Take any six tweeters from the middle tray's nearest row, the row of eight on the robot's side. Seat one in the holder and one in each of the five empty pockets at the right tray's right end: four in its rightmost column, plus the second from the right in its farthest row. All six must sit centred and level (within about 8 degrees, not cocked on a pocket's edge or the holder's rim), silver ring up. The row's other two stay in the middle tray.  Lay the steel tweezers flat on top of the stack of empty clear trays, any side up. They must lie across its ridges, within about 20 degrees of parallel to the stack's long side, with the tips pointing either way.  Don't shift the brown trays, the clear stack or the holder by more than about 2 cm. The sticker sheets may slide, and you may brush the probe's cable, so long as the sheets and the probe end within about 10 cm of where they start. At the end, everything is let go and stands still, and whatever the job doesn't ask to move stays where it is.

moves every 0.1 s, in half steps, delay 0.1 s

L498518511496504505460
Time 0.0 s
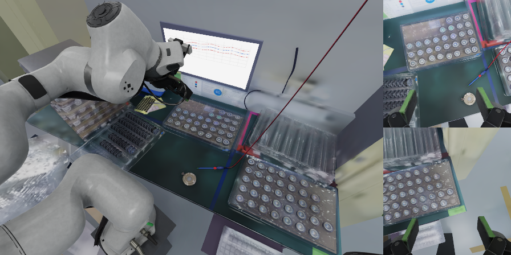C552 R620613263530587539579500438091e516569153 L490610367531586540580499440091e412569237

L496536522491506511460
L490576546483514521460
L486606568474520530470
L484630593468526539481
L488640610465528544491
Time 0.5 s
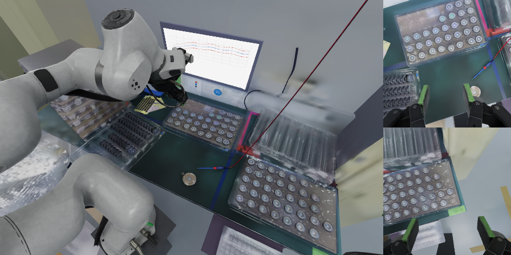C552 R620613263530587539579500438091e516569153 L487621370525592530576501435051e416562245

L492648622461530546500
L495652627462532548500
L493656631462534548500
L490658631462534548500
L490650623464532547500
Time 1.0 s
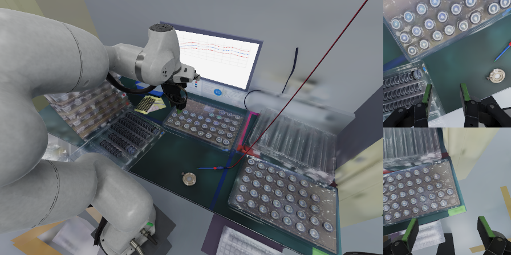C552 R620613263530587539579500438091e516569153 L484649386503600505562502422047e435544280

L489642614466530545500
L491624596473522535500
L492606583483516524500
L492594566490510514500
L492586556496506508500
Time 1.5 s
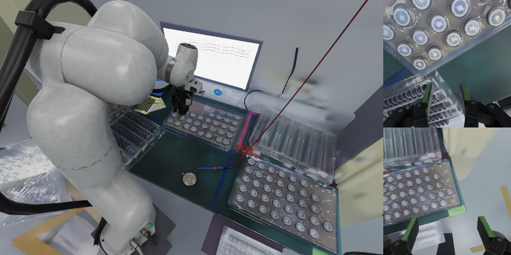C552 R620613263530587539579500438091e516569153 L482675402481597488551500414047e460547313

L497576541
L500568529
L502548520
L502530518
L504518517
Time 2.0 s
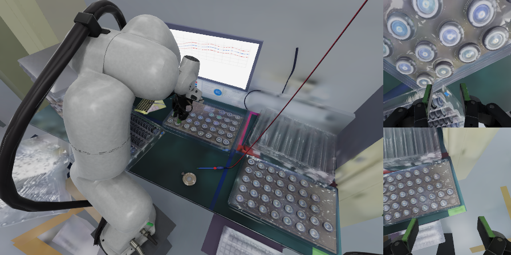C552 R620613263530587539579500438091e516569153 L481690406477596487550500413047e468553324

L503512515
L503510515
L503512512
L503514512
L503514512
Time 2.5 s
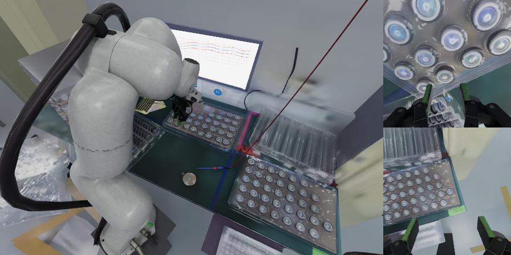C552 R620613263530587539579500438091e516569153 L481692406477596487550500413047e469555325

L505510511
L505504511
L505500511
L505498511
L505498511
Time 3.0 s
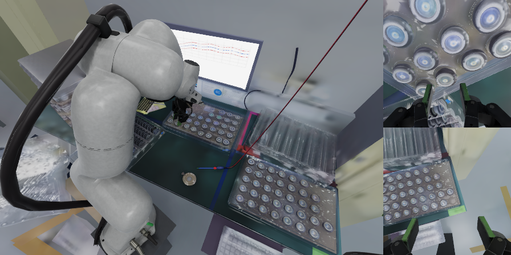C552 R620613263530587539579500438091e516569153 L481694406477596487550500413047e469555326

L504498509
L503500505
L504500502
hold
hold
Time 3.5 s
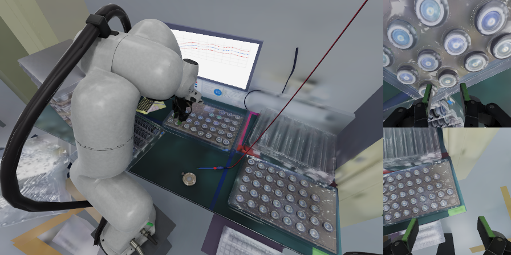C552 R620613263530587539579500438091e516569153 L481694408479597488549500413047e469555327

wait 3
L501500497
L504500495
L505502497
L504506495
L502510496
L501514497
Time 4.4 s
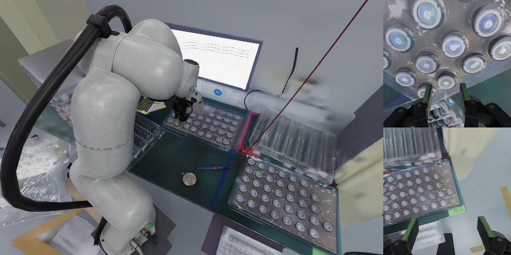C552 R620613263530587539579500438091e516569153 L482694407479597488549500413047e469556327

L501518497
L501520497
L501520497
L499520498
L499516498
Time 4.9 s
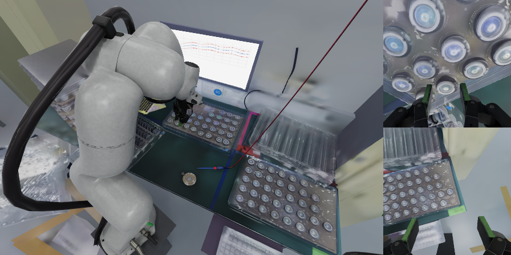C552 R620613263530587539579500438091e516569153 L482697407479597488549500413047e470557328

L499512498
L499506498
hold
hold
hold
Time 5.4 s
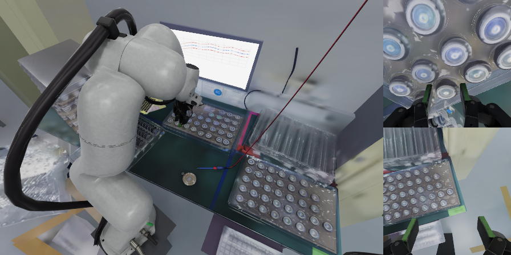C552 R620613263530587539579500438091e516569153 L482699407479597488549500413047e471558329

L502500499502500499460
L502500499500500500460
L501500497500500500460
L499500496500500500465
L498500497500500500465
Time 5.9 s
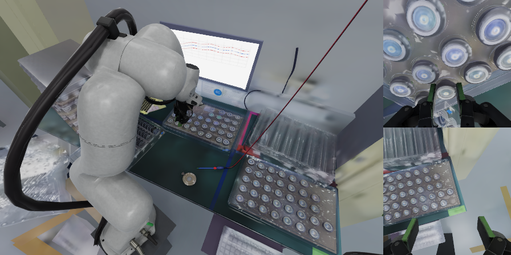C552 R620613263530587539579500438091e516569153 L482699408479597488549500413035e471557329

L498500497500500500465
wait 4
L499476496
L501454497
L501426487
L501402477
L507402437
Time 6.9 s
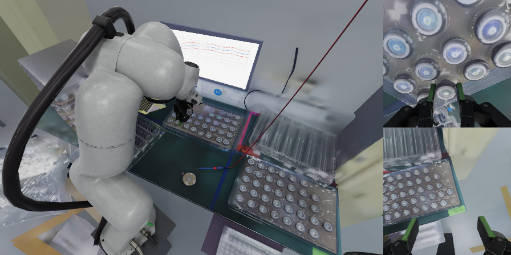C552 R620613263530587539579500438091e516569153 L483696408480597489549500413035e470556327

L513410402
L523436353
L529456323
L531474304
L529482298
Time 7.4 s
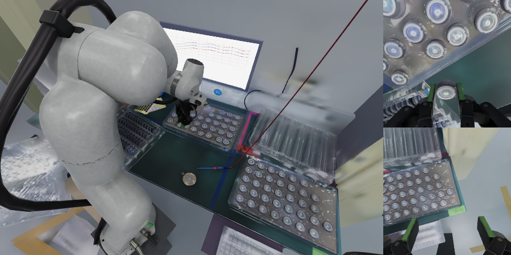C552 R620613263530587539579500438091e516569153 L488685390480597487549499413035e462548313

L528486301
L530488307
L528492318506500498490
L529494327506500498490
L526500351505498497490
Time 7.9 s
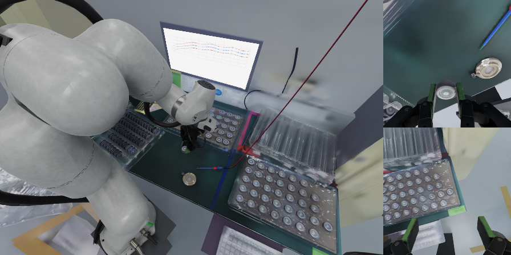C552 R620613263530587539579500438091e516569153 L495686354477596486548498412035e453542297

L525506371505498497490
L522520398505498497490
L520532413504498495490
L517544440
L513550459
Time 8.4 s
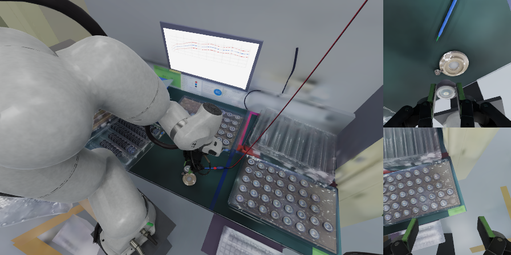C552 R620613263530587539579500438091e516569153 L498691332478597488548500412035e449541289

L511544480
L510536490
L514528495
L515522497
L515518497
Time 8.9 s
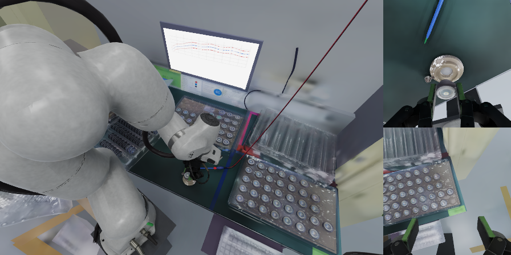C552 R620613263530587539579500438091e516569153 L498697328479597488548500412035e453542292

L513514498
L513508498
L514504500
L514502500
L514502500
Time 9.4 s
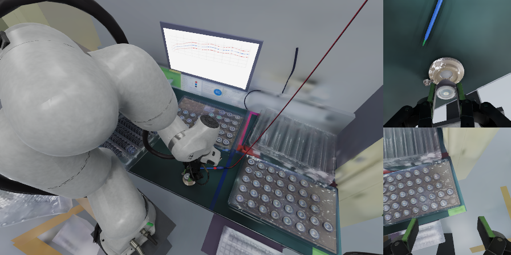C552 R620613263530587539579500438091e516569153 L498699328479597488548499412035e455542293

L514502500
L514500500
L513500501
L508500502
hold
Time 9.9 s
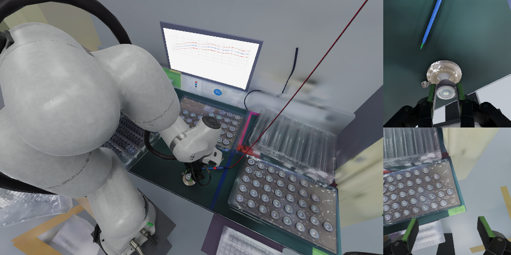C552 R620613263530587539579500438091e516569153 L500699328480597488548500413035e456542294

hold
hold
hold
hold
hold
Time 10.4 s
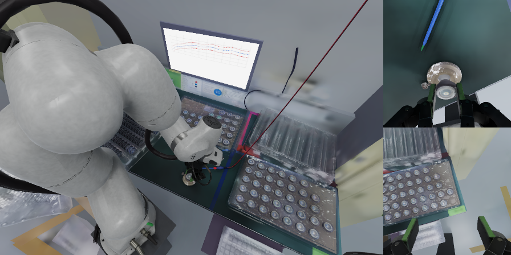C552 R620613263530587539579500438091e516569153 L500700328480597488549500413035e457542294

hold
L499500503
L499502506
L499504506
L498506504
L499508503
L499508503
L501510504
L502510503
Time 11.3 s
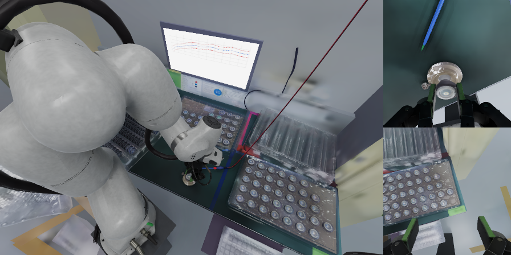C552 R620613263530587539579500438091e516569153 L500700328479597488549500413035e457542295

L503512505
L503512505
L503514505
L502514503
L501514504
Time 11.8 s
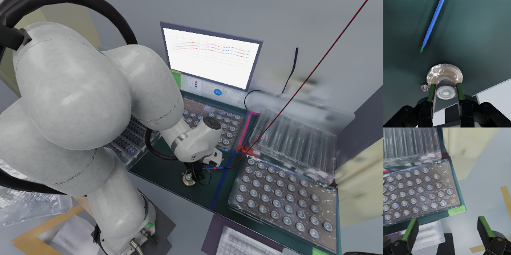C552 R620613263530587539579500438091e516569153 L500702328479597487549499413035e459543296

L501514504
L502512506
L502512506
L502510503
L502510503
L502510503
L502510503
L502510503
L502510503
L502510503
L501510504
L501510504
L501510504
L502510503
L502510503
L502510503
L501504502
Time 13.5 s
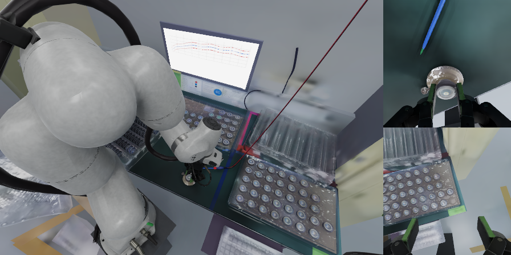C552 R620613263530587539579500438091e516569153 L500703328479597487549499413035e460543297

L500498500
L500496500
L500492500
L500492500
L500492500
L500492500
L500492500
L500492500
L500492500
L500492500
L500492500
L497494499
L496496498
L493498497
L492500496
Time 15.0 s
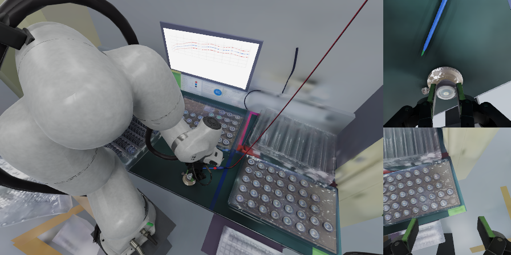C552 R620613263530587539579500438091e516569153 L501702329480597488549500413035e459543296

L491500497
L493500497
L496500501
hold
hold
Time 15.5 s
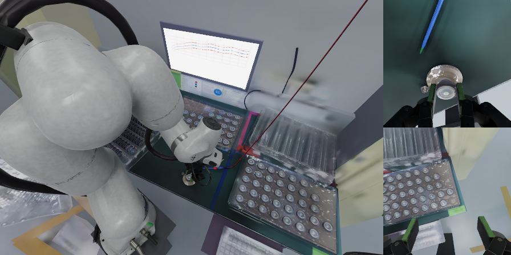C552 R620613263530587539579500438091e516569153 L500702328479597488549500413035e459543296

hold
L501494504
L500488507
L502492506
L502498506
L502504503
L502508503
L502510503
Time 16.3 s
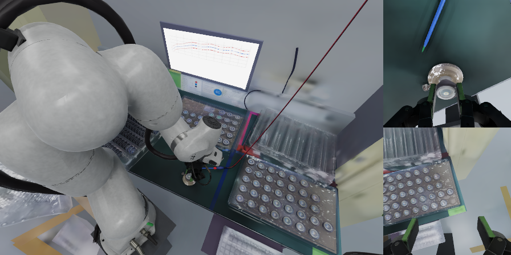C552 R620613263530587539579500438091e516569153 L500701329479597488549500413035e458543295

L501514502
L501516502
L502518503
L502520503
L503522505
L503524505
L506524505
L507522507
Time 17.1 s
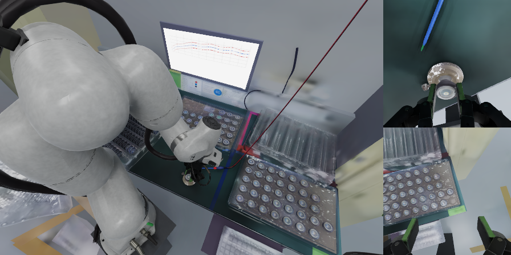C552 R620613263530587539579500438091e516569153 L499701328479597488549500413035e458543296

L507520507
L507518507
L510518508
L506516505
L505512504
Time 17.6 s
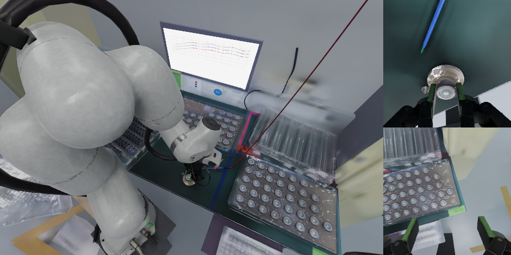C552 R620613263530587539579500438091e516569153 L499703329479597488549500413035e460543297

L502508503
L501506502
L501504502
L501504502
L501504502
L501504502
L501504502
L501504502
L501504502
L501504502
L501504502
L501504502499498503514
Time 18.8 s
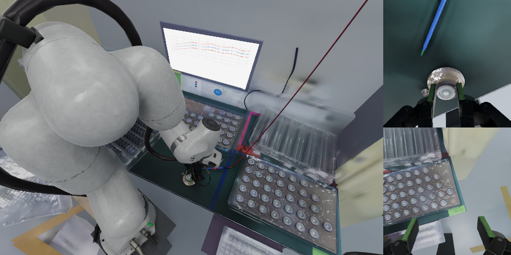C552 R620613263530587539579500438091e516569153 L500704329480597488549500413035e461543298

L501504502499498503512
L501504502499498503512
L504502502501498502506
L504498502
L504494502
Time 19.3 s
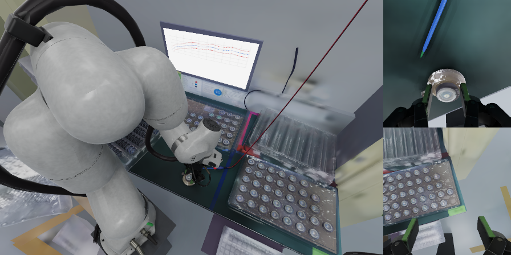C552 R620613263530587539579500438091e516569153 L499705329479597488549500413047e462544299

L503494501
L502494499
L501494497
L499494498
L499494498
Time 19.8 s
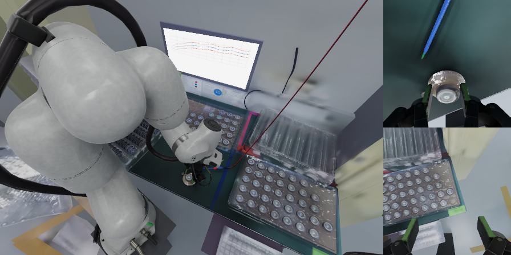C552 R620613263530587539579500438091e516569153 L500705329479597488550500413047e463544299

L499494498
L499494498
L498496497
L496496498
L495498496
L494500495
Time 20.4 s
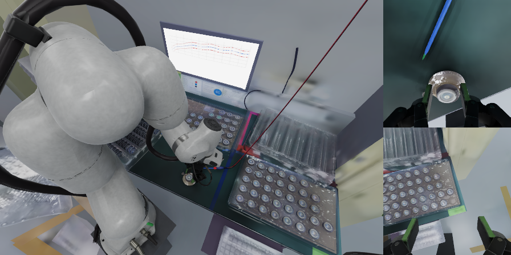C552 R620613263530587539579500438091e516569153 L501704330479597489550500413047e462544298

L495500496
L496500498
hold
hold
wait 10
R486512512497496502460 L500478500
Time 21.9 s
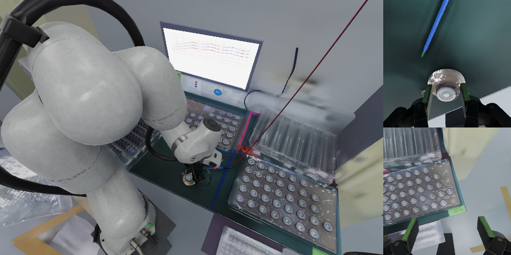C552 R620613263530587539579500438091e516569153 L500704329479597488549500413047e461543298

R471524522494494502460 L500454500
R442550547486486505460 L500426510
R419572565481482508469 L499404520
R397592583478478510478 L486404553499502496475
R386600593477476513487 L470410584500504493475
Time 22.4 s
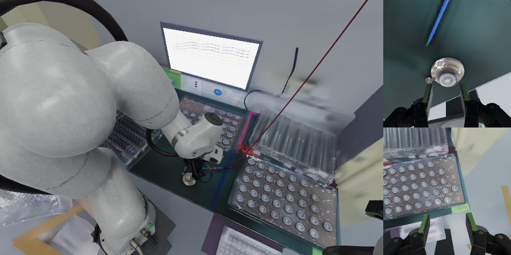C552 R612619269526590534583497444056e520566154 L499695330477597488550501413045e454542292

R384604596476476514500 L451430623502514489478
R386606603475476513500 L441448647503522486489
R387606604475476513500 L434464662503528483500
R387606607475476513500 L433474667501532484500
R387602611476476514500 L435480673503532483500
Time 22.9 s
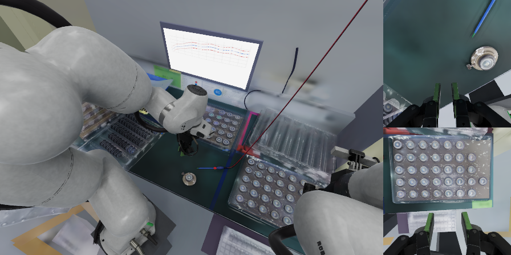C552 R590639285516596522592494460047e531555163 L489682353483598492542500409021e443542288

R387602614474476515500 L439486680506534484500
R386602617474476515500 L440492684506534484500
R384602621474476515500 L438496688507534485500
R381598628472476516500 L439500690507534485500
R380594633472476516500 L438502693507534485500
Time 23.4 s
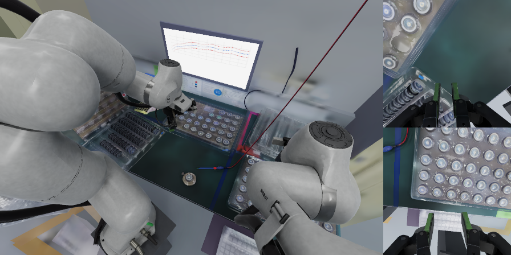C552 R569657302507599507597495478047e544544190 L475675383494600498523499403021e443542294

R382584642477476513500 L436504697505534487500
R385576644481476511500 L436504699506534488500
R387564650493478507500 L432504702506534488500
R388554652501478504500 L431506700505534489500
R392540657509478503500 L432506697505534489500
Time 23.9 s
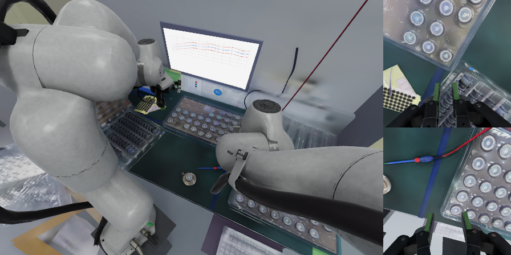C552 R547671325500600497600500496047e554545224 L462670415507600503504503400021e451545310

R392530661514478503500 L433508699505534489500
R396520666517478503500 L443512682503532491500
R397514668517480503500 L451516669503530491500
R399510671518480502500 L468522641502526492500
R398510672518478502500 L478526617500522493500
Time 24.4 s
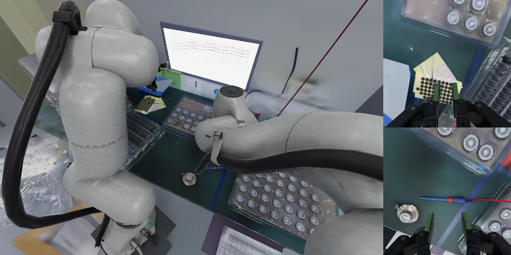C552 R527675352497600506599502512047e556555246 L449665444515599506487508401021e455554330

R400512673518478502500 L490528587499516496500
R400512673518478502500 L499530566499512496500
R409516667517478500500 L506530547499508496500
R414518661514478500500 L510530532499506496500
R426524640511482498500 L510530525501506497500
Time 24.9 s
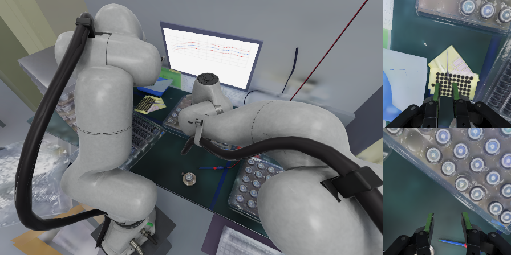C552 R507676380493598518596503527047e552572264 L445665455517598505481508402021e455562340

R438528625507488495500 L509528520
R450540607504492495500 L510528518
R458550594501496494500 L510528518
R474556569 L507526514
R487560548 L503520512
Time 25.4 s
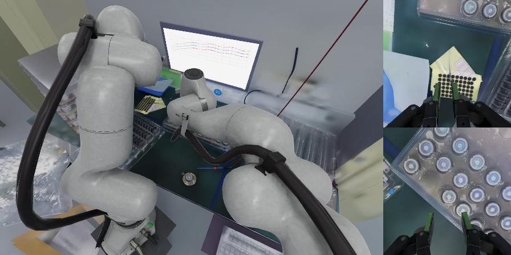C552 R495683398491597521595502532047e543592275 L446667456518598505479509403021e455563342

R499546530 L501510509
R506530520 L501500504
R509514513 L500496500
R508506509 L501494497
R508506504501496494500 L499496496
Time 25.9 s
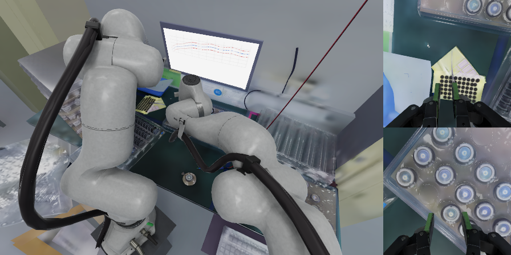C552 R493692403491597521595502532047e540604279 L446669458519598504478508403021e455565344

R507508503501496494500 L499496496
R507510503501496494500 L501496494
R508510504 L501496494
R506506505 L502496496
R507500507 L502496496
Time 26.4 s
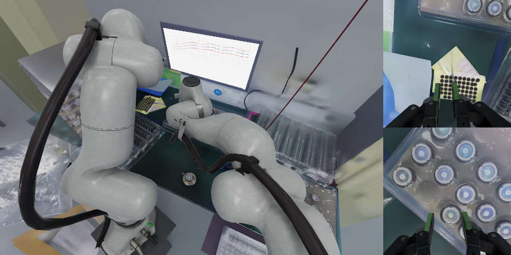C552 R493694402491598520595503532047e540605279 L446669458519598505478509403021e455565344

R506496508 L501496494
R506494508 L501498494
R506496508 L501500494
R503498505 L501500494
L501502494
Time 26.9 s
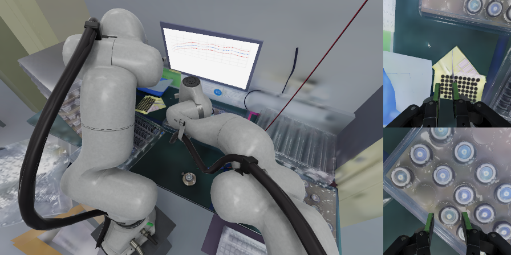C552 R494694403492597521594501533047e540606279 L446669458519598505478509403021e455565344

L501502494
L499502496
hold
hold
hold
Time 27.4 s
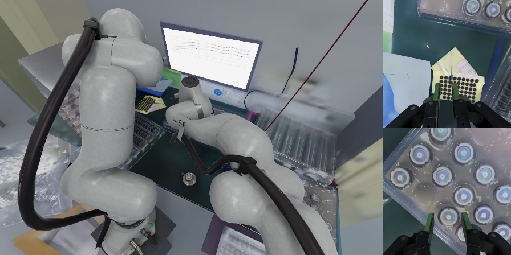C552 R494694403493597521594500534047e539606279 L447669458519598504479508403021e455565343

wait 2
R503506498
R505512497
R505518497
R505518497
R502518499
R500516500
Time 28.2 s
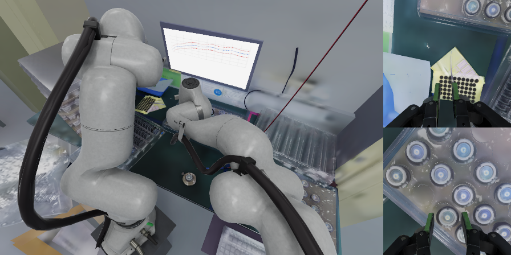C552 R494696403493598520594500534047e539607279 L447669457519598504479508403021e455565343

R499512503
R499510503
R499506506
R499502506
R499500506
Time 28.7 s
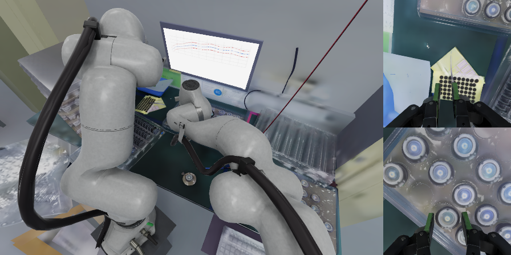C552 R495698402493598520594500534047e539608280 L447669458519598504479509403022e455565343

R499500506
R499500506
hold
hold
hold
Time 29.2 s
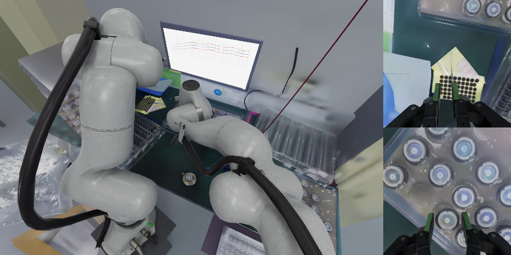C552 R494698403493598521594500534047e539608280 L447669458519598505479509403022e455565343

hold
hold
hold
R501500497498500501460
R501500497498500501460
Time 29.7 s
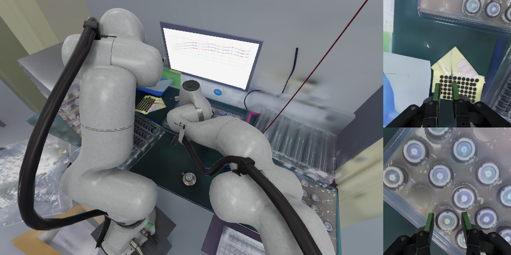C552 R494698403493597521594500534046e539608280 L446669458519598505478509403022e455565343

R501500497500500500460
R499500496498500501465
R499500496498500501465
R499500496498500501465
R499500496
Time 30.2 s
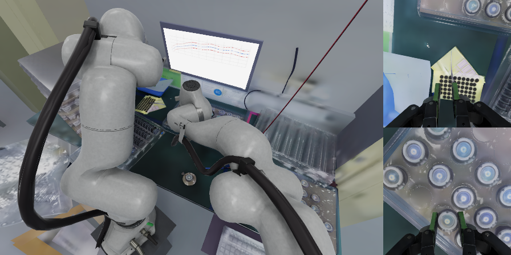C552 R495698403492597521594500534035e540608280 L446669458519598505478509403022e455565343

R499500496
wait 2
R499478496
R499458496
R503428491
R508404483
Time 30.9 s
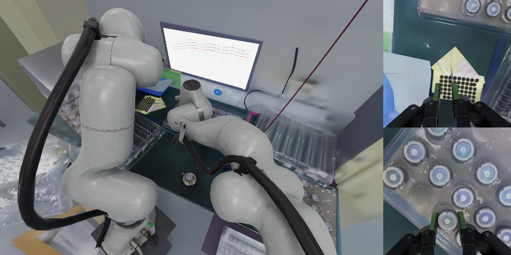C552 R495697403492597522594500534035e540606279 L446669458519598505478509403022e455565343

R528404452
R547414419493500497490
R571438381489494495490
R589456354485488493490
R599476330484484491490
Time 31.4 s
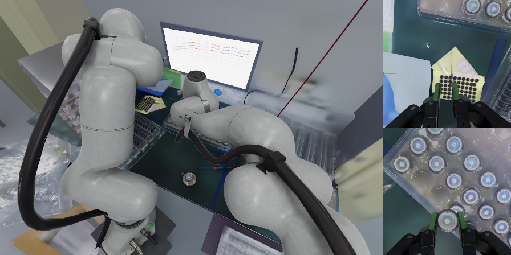C552 R501683397493598521593500536035e546590274 L446669458519598505478509403022e455565343

R604494312482482491490
R602506302482480491490
R600508300482480491490
R598496311484480491490
R597480327488480494490
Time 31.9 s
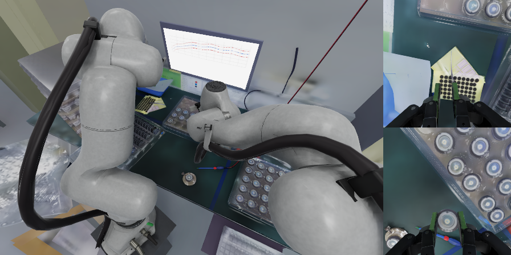C552 R520684367497600508588499547035e557567260 L446669458519598505478509403022e455565343

R598472338488480494490
R597468348491480494490
R601468358493480493490
R602470367494480495490
R606470376498480497490
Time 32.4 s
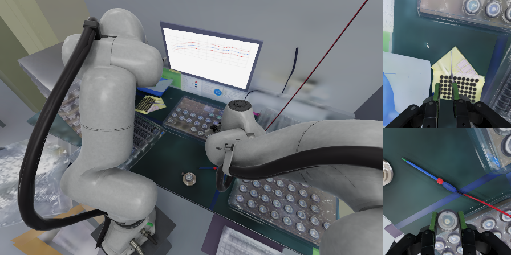C552 R541685335502600495581501559035e560553242 L446669458519598505478509403022e455565343

R609468384503480501490
R613468393512478506490
R621468400517476510490
R629466409520474511490
R634466416522474511490
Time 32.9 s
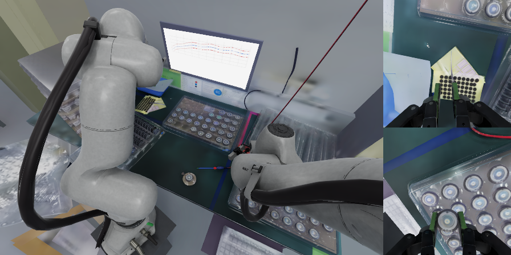C552 R564686309499600493572506569035e558545224 L446669458519598505478509403022e455565343

R636466426522474511490
R636466433522474511490
R638468439522472511490
R638470444523472513490
R640472445523472513490
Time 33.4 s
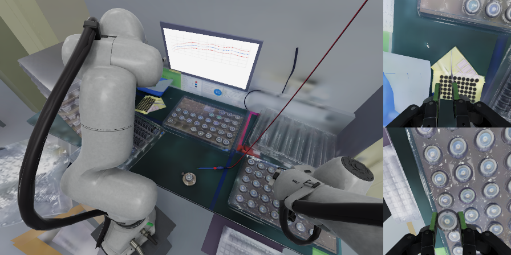C552 R591685288490599500559506580035e557542210 L446669458519598505479509403022e455565343

R641474447521474512490
R628478456518476512490
R616480464515476511490
R598484484511482509490
R590490497508488509490
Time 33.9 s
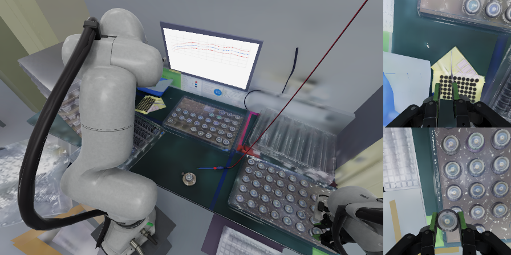C552 R614685270483598507547502588035e561542207 L446669458519598505479509403022e455565343

R584500506506492505490
R581510508503496505490
R569522516
R559530522
R549526532
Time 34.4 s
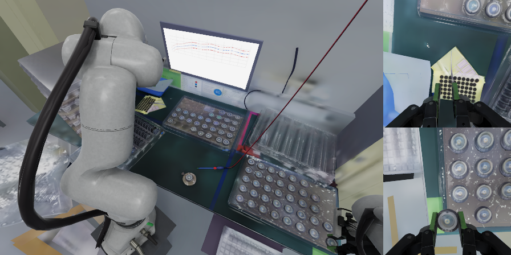C552 R624689263480598508544502590035e567543209 L446669458519598505479509403022e455565343

R545520537
R543510541505498497490
R541504542507498495490
R541496542507498495490
R539492543507498495490
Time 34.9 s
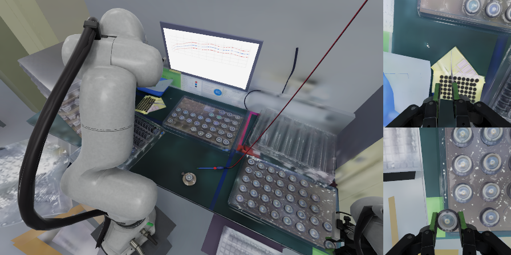C552 R624694262478597507544503590035e572544214 L446669458519598505479509403022e455565343

R539488543505500497490
R539488543505500497490
R538488542505500497490
R537488543505500497490
R532490539
R523492530
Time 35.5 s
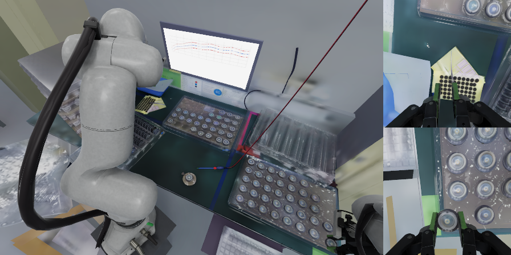C552 R627694264479597508544502590035e573545215 L446669458519598505479509403022e455565343

R514496520
R506496508
hold
R496496498
R495496496
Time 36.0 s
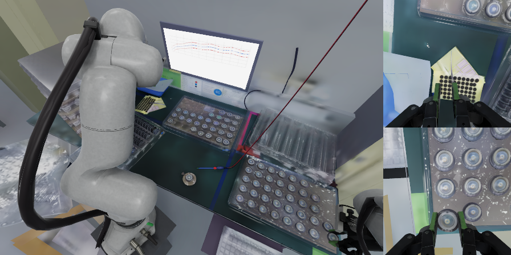C552 R630693268480598509543501590035e574545217 L446669458519598505479509403022e455565343

R495496496
R495496496
R495496496
R495496496
R498496497
R498496497
R496496498
R497496499
R497496499
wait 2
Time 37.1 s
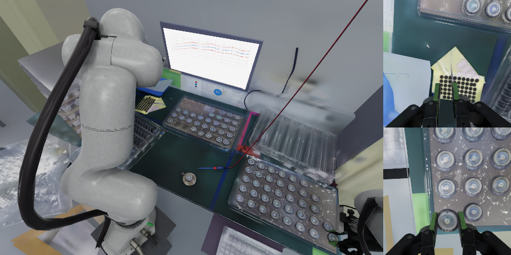C552 R630693268480597509543501590035e574545216 L446669458519598505479509403022e455565343

hold
hold
hold
hold
hold
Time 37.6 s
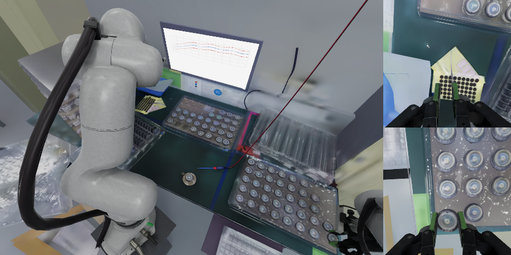C552 R629693268479597509543501590035e574545216 L446669458519598505479509403022e455565343

hold
R507508503
R512514504
R512522504
R512528504
R512536504
R514540503
R516540506
R518538505
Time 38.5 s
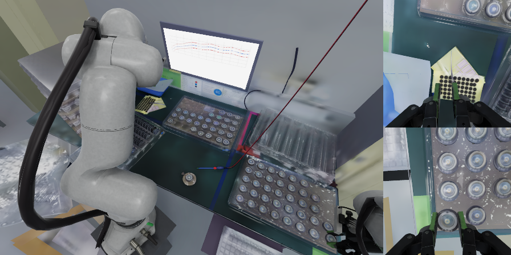C552 R628695267478597509543501590035e575546217 L446669458519598505479509403022e455565343

R517532508
R518526509
R517520510
R518518512
R518518512
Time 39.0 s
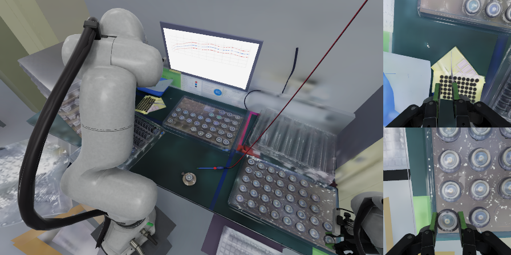C552 R628697267478597509543501590035e576546219 L447669458519598505479509403022e455565343

R518518512
R514516510
R510512508
R508508504
R504502502
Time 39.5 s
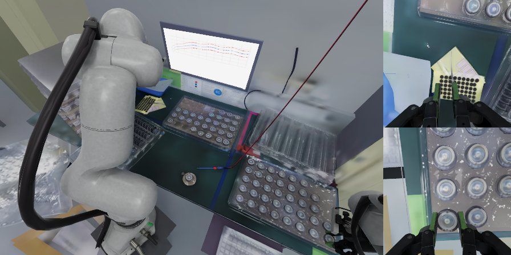C552 R630700268480597509543501590035e578547221 L447669458519598505479509403022e455565343

hold
R499496498
R499496498
R499496498
R499496498
R498496497
R498496497
R499496498
R499496498
R499496498
R497496499
R494498499
R494502499
R493506497
R495508496
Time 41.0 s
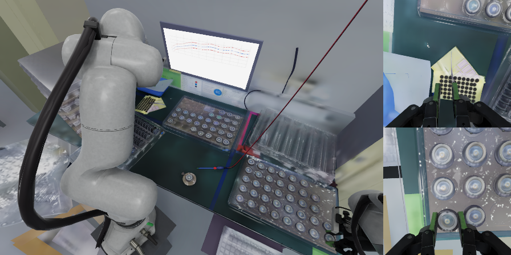C552 R631700269480598509543500590035e579548222 L447669458519598505479509403022e455565343

R495508496
R497508495
R497508495
R497508495
R497508495500500500514
R498508497500500500507
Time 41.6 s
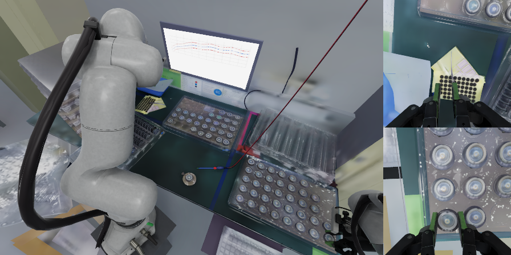C552 R630700268479597510543500590035e579548222 L446669458519598505479509403022e455565343

R499506498500500500507
R502504499
R502504499
R502504499
R500504500
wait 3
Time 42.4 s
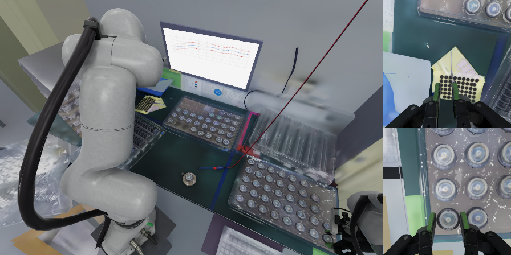C552 R630701268480597510543500590042e578548221 L446669458519598505479509403022e455565343

hold
R500480500
R500460500
R493432505
R484406509
R452398526
R424400538497504499500
R384420558492512496500
R355440568488518494500
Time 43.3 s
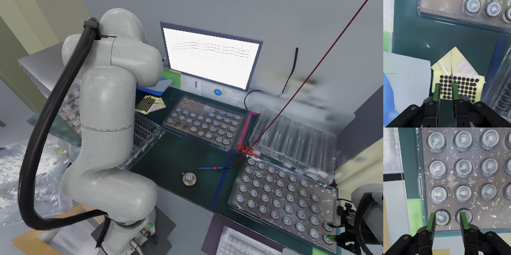C552 R626689274481597511544498590042e571544215 L446669458519598505479509403022e455565343

R338458572486524490500
R340470574485528486500
R348476575486530483500
R355480575488532482500
R360482579489532481500
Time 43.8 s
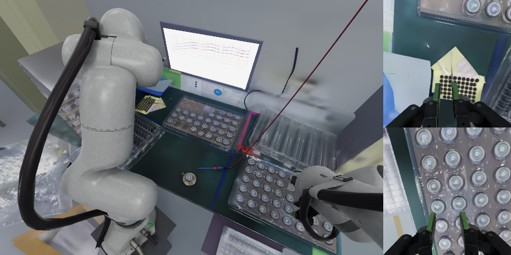C552 R596684291486599505556503583042e559542212 L446669458519598505479509403022e455565343

R364484581488532479500
R367482589489532481500
R369484602489534481500
R374488613489534484500
R376494619485534486500
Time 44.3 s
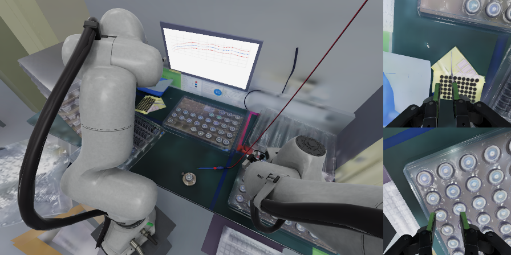C552 R568682307498600501570500571042e554543216 L446669458519598505479509403022e455565343

R383496626486534490506
R389496635491536494506
R397498643496536498500
R403498649499538498500
R409498654500538500500
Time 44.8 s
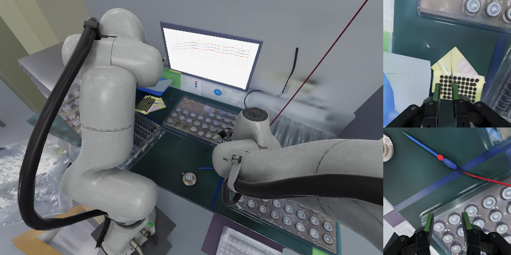C552 R544680329500600500582500557048e557548232 L446669458519598505479509403022e455565343

R415498658502538499500
R421500664503536498500
R427500666503536498500
R429502668502536496500
R430502670502538496500
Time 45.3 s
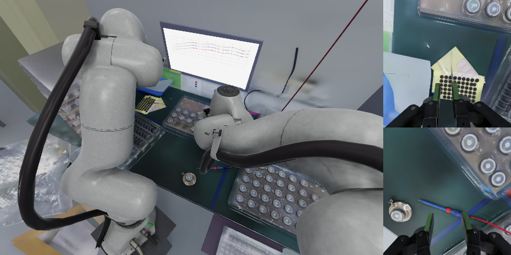C552 R524678357495600505592502539048e557560252 L446669458519598505479509403022e455565343

R433506665504536495500
R436510661504536495500
R448518643502528492500
R457524629500522490500
R470538608499516488500
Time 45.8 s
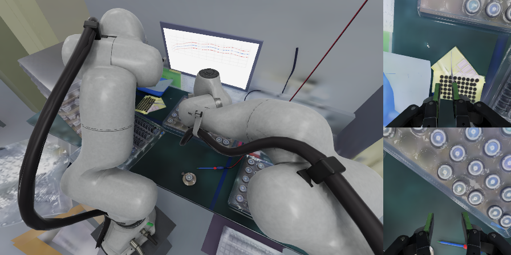C552 R509679383493599510597505522048e550578268 L446669458519598505479509403022e455565343

R477548594499512488500
R492556566499510488500
R505560545499508488500
R514546527498508487500
R519530516498506487500
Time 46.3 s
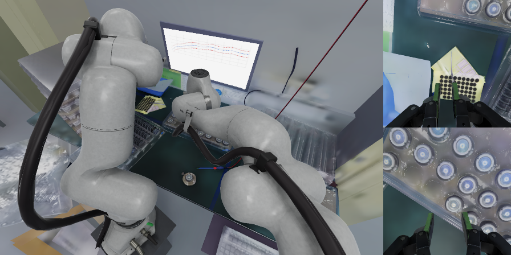C552 R502689396492599510598506519048e544596277 L446669458519598505479509403022e455565343

R518514509500506486500
R519508504500506486500
R518504502500504486500
R520506501500504486500
R518504502500504486500
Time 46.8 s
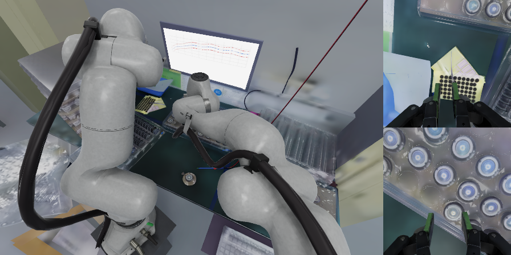C552 R502693397492599510598506519048e543601279 L446669458519598505479509403022e455565343

R518502502500504486500
R518500502500504486500
R518498502500506486500
R519498504500506486500
R518498502500506486500
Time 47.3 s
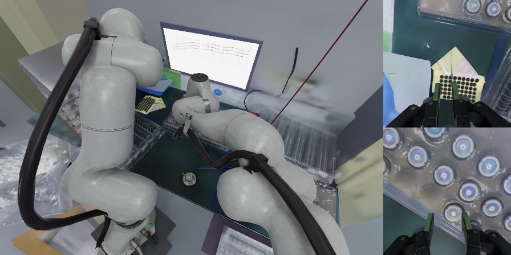C552 R502693397493599510598506519048e543602279 L446669458519598505479509403022e455565343

R514498500499504488500
R509498499499502491500
R506498498
R504500499
hold
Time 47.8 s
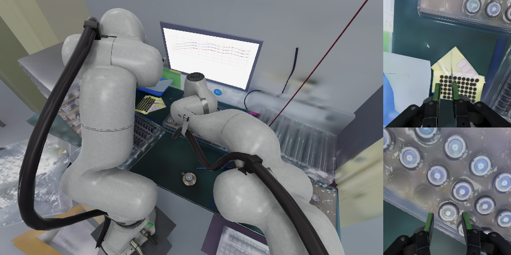C552 R504693397499599510599499517048e541602279 L446669458519598505479509403022e455565343

hold
hold
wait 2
R499506498
R501516497
R502520499
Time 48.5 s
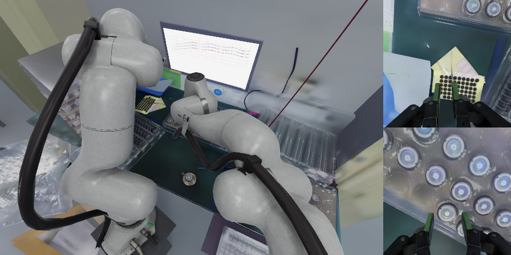C552 R504693397499600510599499517048e541603279 L446669458519598505479509403022e455565343

R500524500
R499522503
R499520506
R500516507
R498512508
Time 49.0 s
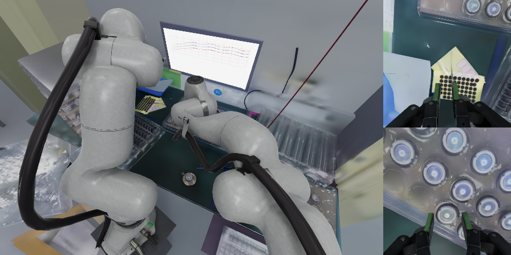C552 R505697396499600508599499517048e541604279 L446669458519598505479509403022e455565343

R497508509
R497504509
R498502511
R496500512505500504500
R496500512505500504500
R497502509
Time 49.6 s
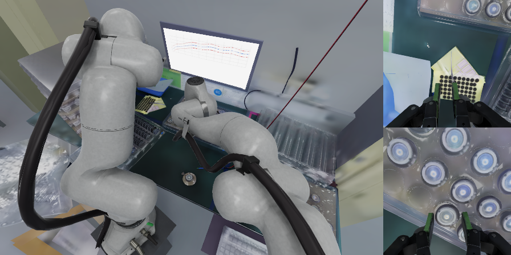C552 R505698396499600508599499517048e541605279 L446669458519598505479509403022e455565343

R499502506
hold
hold
hold
hold
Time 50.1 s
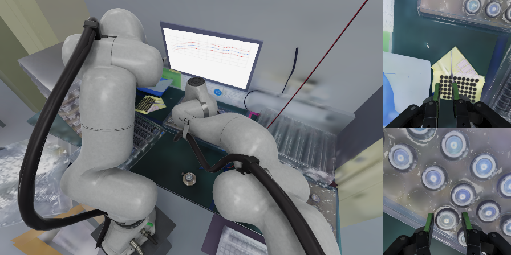C552 R505699398498599510599500516048e541605279 L446669458519598505479509403022e455565343

R498500497
R497500495
R497500495
R497500495
R497500495
R498500497
R498498497
R498498497
R499498498
hold
R502496499500500500460
R502496499500500500460
R502496499500500500460
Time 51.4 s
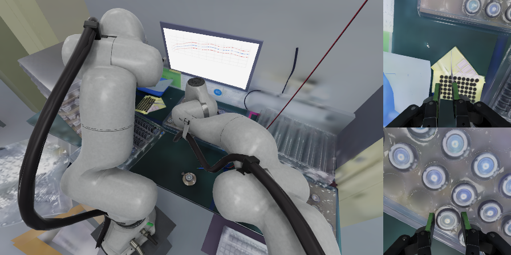C552 R504699397498599510599500516040e541605280 L446669458519598505479509403022e455565343

R502496499500500500465
R501496497499500498466
R501498497499500498466
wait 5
R501478497
R501456497
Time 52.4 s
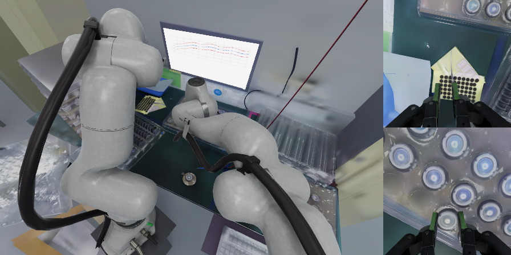C552 R504699397498599510599500516035e541604279 L446669458519598505479509403022e455565343

R505428489
R511410480
R527416447497498499490
R545430418494496499490
R570454379492486498490
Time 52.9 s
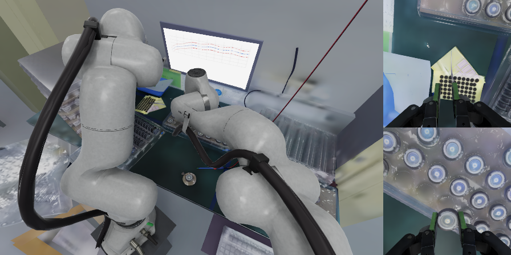C552 R505686396498599511599500517035e543595276 L446669458519598505479509403022e455565343

R585472352492478498490
R594490329491472497490
R596514301485470496490
R592540277481468494490
R588552267481466494490
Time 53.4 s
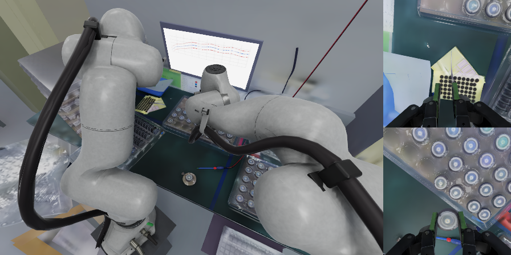C552 R522675378499600508596499529035e553571263 L446669458519598505479509403022e455565343

R588548275484466494490
R589528294488466496490
R595502328493466497490
R602482355498466497490
R611476375502466499490
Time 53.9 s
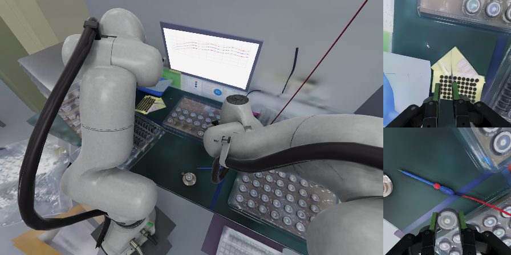C552 R541684338502600493588502548035e559554245 L446669458519598505479509403022e455565343

R616476389504466499490
R625478407509468503490
R631480419513468505490
R641480437517466508490
R647480450517466508490
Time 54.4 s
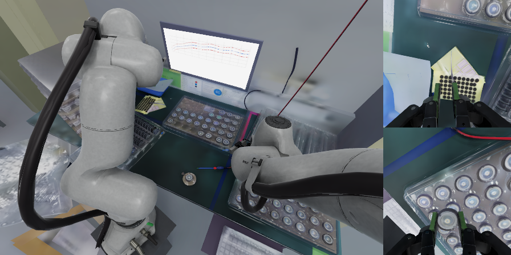C552 R566684314502600491577505564035e559546227 L446669458519598505479509403022e455565343

R654480462519466506490
R657480475519466506490
R660482482519466506490
R662484486517464508490
R666486488516464506490
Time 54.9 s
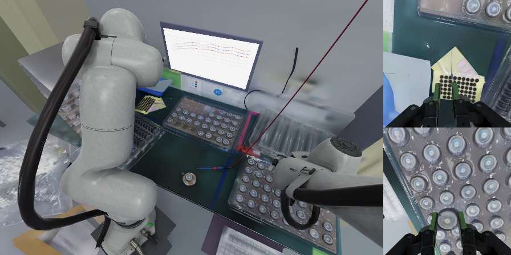C552 R596684299496600496563505577035e561544218 L446669458519598505479509403022e455565343

R669488491516464506490
R658492501515468504490
R647498509513470505490
R623506517509478503490
R608512523505484504490
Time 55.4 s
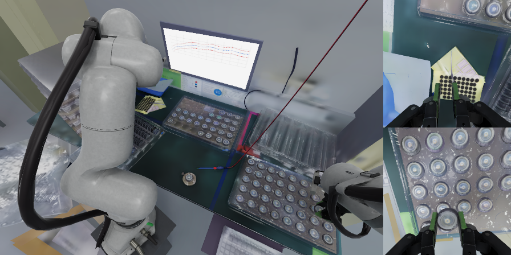C552 R624683288492600503549502587035e568544217 L446669458519598505479509403022e455565343

R594520528504488502490
R587526528501492502490
R572536531501494502490
R560546534503494501490
R546540539503494501490
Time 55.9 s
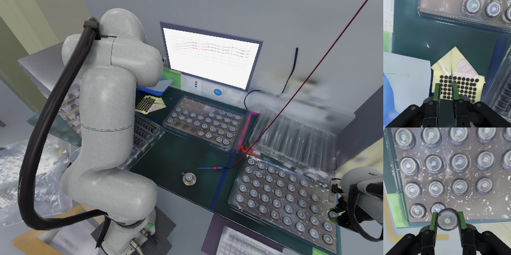C552 R636687285490599503545502589035e575547221 L446669458519598505479509403022e455565343

R539534543503494498490
R537522547505496497490
R537514547507496495490
R534508547507496495490
R533504545507496495490
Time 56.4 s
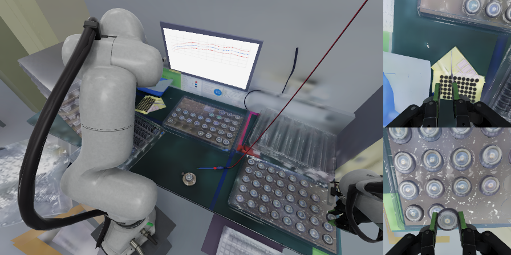C552 R637693284488599502545504589035e579549224 L446669458519598505479509403022e455565343

R533502545505496494490
R533502545505496494490
R533502545505496494490
R532502543504496495490
R527502540505496497490
R522500531
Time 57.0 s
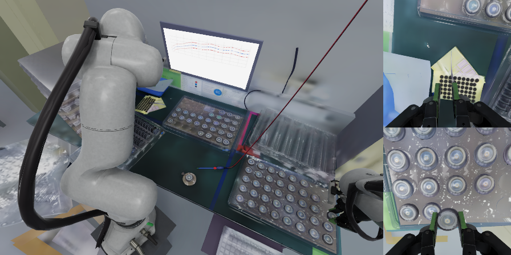C552 R639693286490599503544502590035e581549225 L446669458519598505479509403022e455565343

R514500520
R506498508
hold
R496496498
R496496498
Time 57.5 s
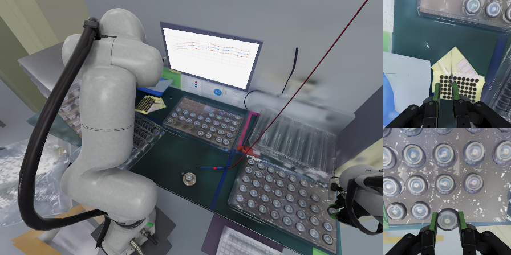C552 R641694290490599504543500590035e583551227 L446669458519598505479509403022e455565343

R496496498
R496496498
R498496497
R498496497
R497496495
R497496495
R497496495
R497504495
R497510495
R497518495
R498524497
R501528497
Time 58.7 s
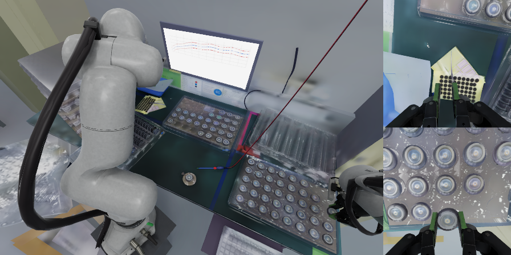C552 R641694290490599504543500590035e583551227 L446669458519598505479509403022e455565343

R502534499
R503532501
R502532503
R502524503
R502520503
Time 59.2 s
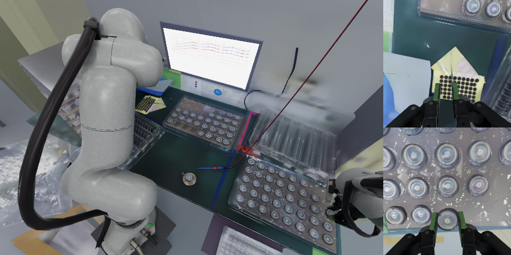C552 R640697289490599505543500590035e584552228 L446669458519598505479509403022e455565343

R504516502
R504514502
R504514502
R504514502
R504512502
R504510502
R505504504
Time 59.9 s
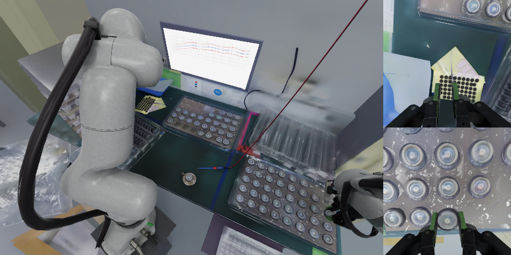C552 R640699289490599504543500590035e585552229 L446669458519598505479509403022e455565343

R505500504
R503498505
R502498503
hold
hold
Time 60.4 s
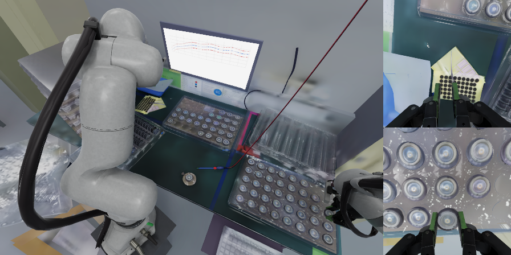C552 R641699290491599505543500590035e585553230 L446669458519598505479509403022e455565343

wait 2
R500504500
R501508502
R501512502
R501514502
R501510502
R504506502
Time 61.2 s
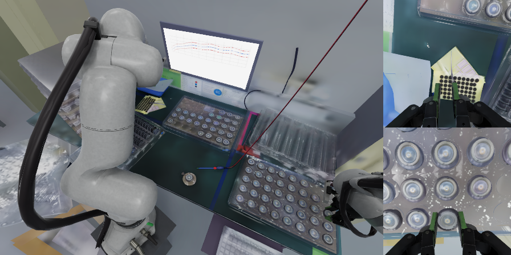C552 R641701290490599504543501590035e586554230 L446669458519598505479509403022e455565343

R504502502501500497514
R504502502501500497507
R501500502501500497507
hold
hold
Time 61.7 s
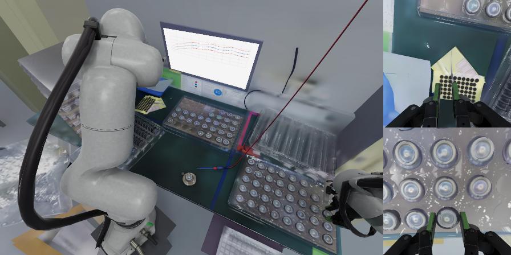C552 R641701290490599504543500590042e586554231 L446669458519598505479509403022e455565343

hold
hold
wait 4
R498480497
R501458497
R490430500
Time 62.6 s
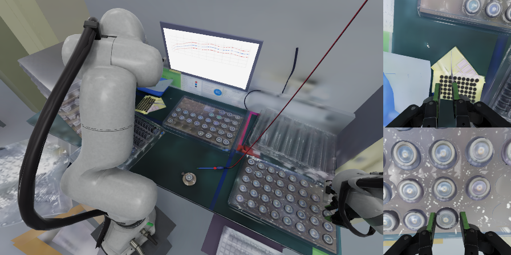C552 R641701290491599505543500590042e586554230 L446669458519598505479509403022e455565343

R481406501
R444400507
R411406512495504503500
R368426520493516500500
R340444525490526500500
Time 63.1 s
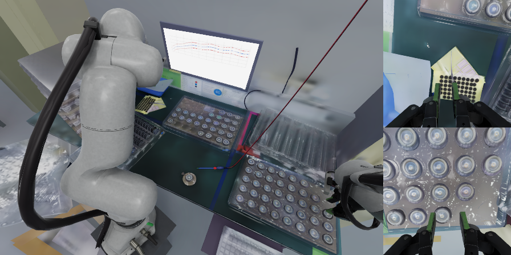C552 R636689295492599506544498590042e578549226 L446669458519598505479509403022e455565343

R324460526488534496500
R322470527488538494500
R328474528490542492500
R333478529490544490500
R340480532490544490500
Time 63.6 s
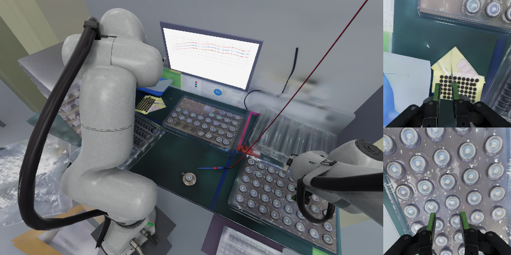C552 R602685305494600501562502579042e566545222 L446669458519598505479509403022e455565343

R344482537492544488500
R348482544492544488500
R353482550490544490500
R360480565490542490500
R367482579487542492500
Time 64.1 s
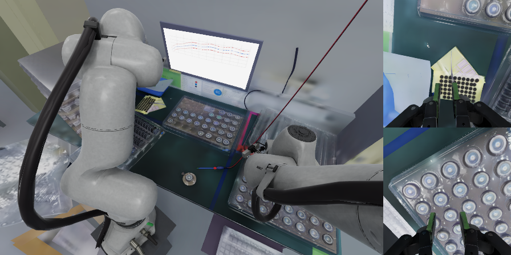C552 R570683314500600499580500560042e558545224 L446669458519598505479509403022e455565343

R378488598489548495500
R386492613492556498500
R394498628494560499500
R401500638496564501500
R412500650496564501500
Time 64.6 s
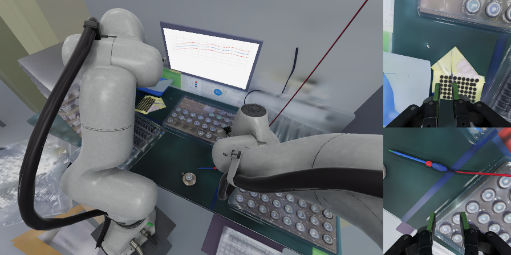C552 R544680332501600499595499533042e557549235 L446669458519598505479509403022e455565343

R420500659494566499500
R430500667494566499500
R434502672496566498500
R440508670496564498500
R442512666495564496500
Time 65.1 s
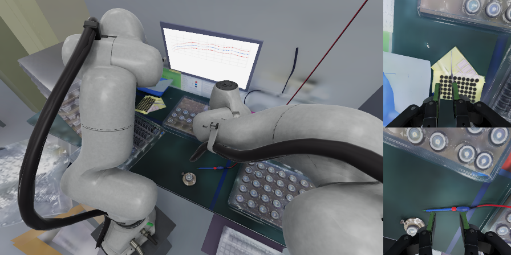C552 R526678359498600501600502493042e555562254 L446669458519598505479509403022e455565343

R451518648495552496500
R460524632494540495500
R471538610494524495500
R479548597494514495500
R493558568495510493500
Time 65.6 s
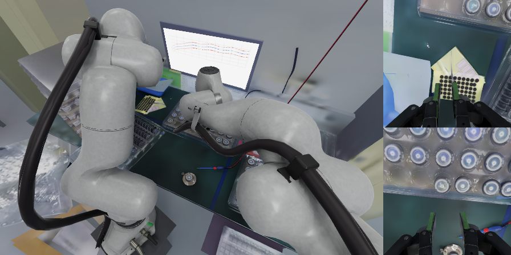C552 R514681383497600502595503468042e548581270 L446669458519598505479509403022e455565343

R506562544495508493500
R515550521494506492500
R520532511494504492500
R521516505495504493500
R521508502495504493500
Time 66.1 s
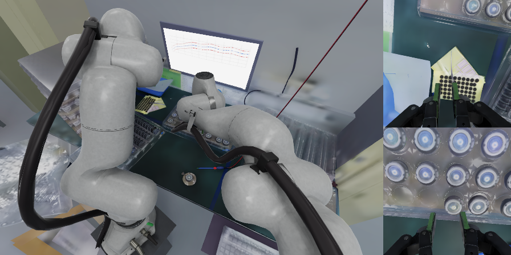C552 R511692389497600502594503467042e545594277 L446669458519598505479509403022e455565343

R520506501495504493500
R520508498495504493500
R520506498495504493500
R520504498495504493500
R519500499495504493500
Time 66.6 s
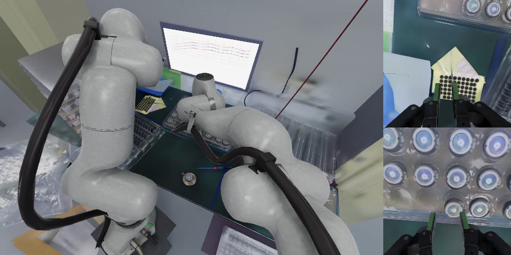C552 R511693390497600501594503467042e545596277 L446669458519598505479509403022e455565343

R519498499495504493500
R519498499495504493500
R520500498495504493500
R518500498495502493500
R512500497
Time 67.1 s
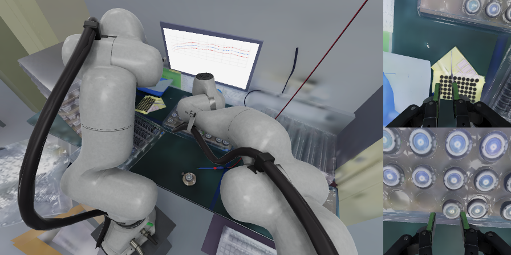C552 R512693390498600501594502466042e544596277 L446669458519598505479509403022e455565343

R506500498
hold
hold
hold
hold
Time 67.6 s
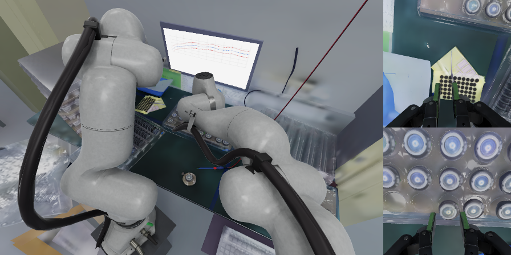C552 R514693390500600499594500465042e544597278 L446669458519598505479509403022e455565343

hold
R500502500
R500506500
R500510500
R500512500
R498510501
R499506503
R498502504
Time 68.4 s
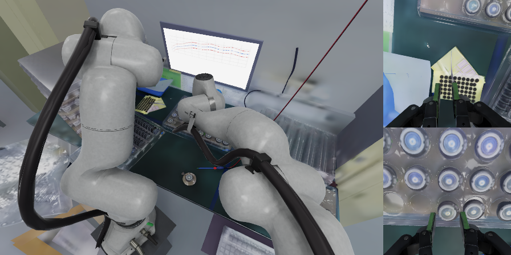C552 R514695389500600499594499465042e544598278 L446669458519598505479509403022e455565343

R498500504
R498500504
R498500504
hold
hold
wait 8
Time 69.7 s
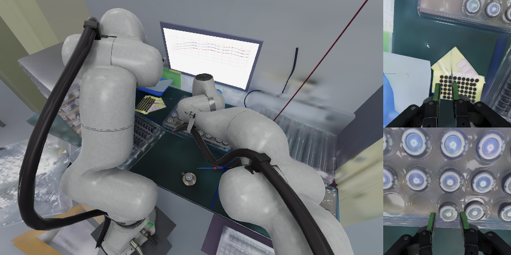C552 R513695390500600499594500465042e544598278 L446669458519598505479509403022e455565343

hold
R500506500
R501514502
R501518502
R501520502
R501514502
R501510502
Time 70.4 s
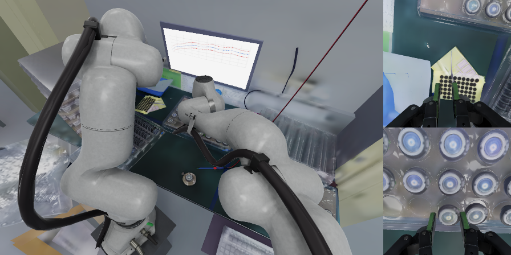C552 R514698390500600499594500465042e544599278 L446669458519598505479509403022e455565343

R500504500
hold
hold
hold
R500500500500500500460
R500500500500500500460
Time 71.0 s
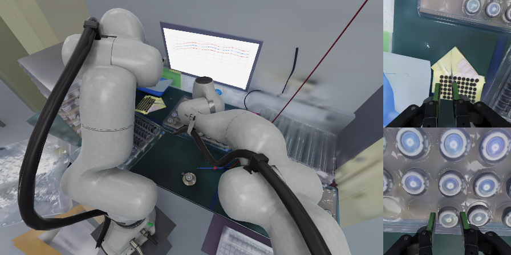C552 R514699390500600499594500465040e544600278 L446669458519598505479509403022e455565343

R500500500500500500461
R500500500500500500465
R500500500500500500465
R500500500500500500465
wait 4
R500478500
R500458500
R504430492
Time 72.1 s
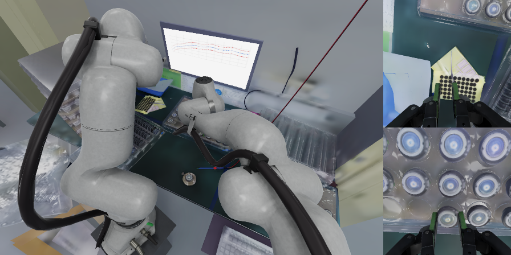C552 R514698390500600500594500465035e544599278 L446669458519598505479509403022e455565343

R508408480
R525406444496496501490
R539414408493494500490
R561438359490476500490
R574456325488458501490
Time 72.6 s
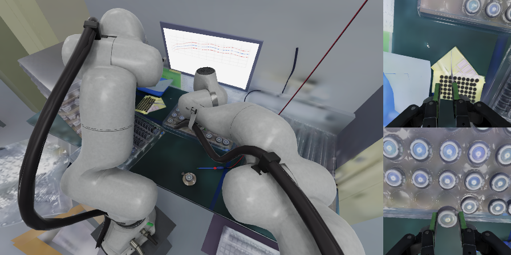C552 R516686389501600503594500467035e546590274 L446669458519598505479509403022e455565343

R583474300488446501490
R587492273486440500490
R586514254483438500490
R582530242482438498490
R585530250483438500490
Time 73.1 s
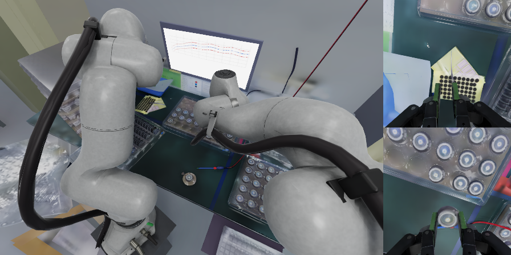C552 R531678368501600501600499498035e555567260 L446669458519598505479509403022e455565343

R590516271488440501490
R599494306492442503490
R606482330497442502490
R616480350499448503490
R620482364502452503490
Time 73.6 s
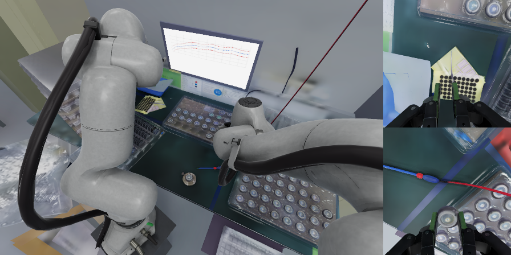C552 R551684335503600493594500535035e560552241 L446669458519598505479509403022e455565343

R628484383502456503490
R633486397503458505490
R641486415505460504490
R645488429506460505490
R651488440506460505490
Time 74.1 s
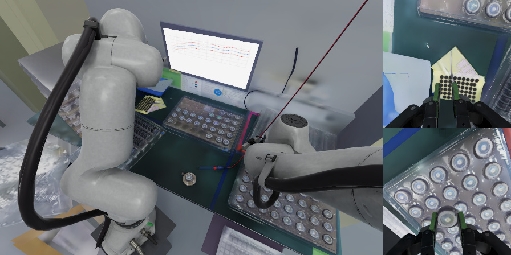C552 R578683318504600494580501559035e562547228 L446669458519598505479509403022e455565343

R652490446506460505490
R654490452506458505490
R654492455507458507490
R651494462507458507490
R651496469506458508490
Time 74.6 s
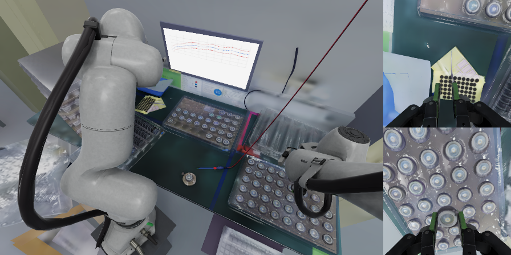C552 R611682307503600496563501578035e568546225 L446669458519598505479509403022e455565343

R636504479505462507490
R620512488505466507490
R596518495503476508490
R578520500503484508490
R564526502503492508490
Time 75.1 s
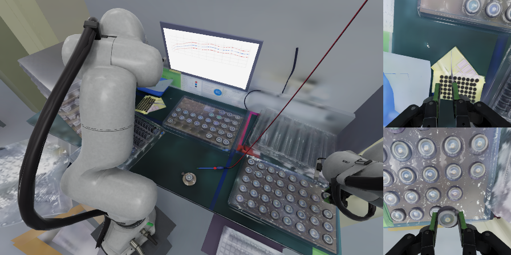C552 R637683301503600498546500589035e576548226 L446669458519598505479509403022e455565343

R560530503502494506490
R542540505503496505490
R529548507503498505490
R514542510503498505490
R505534511503498505490
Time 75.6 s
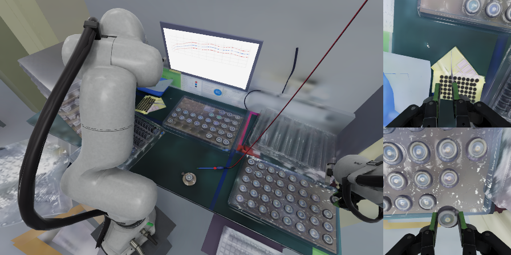C552 R647689299502600498544501590035e583552230 L446669458519598505479509403022e455565343

R501520512
R500512510
R500506510
R498502508
R498500508
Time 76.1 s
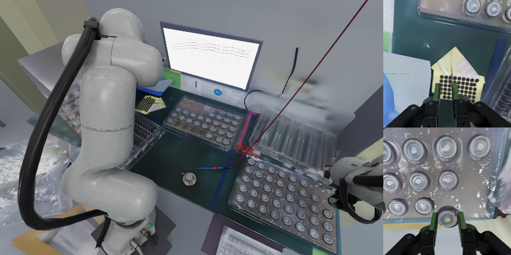C552 R647693300501600498544502590035e585554232 L446669458519598505479509403022e455565343

R498500508
R498500508
R498500508
R497500507
R497500507
R498500504
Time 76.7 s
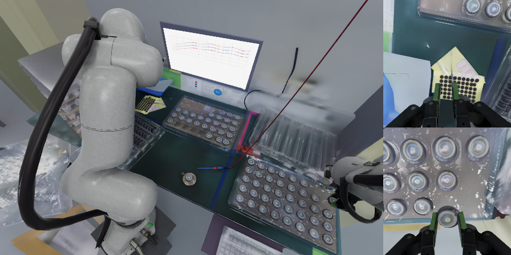C552 R647693300500600499543501590035e586554232 L446669458519598505479509403022e455565343

R497500502
hold
hold
hold
hold
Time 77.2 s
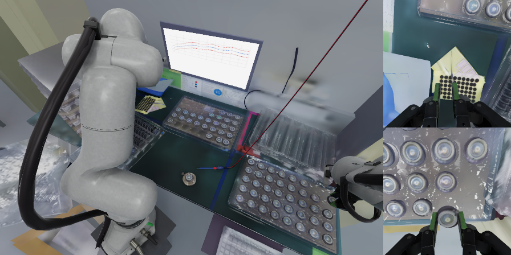C552 R647693301500600499543501590035e586554232 L446669458519598505479509403022e455565343

hold
R502506499
R503512498
R503518498
R502524496
R501524497
R502524499
R502522499
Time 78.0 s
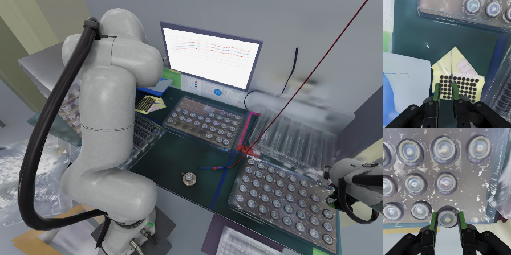C552 R647696300499600500544501590035e587556233 L446669458519598505479509403022e455565343

R502520499
R502514499
R503508498
R503502498
hold
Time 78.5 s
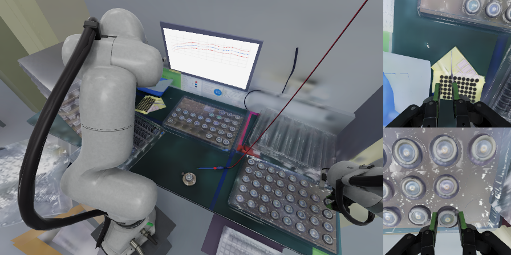C552 R647700300499600500544501590035e589557235 L446669458519598505479509403022e455565343

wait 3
R503502501
R504506502
R504510502
R504514502
R503512501
R503510501
R503506501499500498514
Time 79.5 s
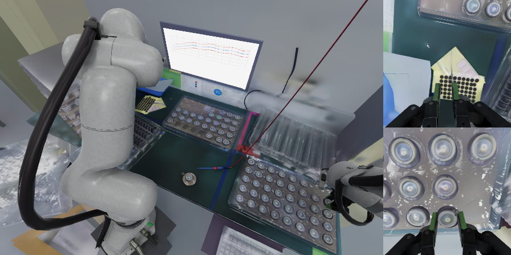C552 R647701301499600500544501590035e589558235 L446669458519598505479509403022e455565343

R503502501499500498506
R503502501499500498506
hold
hold
hold
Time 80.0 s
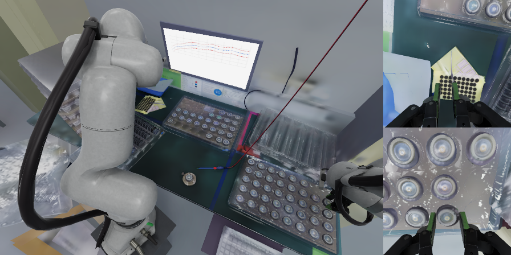C552 R647701301499600500544500590041e590558235 L446669458519598505479509403022e455565343

hold
hold
hold
hold
R498478501
R498458501
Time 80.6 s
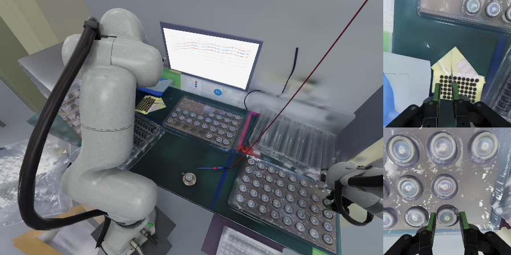C552 R648701301500600500543501590041e589558235 L446669458519598505479509403022e455565343

R488430501
R476408497
R438402499
R403406501
R357428504495512503500
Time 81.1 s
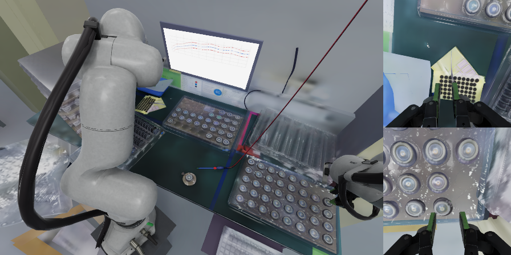C552 R647692304502600501543498590041e585554233 L446669458519598505479509403022e455565343

R327446502495522503500
R309464500494530502500
R305472498493534500500
R310478495493534497500
R315480496493536497500
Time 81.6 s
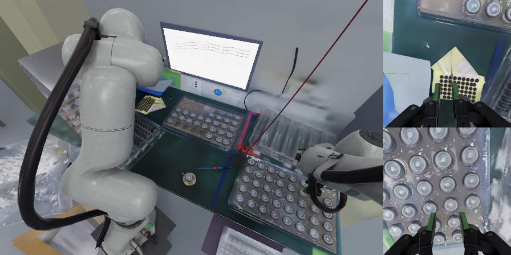C552 R617685312501600500556500583041e572548229 L446669458519598505479509403022e455565343

R322480496493536497500
R326480498493536497500
R334480502492536496500
R341480505492534496500
R353482516492534496500
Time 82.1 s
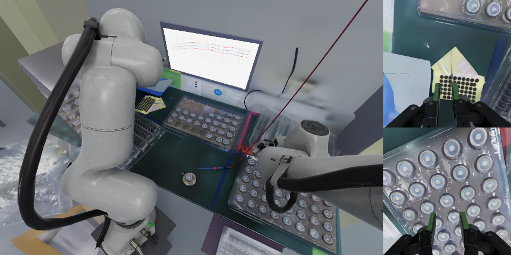C552 R582684318502600498573500569041e563546228 L446669458519598505479509403022e455565343

R364482525492532496500
R374480550495536496506
R379484571496540498506
R390490590498544501505
R399496603499546503500
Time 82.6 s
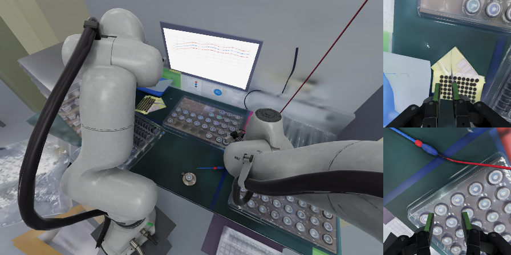C552 R555680327503600499586498551047e558548231 L446669458519598505479509403022e455565343

R412500616501548504500
R423500625501550504500
R432500641501552504500
R440500653501554504500
R445504657501554502500
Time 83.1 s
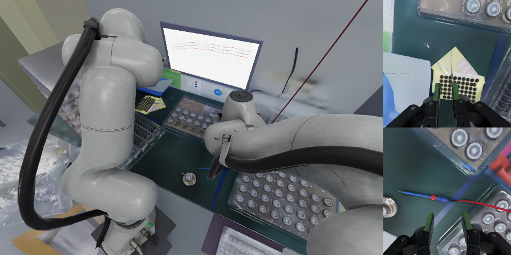C552 R538679350500600504598499521048e557555246 L446669458519598505479509403022e455565343

R448508657501552502500
R454516641498542501500
R459522628498532501500
R469536604496520501500
R475546587494512499500
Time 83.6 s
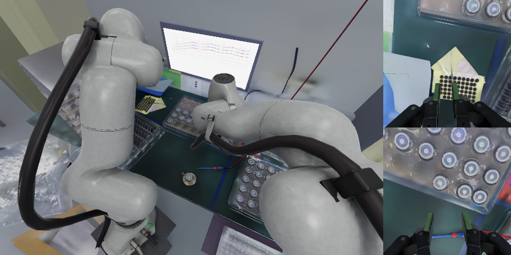C552 R527680377500600509600501494048e553570263 L446669458519598505479509403022e455565343

R488554557494506499500
R497558534494504499500
R503546515492502498500
R506528505494502499500
R506514501
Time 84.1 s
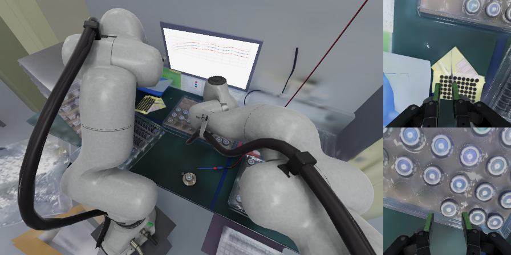C552 R524691386500600509600501491048e551582272 L446669458519598505479509403022e455565343

R505508497
R505506497
R504506495
R505504497
R505502497
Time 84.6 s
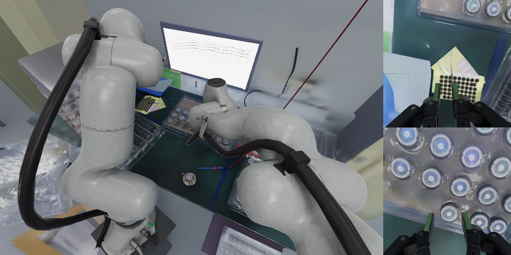C552 R524693386500600508600501491048e551585273 L446669458519598505479509403022e455565343

R505498497
R505498497
R505496497
R505496497
R505498497
R504498495
R504498495
R503498493
R501498494
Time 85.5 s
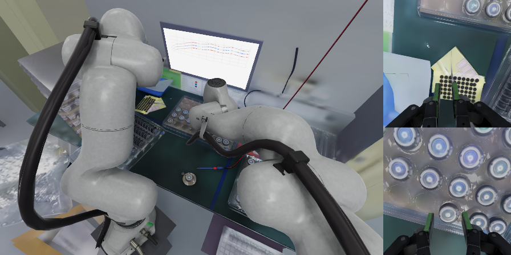C552 R525693387500600508600500491048e551585273 L446669458519598505479509403022e455565343

R501498497
hold
hold
hold
hold
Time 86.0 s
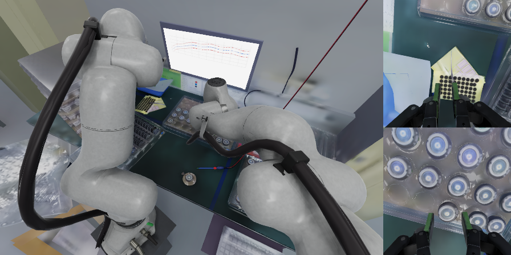C552 R525693386501600507600500490048e551585273 L446669458519598505479509403022e455565343

R499508498
R498516497
R498522497
R499526498
R500524500
R499522503
R501518504
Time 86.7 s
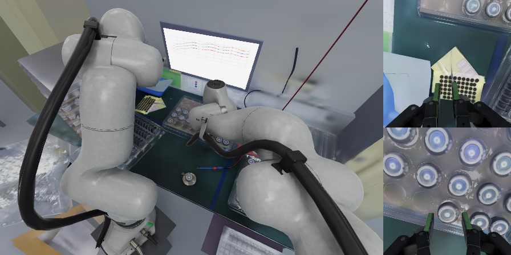C552 R525696385501600505600500491048e551586274 L446669458519598505479509403022e455565343

R500516507
R501512509
R500508510
R500506510
R498504511
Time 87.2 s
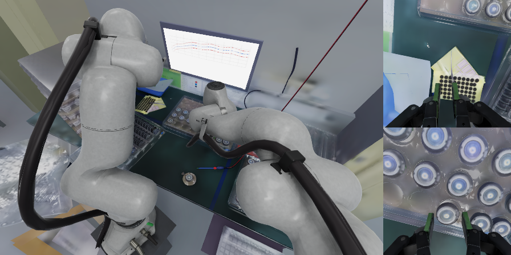C552 R525698384501600504600500490048e551587274 L446669458519598505479509403022e455565343

R500504510
R499504506
R499504503
hold
hold
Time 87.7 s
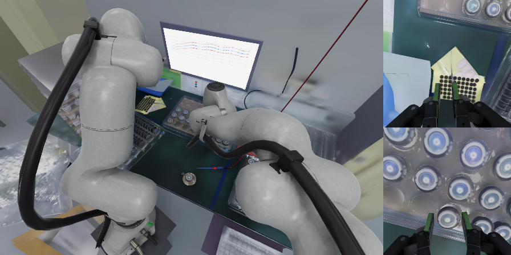C552 R525698386500600507600500491048e550587274 L446669458519598505479509403022e455565343

hold
hold
R501500497499500498460
R501500497499500498460
R501498497500500500460
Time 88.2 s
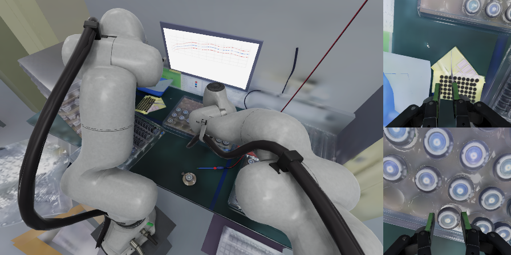C552 R525698386501600507600500491041e550587274 L446669458519598505479509403022e455565343

R501498497498500501465
R501498497498500501465
R501498497498500501465
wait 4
R501478497
R501456497
R503428491
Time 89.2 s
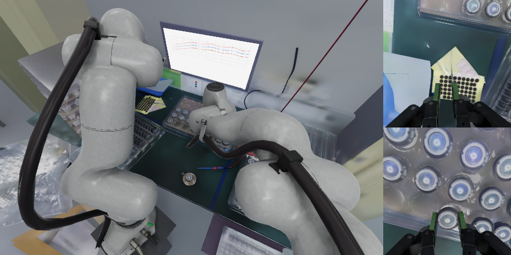C552 R525698386501600507600500491035e550586274 L446669458519598505479509403022e455565343

R505404479
R515406444496496501490
R524418411494492502490
R539444362491474501490
R552462328486460500490
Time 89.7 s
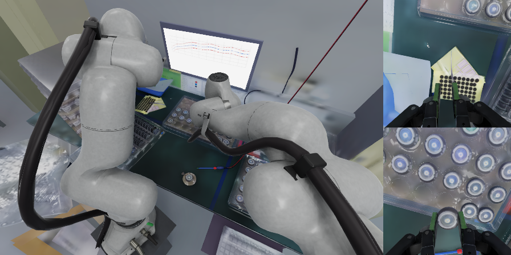C552 R528685383502600507600499492035e552577268 L446669458519598505479509403022e455565343

R558478309486450500490
R561484303488444501490
R562488312491444501490
R562488322494446502490
R568486344497450502490
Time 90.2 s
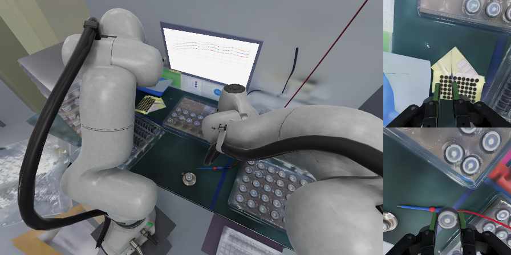C552 R540683353503600497598498522035e558560252 L446669458519598505479509403022e455565343

R572484361497452502490
R584484379498456501490
R595484394499458503490
R603486413505472504490
R608486431509486506490
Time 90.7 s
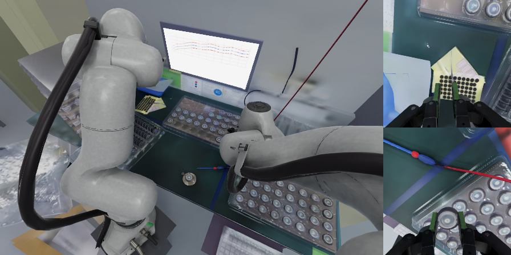C552 R557683329504600491588500547035e560550237 L446669458519598505479509403022e455565343

R620486449513496505490
R629486462513500505490
R644486476515502504490
R653486490515502504490
R660488499516504506490
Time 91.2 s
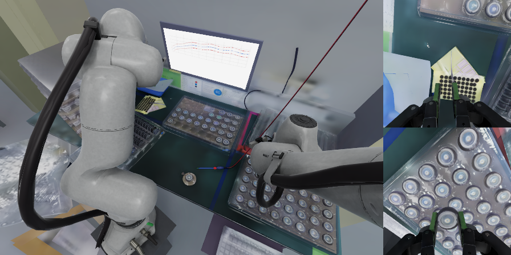C552 R583683318502600494588501547035e563547229 L446669458519598505479509403022e455565343

R663490504516504506490
R665492511516504506490
R666496519516504506490
R652504527513502505490
R639510533513502505490
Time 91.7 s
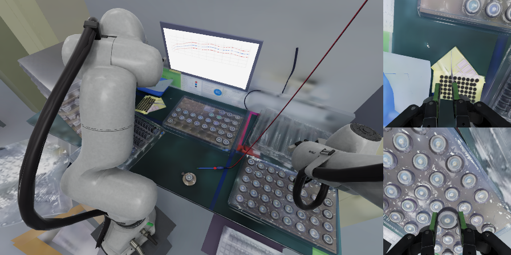C552 R615681313499600501591500541035e570548227 L446669458519598505479509403022e455565343

R614516536509498503490
R595520536508496504490
R580526535507496503490
R573530532507496503490
R558540531506496501490
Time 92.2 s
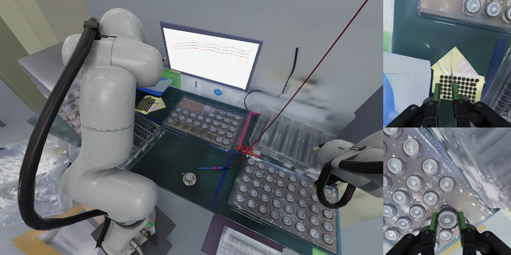C552 R634684314498600504592501539035e579552232 L446669458519598505479509403022e455565343

R545548530506496501490
R529542531506496501490
R519534531506494501490
R514522531506494498490
R513514530506496498490
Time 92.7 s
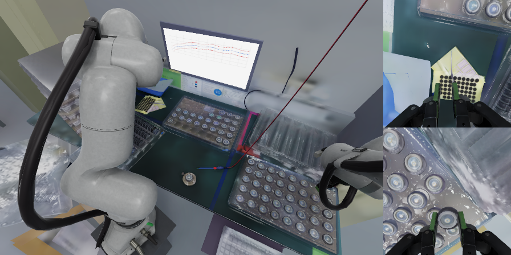C552 R640691314496600503592502539035e585556236 L446669458519598505479509403022e455565343

R512506528506496498490
R511504526506496498490
R511502526506496498490
R511500526506496498490
R511500526506496498490
R511500526506496498490
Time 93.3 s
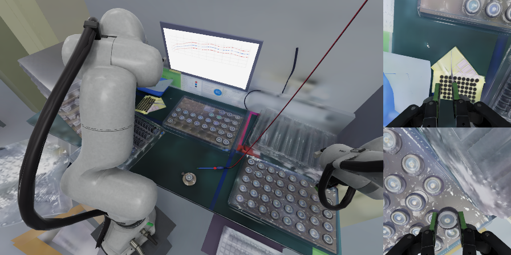C552 R640693314497600504592502540035e585556237 L446669458519598505479509403022e455565343

R508502522504496499490
R504504517
R500502510
R499500506
hold
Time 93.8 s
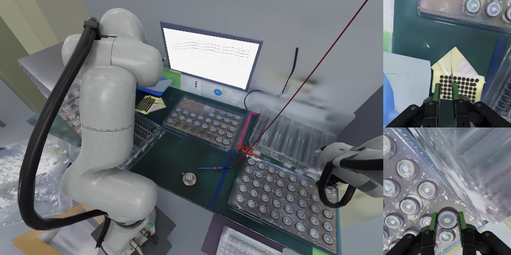C552 R641693317497600506591500541035e586557238 L446669458519598505479509403022e455565343

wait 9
R498506497
R498512497
R498518497
R498526497
R498530497
R499532498
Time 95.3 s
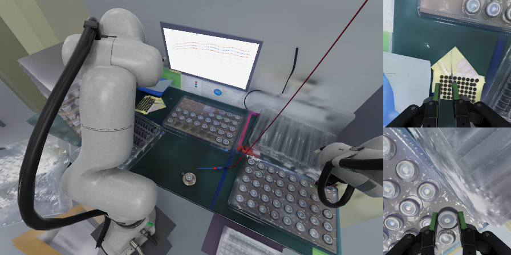C552 R641694317497600505591501541035e587558238 L446669458519598505479509403022e455565343

R499530498
R499528498
R500522500
R500516500
R500510500
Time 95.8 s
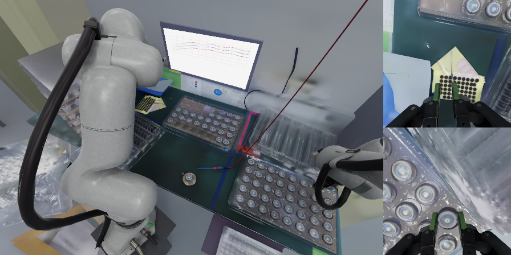C552 R641698317496600505591501541035e588560240 L446669458519598505479509403022e455565343

R500508500
R500506500
R500506500
R499506498
R499504498
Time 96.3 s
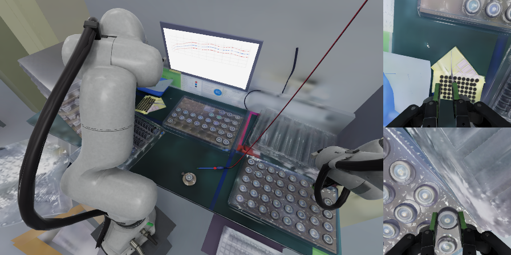C552 R641699317497600506591501541035e588560240 L446669458519598505479509403022e455565343

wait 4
R502502499
R504506499
R504510499
R504514499
R504512499
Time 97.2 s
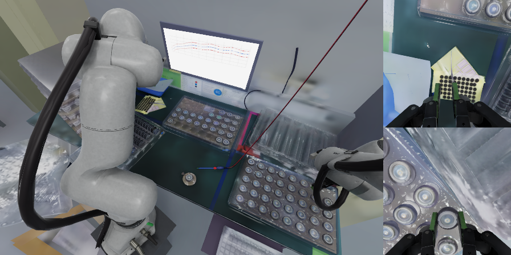C552 R641700317497600506591500541035e589560241 L446669458519598505479509403022e455565343

R504508499
R504504499500500500514
R506502501500500500507
R506500501500500500506
R504500499
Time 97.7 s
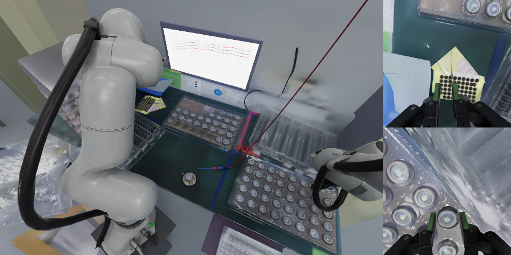C552 R641701317497600506591501541041e589561241 L446669458519598505479509403022e455565343

R504500499
R504500499
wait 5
R499480503
R499458503
R488432501
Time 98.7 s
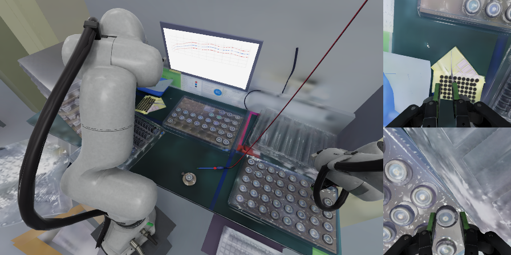C552 R642700318497600506591500541041e589560241 L446669458519598505479509403022e455565343

R472410495
R433404490
R397408488497498502500
R351428484493492500500
R318448479490488500500
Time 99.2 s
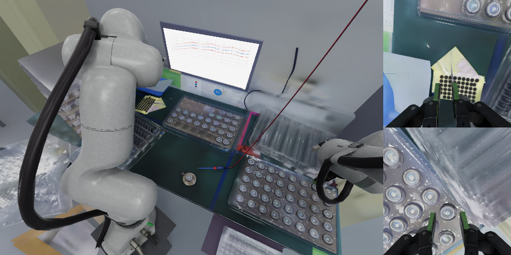C552 R637688321498600508590498544041e583556237 L446669458519598505479509403022e455565343

R302464473486484497500
R300474467487484495500
R306478465485482493500
R313480464487482492500
R322480467487484492500
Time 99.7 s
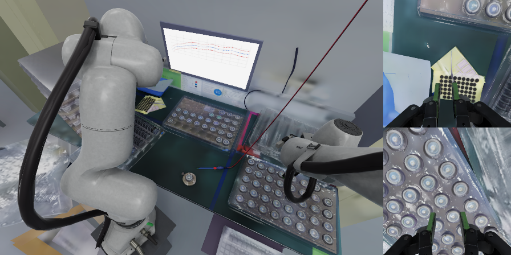C552 R601684323498600503583500555041e570549232 L446669458519598505479509403022e455565343

R332480470487484492500
R348480480489486491500
R364480489489486491500
R380482505489488491500
R390482520489490491500
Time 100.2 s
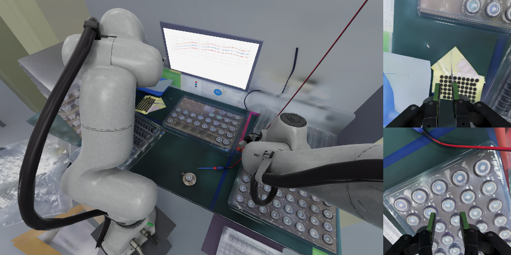C552 R569683324501600498575500566041e562547231 L446669458519598505479509403022e455565343

R402482545492500491500
R407486566491510494500
R419492587492518496500
R429496602491522497500
R445500621491524497500
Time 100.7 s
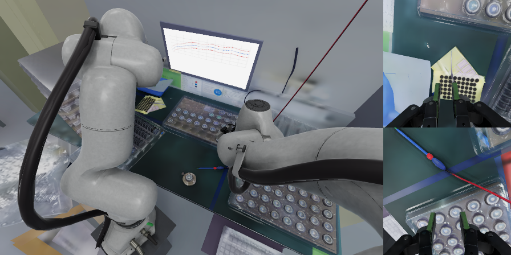C552 R550679335504600497575499567041e559550237 L446669458519598505479509403022e455565343

R454500634489526495500
R462504650491528494500
R467506664491528494500
R473516655491526494500
R476524642491522494500
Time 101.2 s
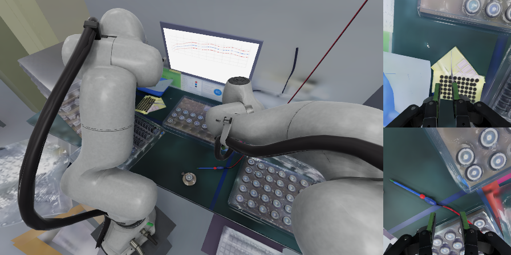C552 R541678360503600494583500556041e559563255 L446669458519598505479509403022e455565343

R482540619491516494500
R484550601494512495500
R490558567494508495500
R494560541495506493500
R498546518495506493500
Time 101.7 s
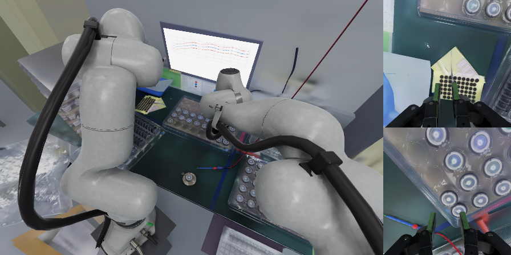C552 R538686379502600493586502551041e557581271 L446669458519598505479509403022e455565343

R501528504495506493500
R500514500495506493500
R502506499497506492500
R502504496497504492500
R501506494497504492500
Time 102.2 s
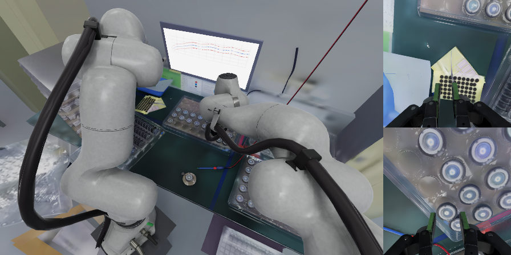C552 R538692381502600492586502551041e556587274 L446669458519598505479509403022e455565343

R501504494497504492500
R501502494497504492500
R502498496498504494500
R502498496498504494500
R502496496498504494500
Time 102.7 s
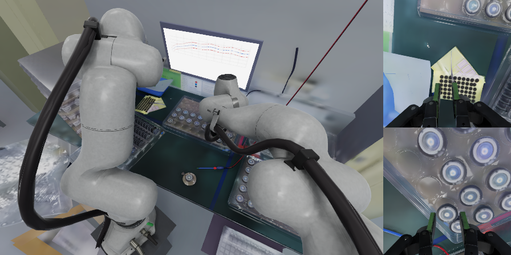C552 R538693381503600491586502551041e556588275 L446669458519598505479509403022e455565343

R501496494498504494500
R501498494498504494500
R501498494497504495500
R501498494
R502496496
hold
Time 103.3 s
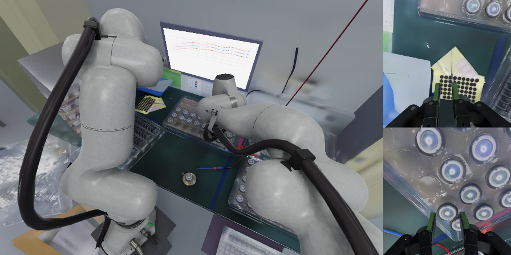C552 R538693381505599490587500549041e555588275 L446669458519598505479509403022e455565343

hold
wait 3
R500504500
R499506498
R500512500
R500518500
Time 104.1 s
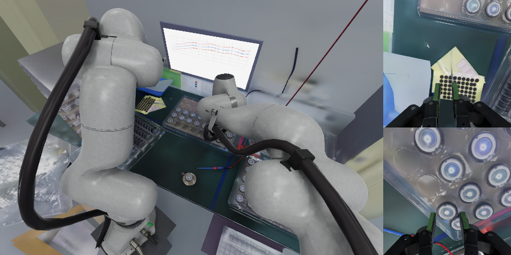C552 R538693380505599490587500549041e555588275 L446669458519598505479509403022e455565343

R498514501
R499510503
R499504506
R499502506
R499500506
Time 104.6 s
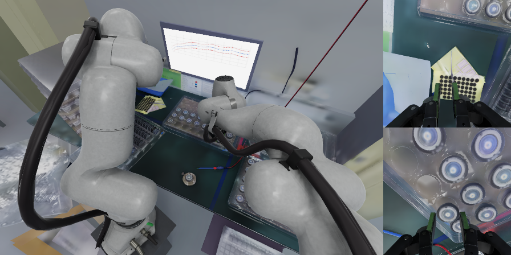C552 R538695380505599489587501549041e555589275 L446669458519598505479509403022e455565343

R499502506
R499502506
R499502506
R499502506
hold
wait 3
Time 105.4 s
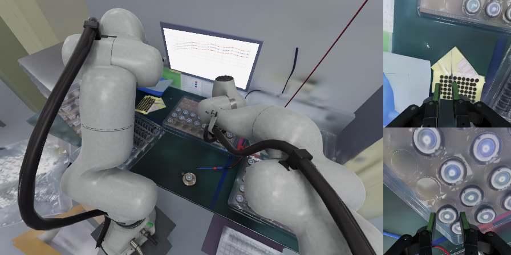C552 R538695380505599490587500549041e555589275 L446669458519598505479509403022e455565343

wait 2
R501506497
R502512499
R501516497
R501518497
R501514497
R501510497
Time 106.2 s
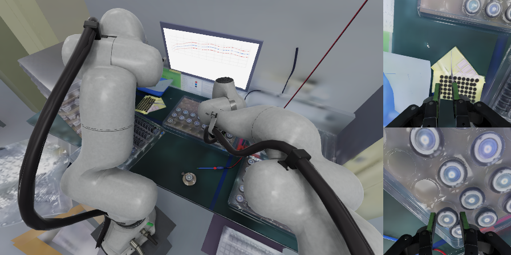C552 R538698381505599490587500549041e555590276 L446669458519598505479509403022e455565343

R499504498
hold
hold
hold
R499500498500500500460
R499500498500500500460
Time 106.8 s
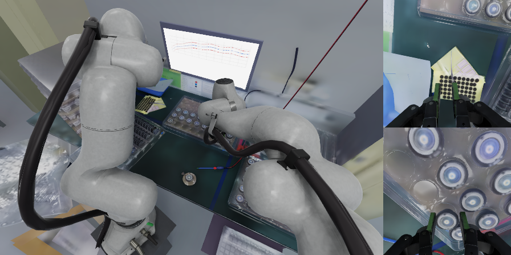C552 R538698381505599490587501549040e555591276 L446669458519598505479509403022e455565343

R499500498500500500462
R499500498500500500465
R499500498500500500465
R501500497500500500465
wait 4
R501478497
R501458497
R502428489
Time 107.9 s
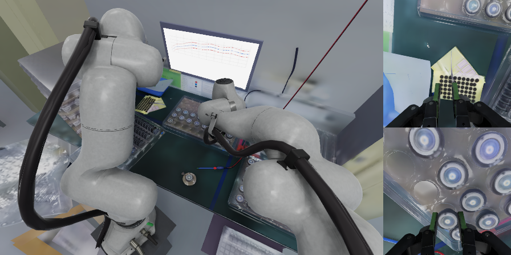C552 R538698381505599490587500549035e555590276 L446669458519598505479509403022e455565343

R504404481
R510404440497498499490
R516412399496496501490
R523436350494490502490
R528454318496484505490
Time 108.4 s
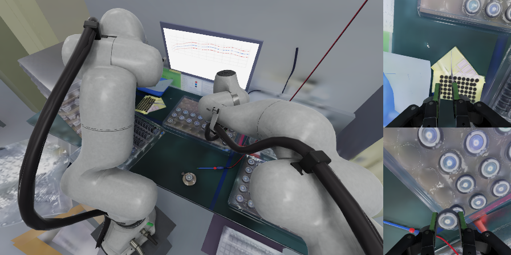C552 R539686377507600493587498550035e556580270 L446669458519598505479509403022e455565343

R534472302497478507490
R536482288497476507490
R545494290496476505490
R549496303498476504490
R563490333501476504490
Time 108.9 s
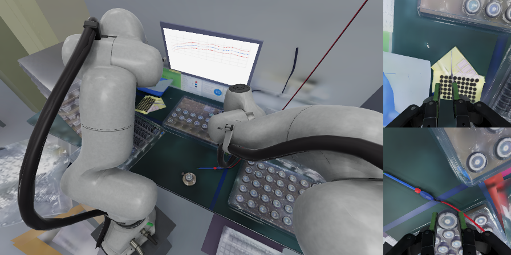C552 R547683349507600493581499559035e560559251 L446669458519598505479509403022e455565343

R571482359503478505490
R585478383503478505490
R592476401503478505490
R610478420502478503490
R623480435502478503490
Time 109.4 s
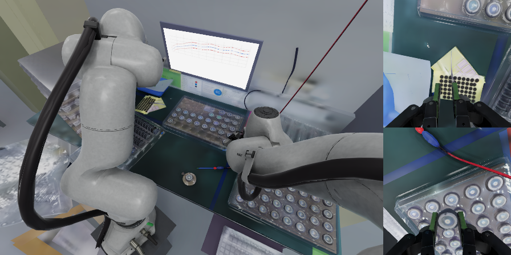C552 R563684325507599493573500569035e561549234 L446669458519598505479509403022e455565343

R639482455502476503490
R647482470502474503490
R656484483502474503490
R660484492502472503490
R666486498501472502490
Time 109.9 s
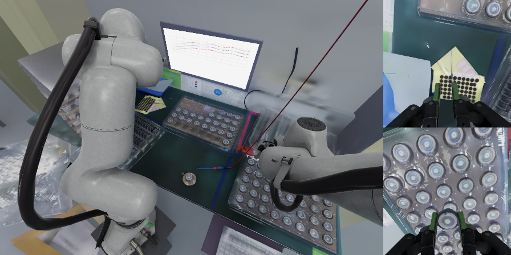C552 R592683315508599493564501577035e565547228 L446669458519598505479509403022e455565343

R669488505501470502490
R672492513500470500490
R674500516500470500490
R659506519500472500490
R643512521500474500490
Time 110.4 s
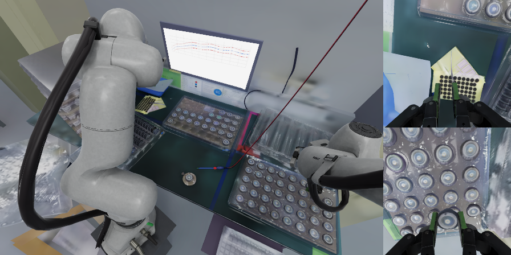C552 R624681310509599494553500585035e572548228 L446669458519598505479509403022e455565343

R618514523500480500490
R600516526498484501490
R589522527498488501490
R583528525500490500490
R566538522500492500490
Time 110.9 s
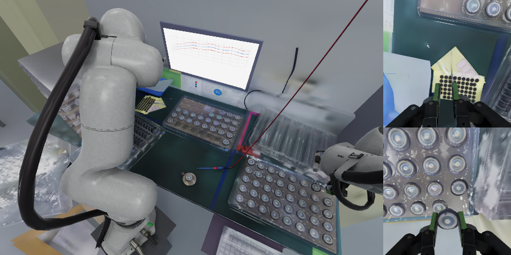C552 R644684309510599495546500589035e581553233 L446669458519598505479509403022e455565343

R550546524500492500490
R533542523501492502490
R521532524501492502490
R517520525501492502490
R516510523500494500490
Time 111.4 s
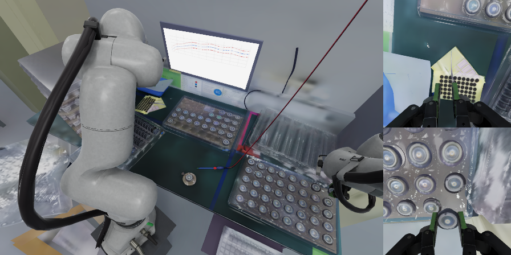C552 R649692309509599494546501589035e586557236 L446669458519598505479509403022e455565343

R517504522500494500490
R516500520500494500490
R515498521
R514498520
R514498520
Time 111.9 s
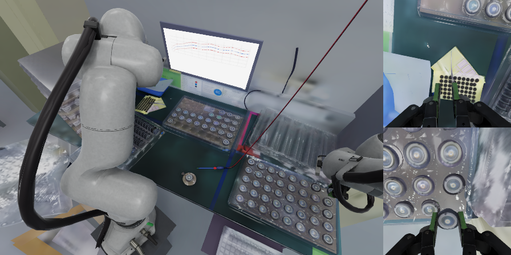C552 R650693310509599494545501589035e587558237 L446669458519598505479509403022e455565343

R511500516
R507502510
R501502504
hold
R495498496
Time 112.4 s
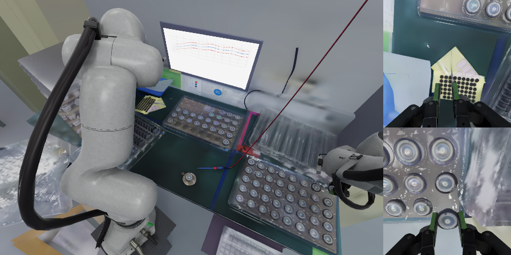C552 R652693313510599495543500590035e588559239 L446669458519598505479509403022e455565343

R495496496
R497496495
R498496494
R499496496
R498496497
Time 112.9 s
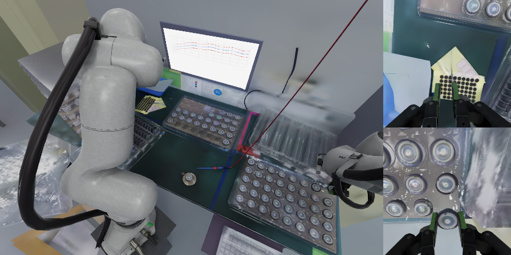C552 R652693313509599495543501590035e589559239 L446669458519598505479509403022e455565343

R499496498
R497496499
R499496498
R498502497
R499510496
R499516496
R499524496
R499530496
R499536496
R502536499
R503532501
R505526504
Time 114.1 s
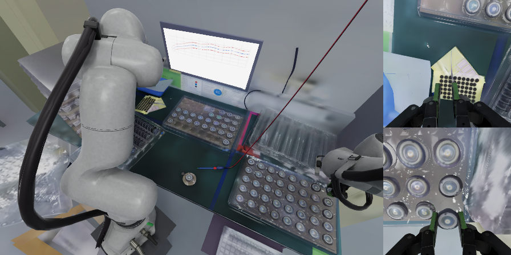C552 R651696311508599493543503590035e589560239 L446669458519598505479509403022e455565343

R506520505505500497490
R507516507505502497490
R507514507507502495490
R507514507507502495490
R507514507505502497490
R505514504
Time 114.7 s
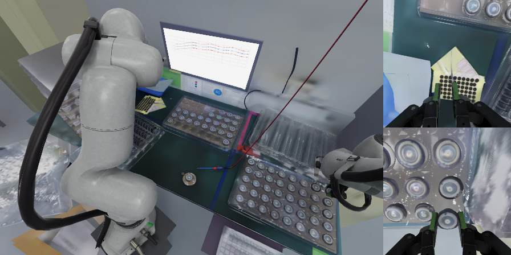C552 R651697312508599494543502590035e590561240 L446669458519598505479509403022e455565343

R503512501
R501506502
hold
hold
hold
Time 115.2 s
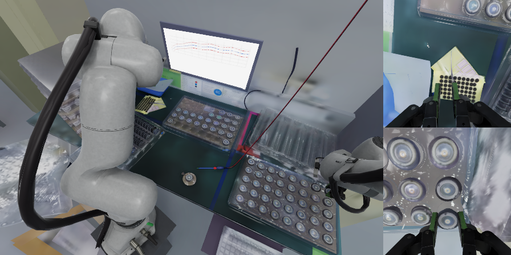C552 R652699312509599495544501590035e591562241 L446669458519598505479509403022e455565343

hold
hold
hold
hold
hold
hold
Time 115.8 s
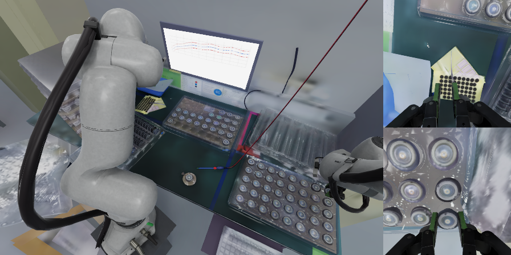C552 R652699312509599495544501590035e591562241 L446669458519598505479509403022e455565343

hold
R502502499
R503506501
R501510502
R501514502
R501514502
R501514502
R501512502500500500514
R499512503500500500507
R499510503502500499507
R501508504
R500506500
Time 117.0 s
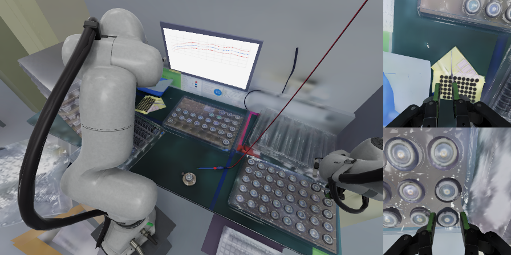C552 R652700312510599495544501590042e591562241 L446669458519598505479509403022e455565343

R500506500
R500506500
R500506500
R500506500
R500506500
R500506500
R500488500 L496516501
R500468500 L492534498
R499432498 L482568498500496500500
R498396497 L477596499
R489368484 L478608500
R474356469 L482608502
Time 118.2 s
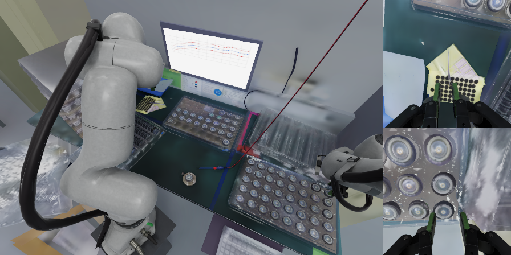C552 R653694313512599496544498590042e588559239 L444678456517598504481507402022e455567345

R458356449497498507500 L490598507
R444362432498498508500 L497590509
R436376420497496509500 L502572511
R432386415498496508500 L505560511
R439408425498496508500 L506540513
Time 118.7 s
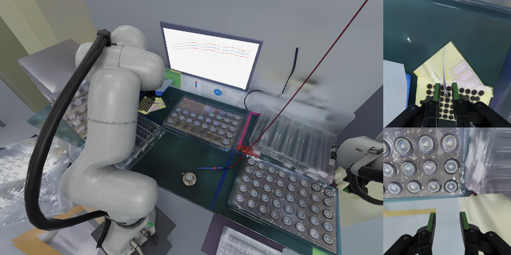C552 R650671307513599495545498589042e578550227 L443696456517598503482507402022e455574351

R444426436498496508500 L505526514
R454448451498496508500 L500512514
R462464463498496508500 L499504516
R469478473498498508500 L497502514
R474486479498498508500 L499500516
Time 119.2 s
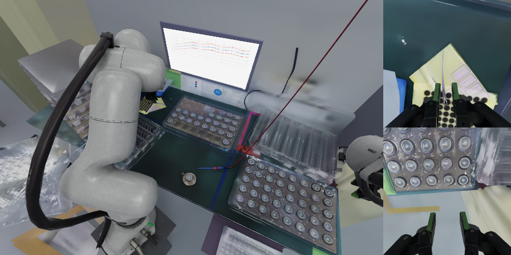C552 R645660300513599495544498590042e569545218 L443700456517598503482507402022e455576353

R477488484498498508500 L500500514
R478488486498498508500 L500500514
R479486488500498507500 L499502513
R479486488500498507500 L498504508
R483486490500496507500 L499504506
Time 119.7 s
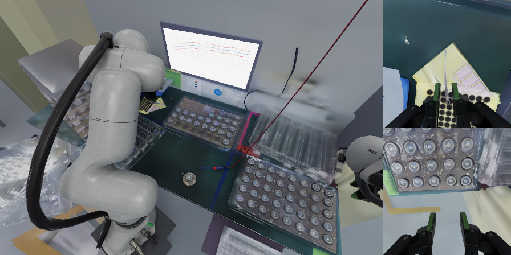C552 R644660299512599495544499590042e568544217 L443700457518598505481508402022e454576353

R489490491
R494494495
hold
hold
R501504502
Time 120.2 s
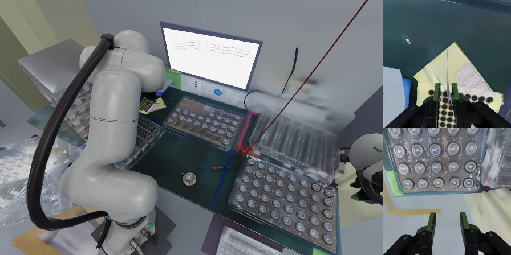C552 R642658297509599495543500590042e567544215 L443700458519598505480509402022e454577354

R502502503
R502502503
R502502503
R502502503
R502502503
R502502503
R502502503
R502502503 L501508497
R502502503 L502518496
R502502503 L503526498
R502502503 L506534498
R502502503 L504532502
R502502503 L503528505
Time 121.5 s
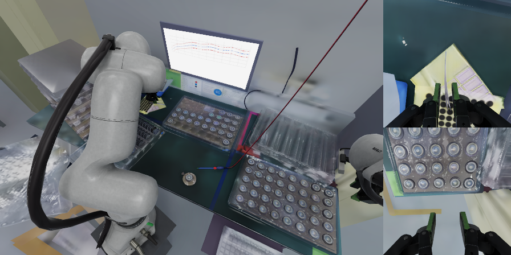C552 R642658297509599495543501590042e567544215 L444703457519598504480508402022e455578354

R502500503 L500520507
R502500503 L500512507
R503500505 L498508508
R503498505 L498506508
R502500503 L498504508
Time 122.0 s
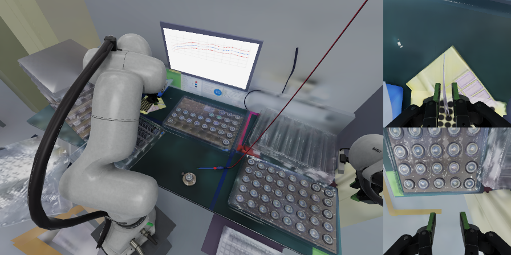C552 R642658297509599495543501590042e567544216 L444706456519598504481507402022e455579355

L498504508
L498504508503498501478
L499504506500498500478
L499504503500498500482
L501502502500500500492
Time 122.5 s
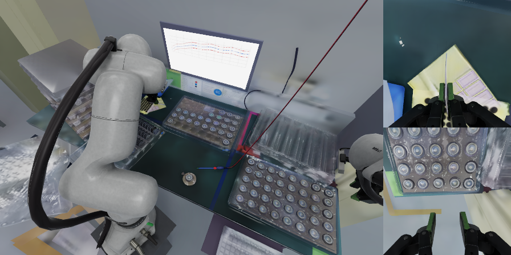C552 R642658297509599495543501590042e567544216 L444706457519598505481508402006e455580355

hold
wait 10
L498478497
L497458495
L498422489
L498388482
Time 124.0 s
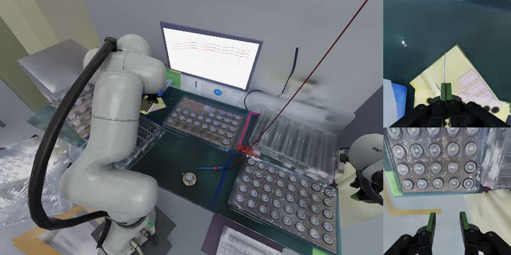C552 R642658297509599495543501590042e567544216 L444705458519598506481509402004e454579355

L509372467
L522370451494498502496
L551390433492498503496
L574408420492500503496
L604432407492504503496
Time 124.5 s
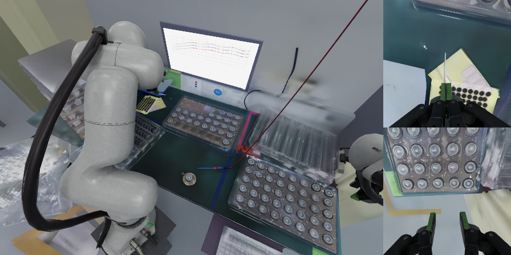C552 R642658297509599495543501590042e567544216 L449686459519598508481512403004e455570348

L621446400492508503496
L634462396492512503496
L644470396495514503496
L648478398497514502496
L648482401498514504496
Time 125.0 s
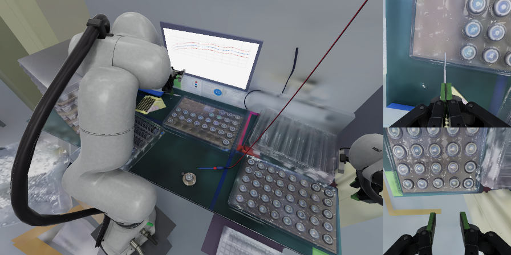C552 R642658297509599495543501590042e567544216 L475679447520598504473509404004e461562338

L647482404499514503496
L644482406501514504496
L641482408501514504496
L640484411501514504496
L640484414501514504496
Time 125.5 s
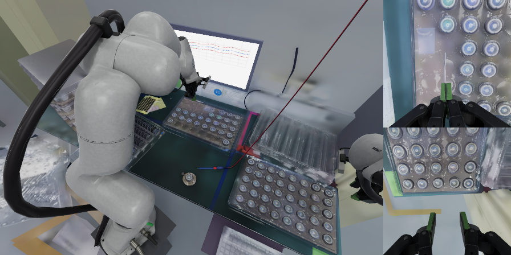C552 R642658297509599495543501590042e567544216 L508678434521598501462509408004e468558331

L638484415501514504496
L638486418501512504496
L640486421501512504496
L642484427502508506496
L643484433502504506496
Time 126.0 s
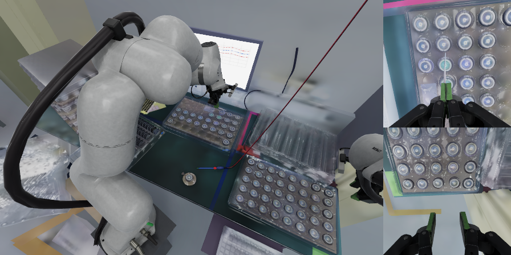C552 R642658297509599495543501590042e567544216 L539677418521598498453509412004e475558327

L646490441
L648496444
L650502446501496504496
L651504447502496506496
L652504449500496507496
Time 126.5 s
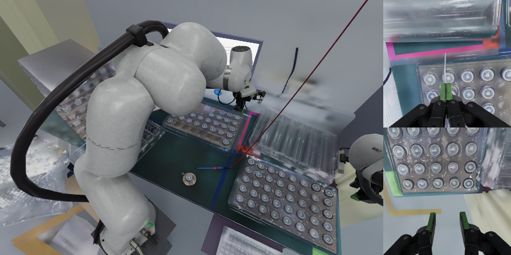C552 R642659297509599495543501590042e567544216 L569674405522598499451510413004e484561324

L652504449500498507496
L641508454500498507496
L627512459500498507496
L603518470498498508496
L588524476498498508496
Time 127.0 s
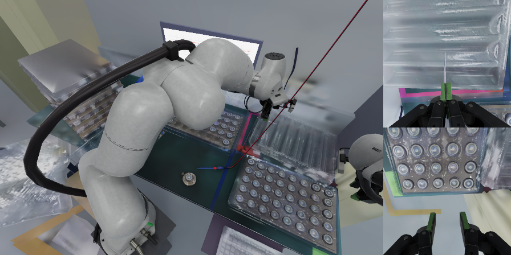C552 R642659297509599495543501590042e567544216 L598674394523597499451510413004e496569324

L560540488500498510496
L539552493501498509496
L518558498501498509496
L506554501500498507496
L501542504502498506496
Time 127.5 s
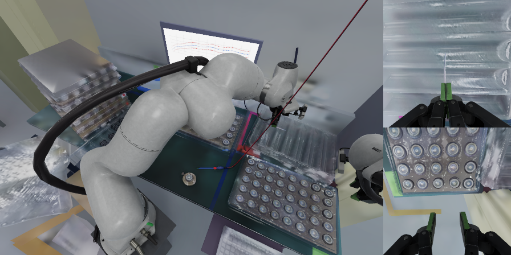C552 R642659297509599495543501590042e567544216 L608682390521598497451508413004e503578326

L502532506
L501522504
L501518504
L499512503
L499508503
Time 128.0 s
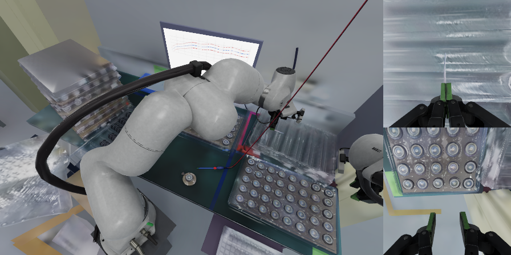C552 R642659297509599495543501590042e567544216 L608688390520598497452507413004e505581327

L499508503
L499508503
L499508503
L499508503
L499508503
L499508503
L498508501
L498508501
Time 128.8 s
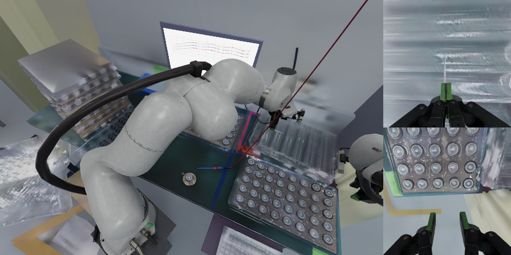C552 R642659297509599495543501590042e567544216 L608688390519598498452508413003e505581327

L498508501
L498506501
L498506501
L498506501501500502527
L498506501501500502527
L498506501501500502525
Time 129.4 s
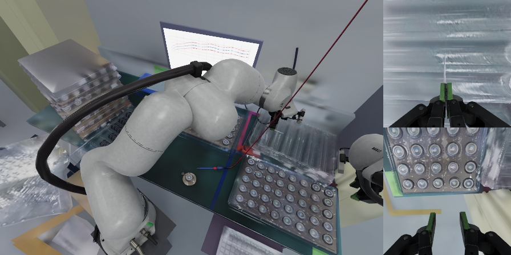C552 R642659297509599495543501590042e567544216 L608688390519598498452508413010e505582327

L499498503502500499515
L501488502502500499505
L500484500
L498486497
L495490496
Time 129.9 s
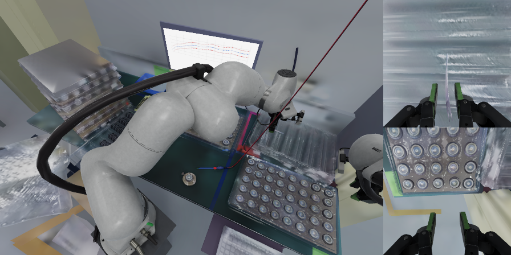C552 R642659297509599495543501590042e567544216 L609690391519598500452509413031e506583327

L492492496
L491492494
L491494494
L493496493
L490478492
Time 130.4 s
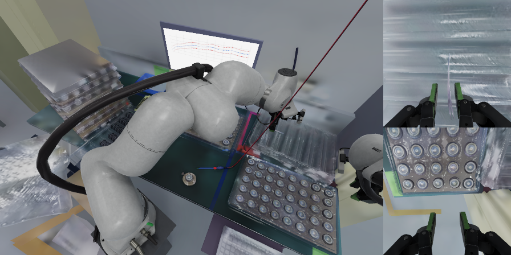C552 R642659297509599495543501590042e567544216 L609689392520598500452510413030e506582326

L492456491
L483420497
L477392501
L449378513498500511500
L424376523498500518500
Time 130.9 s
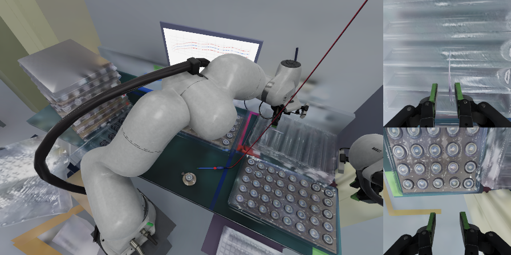C552 R642659297509599495543501590042e567544216 L608677392519598500452509413030e503578325

L407390535500500524500
L402402541499500527500
L420426538500502524500
L438446533499502520500
L464470525500502514500
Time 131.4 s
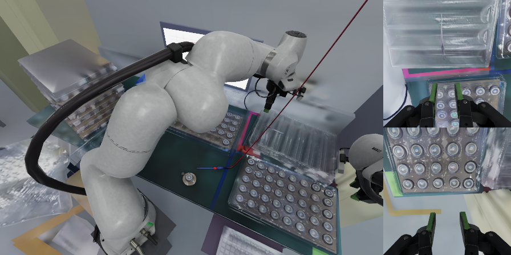C552 R642659297509599495543501590042e567544216 L591657397505600500452502413030e497569323

L481484518501502509500
L494496512
L500500510
L503500508
L503500508
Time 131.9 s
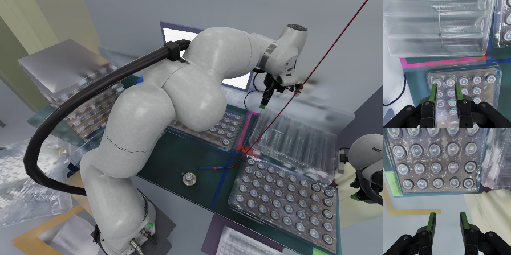C552 R642659297509599495543500590042e567544216 L587654399500600500451500413030e496568323

L503500508
L503500508
L505500507
L506500505
L506504505
L508506504
L507508503
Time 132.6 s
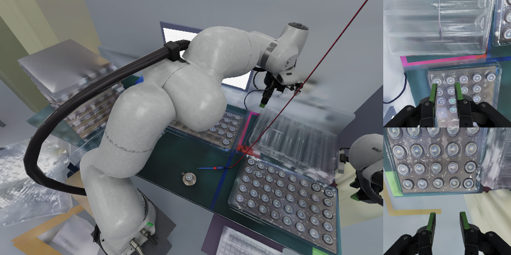C552 R642659297509599495543500590042e567544216 L587653400500600501451500413030e496568323

L506506501
hold
hold
hold
L497496499
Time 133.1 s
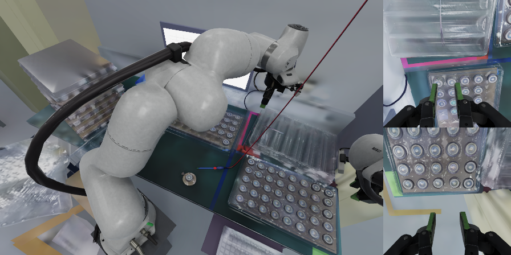C552 R642659297509599495543500590042e567544216 L588654400500600500451500413030e496570324

hold
hold
hold
hold
hold
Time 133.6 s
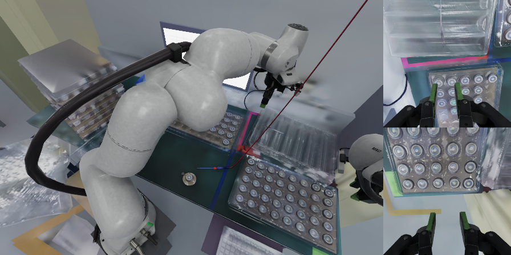C552 R642659297509599495543500590042e567544216 L588654400500600500451500413030e496570324

hold
hold
hold
hold
hold
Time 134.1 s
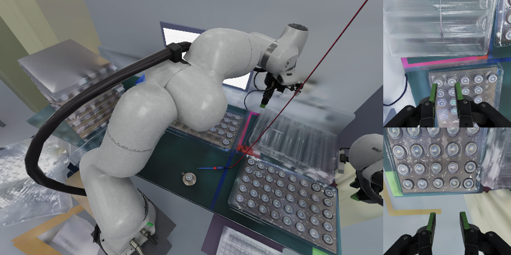C552 R642659297509599495543500590042e567544216 L588654400500600500451500413030e496570324

hold
hold
hold
hold
hold
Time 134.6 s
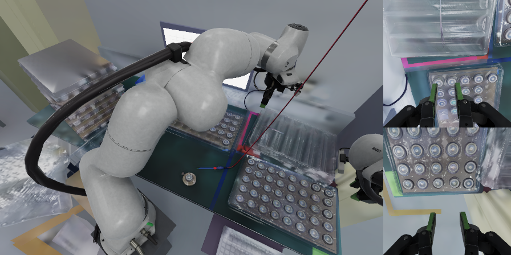C552 R642659297509599495543500590042e567544216 L588654400500600500451500413030e496570324

done
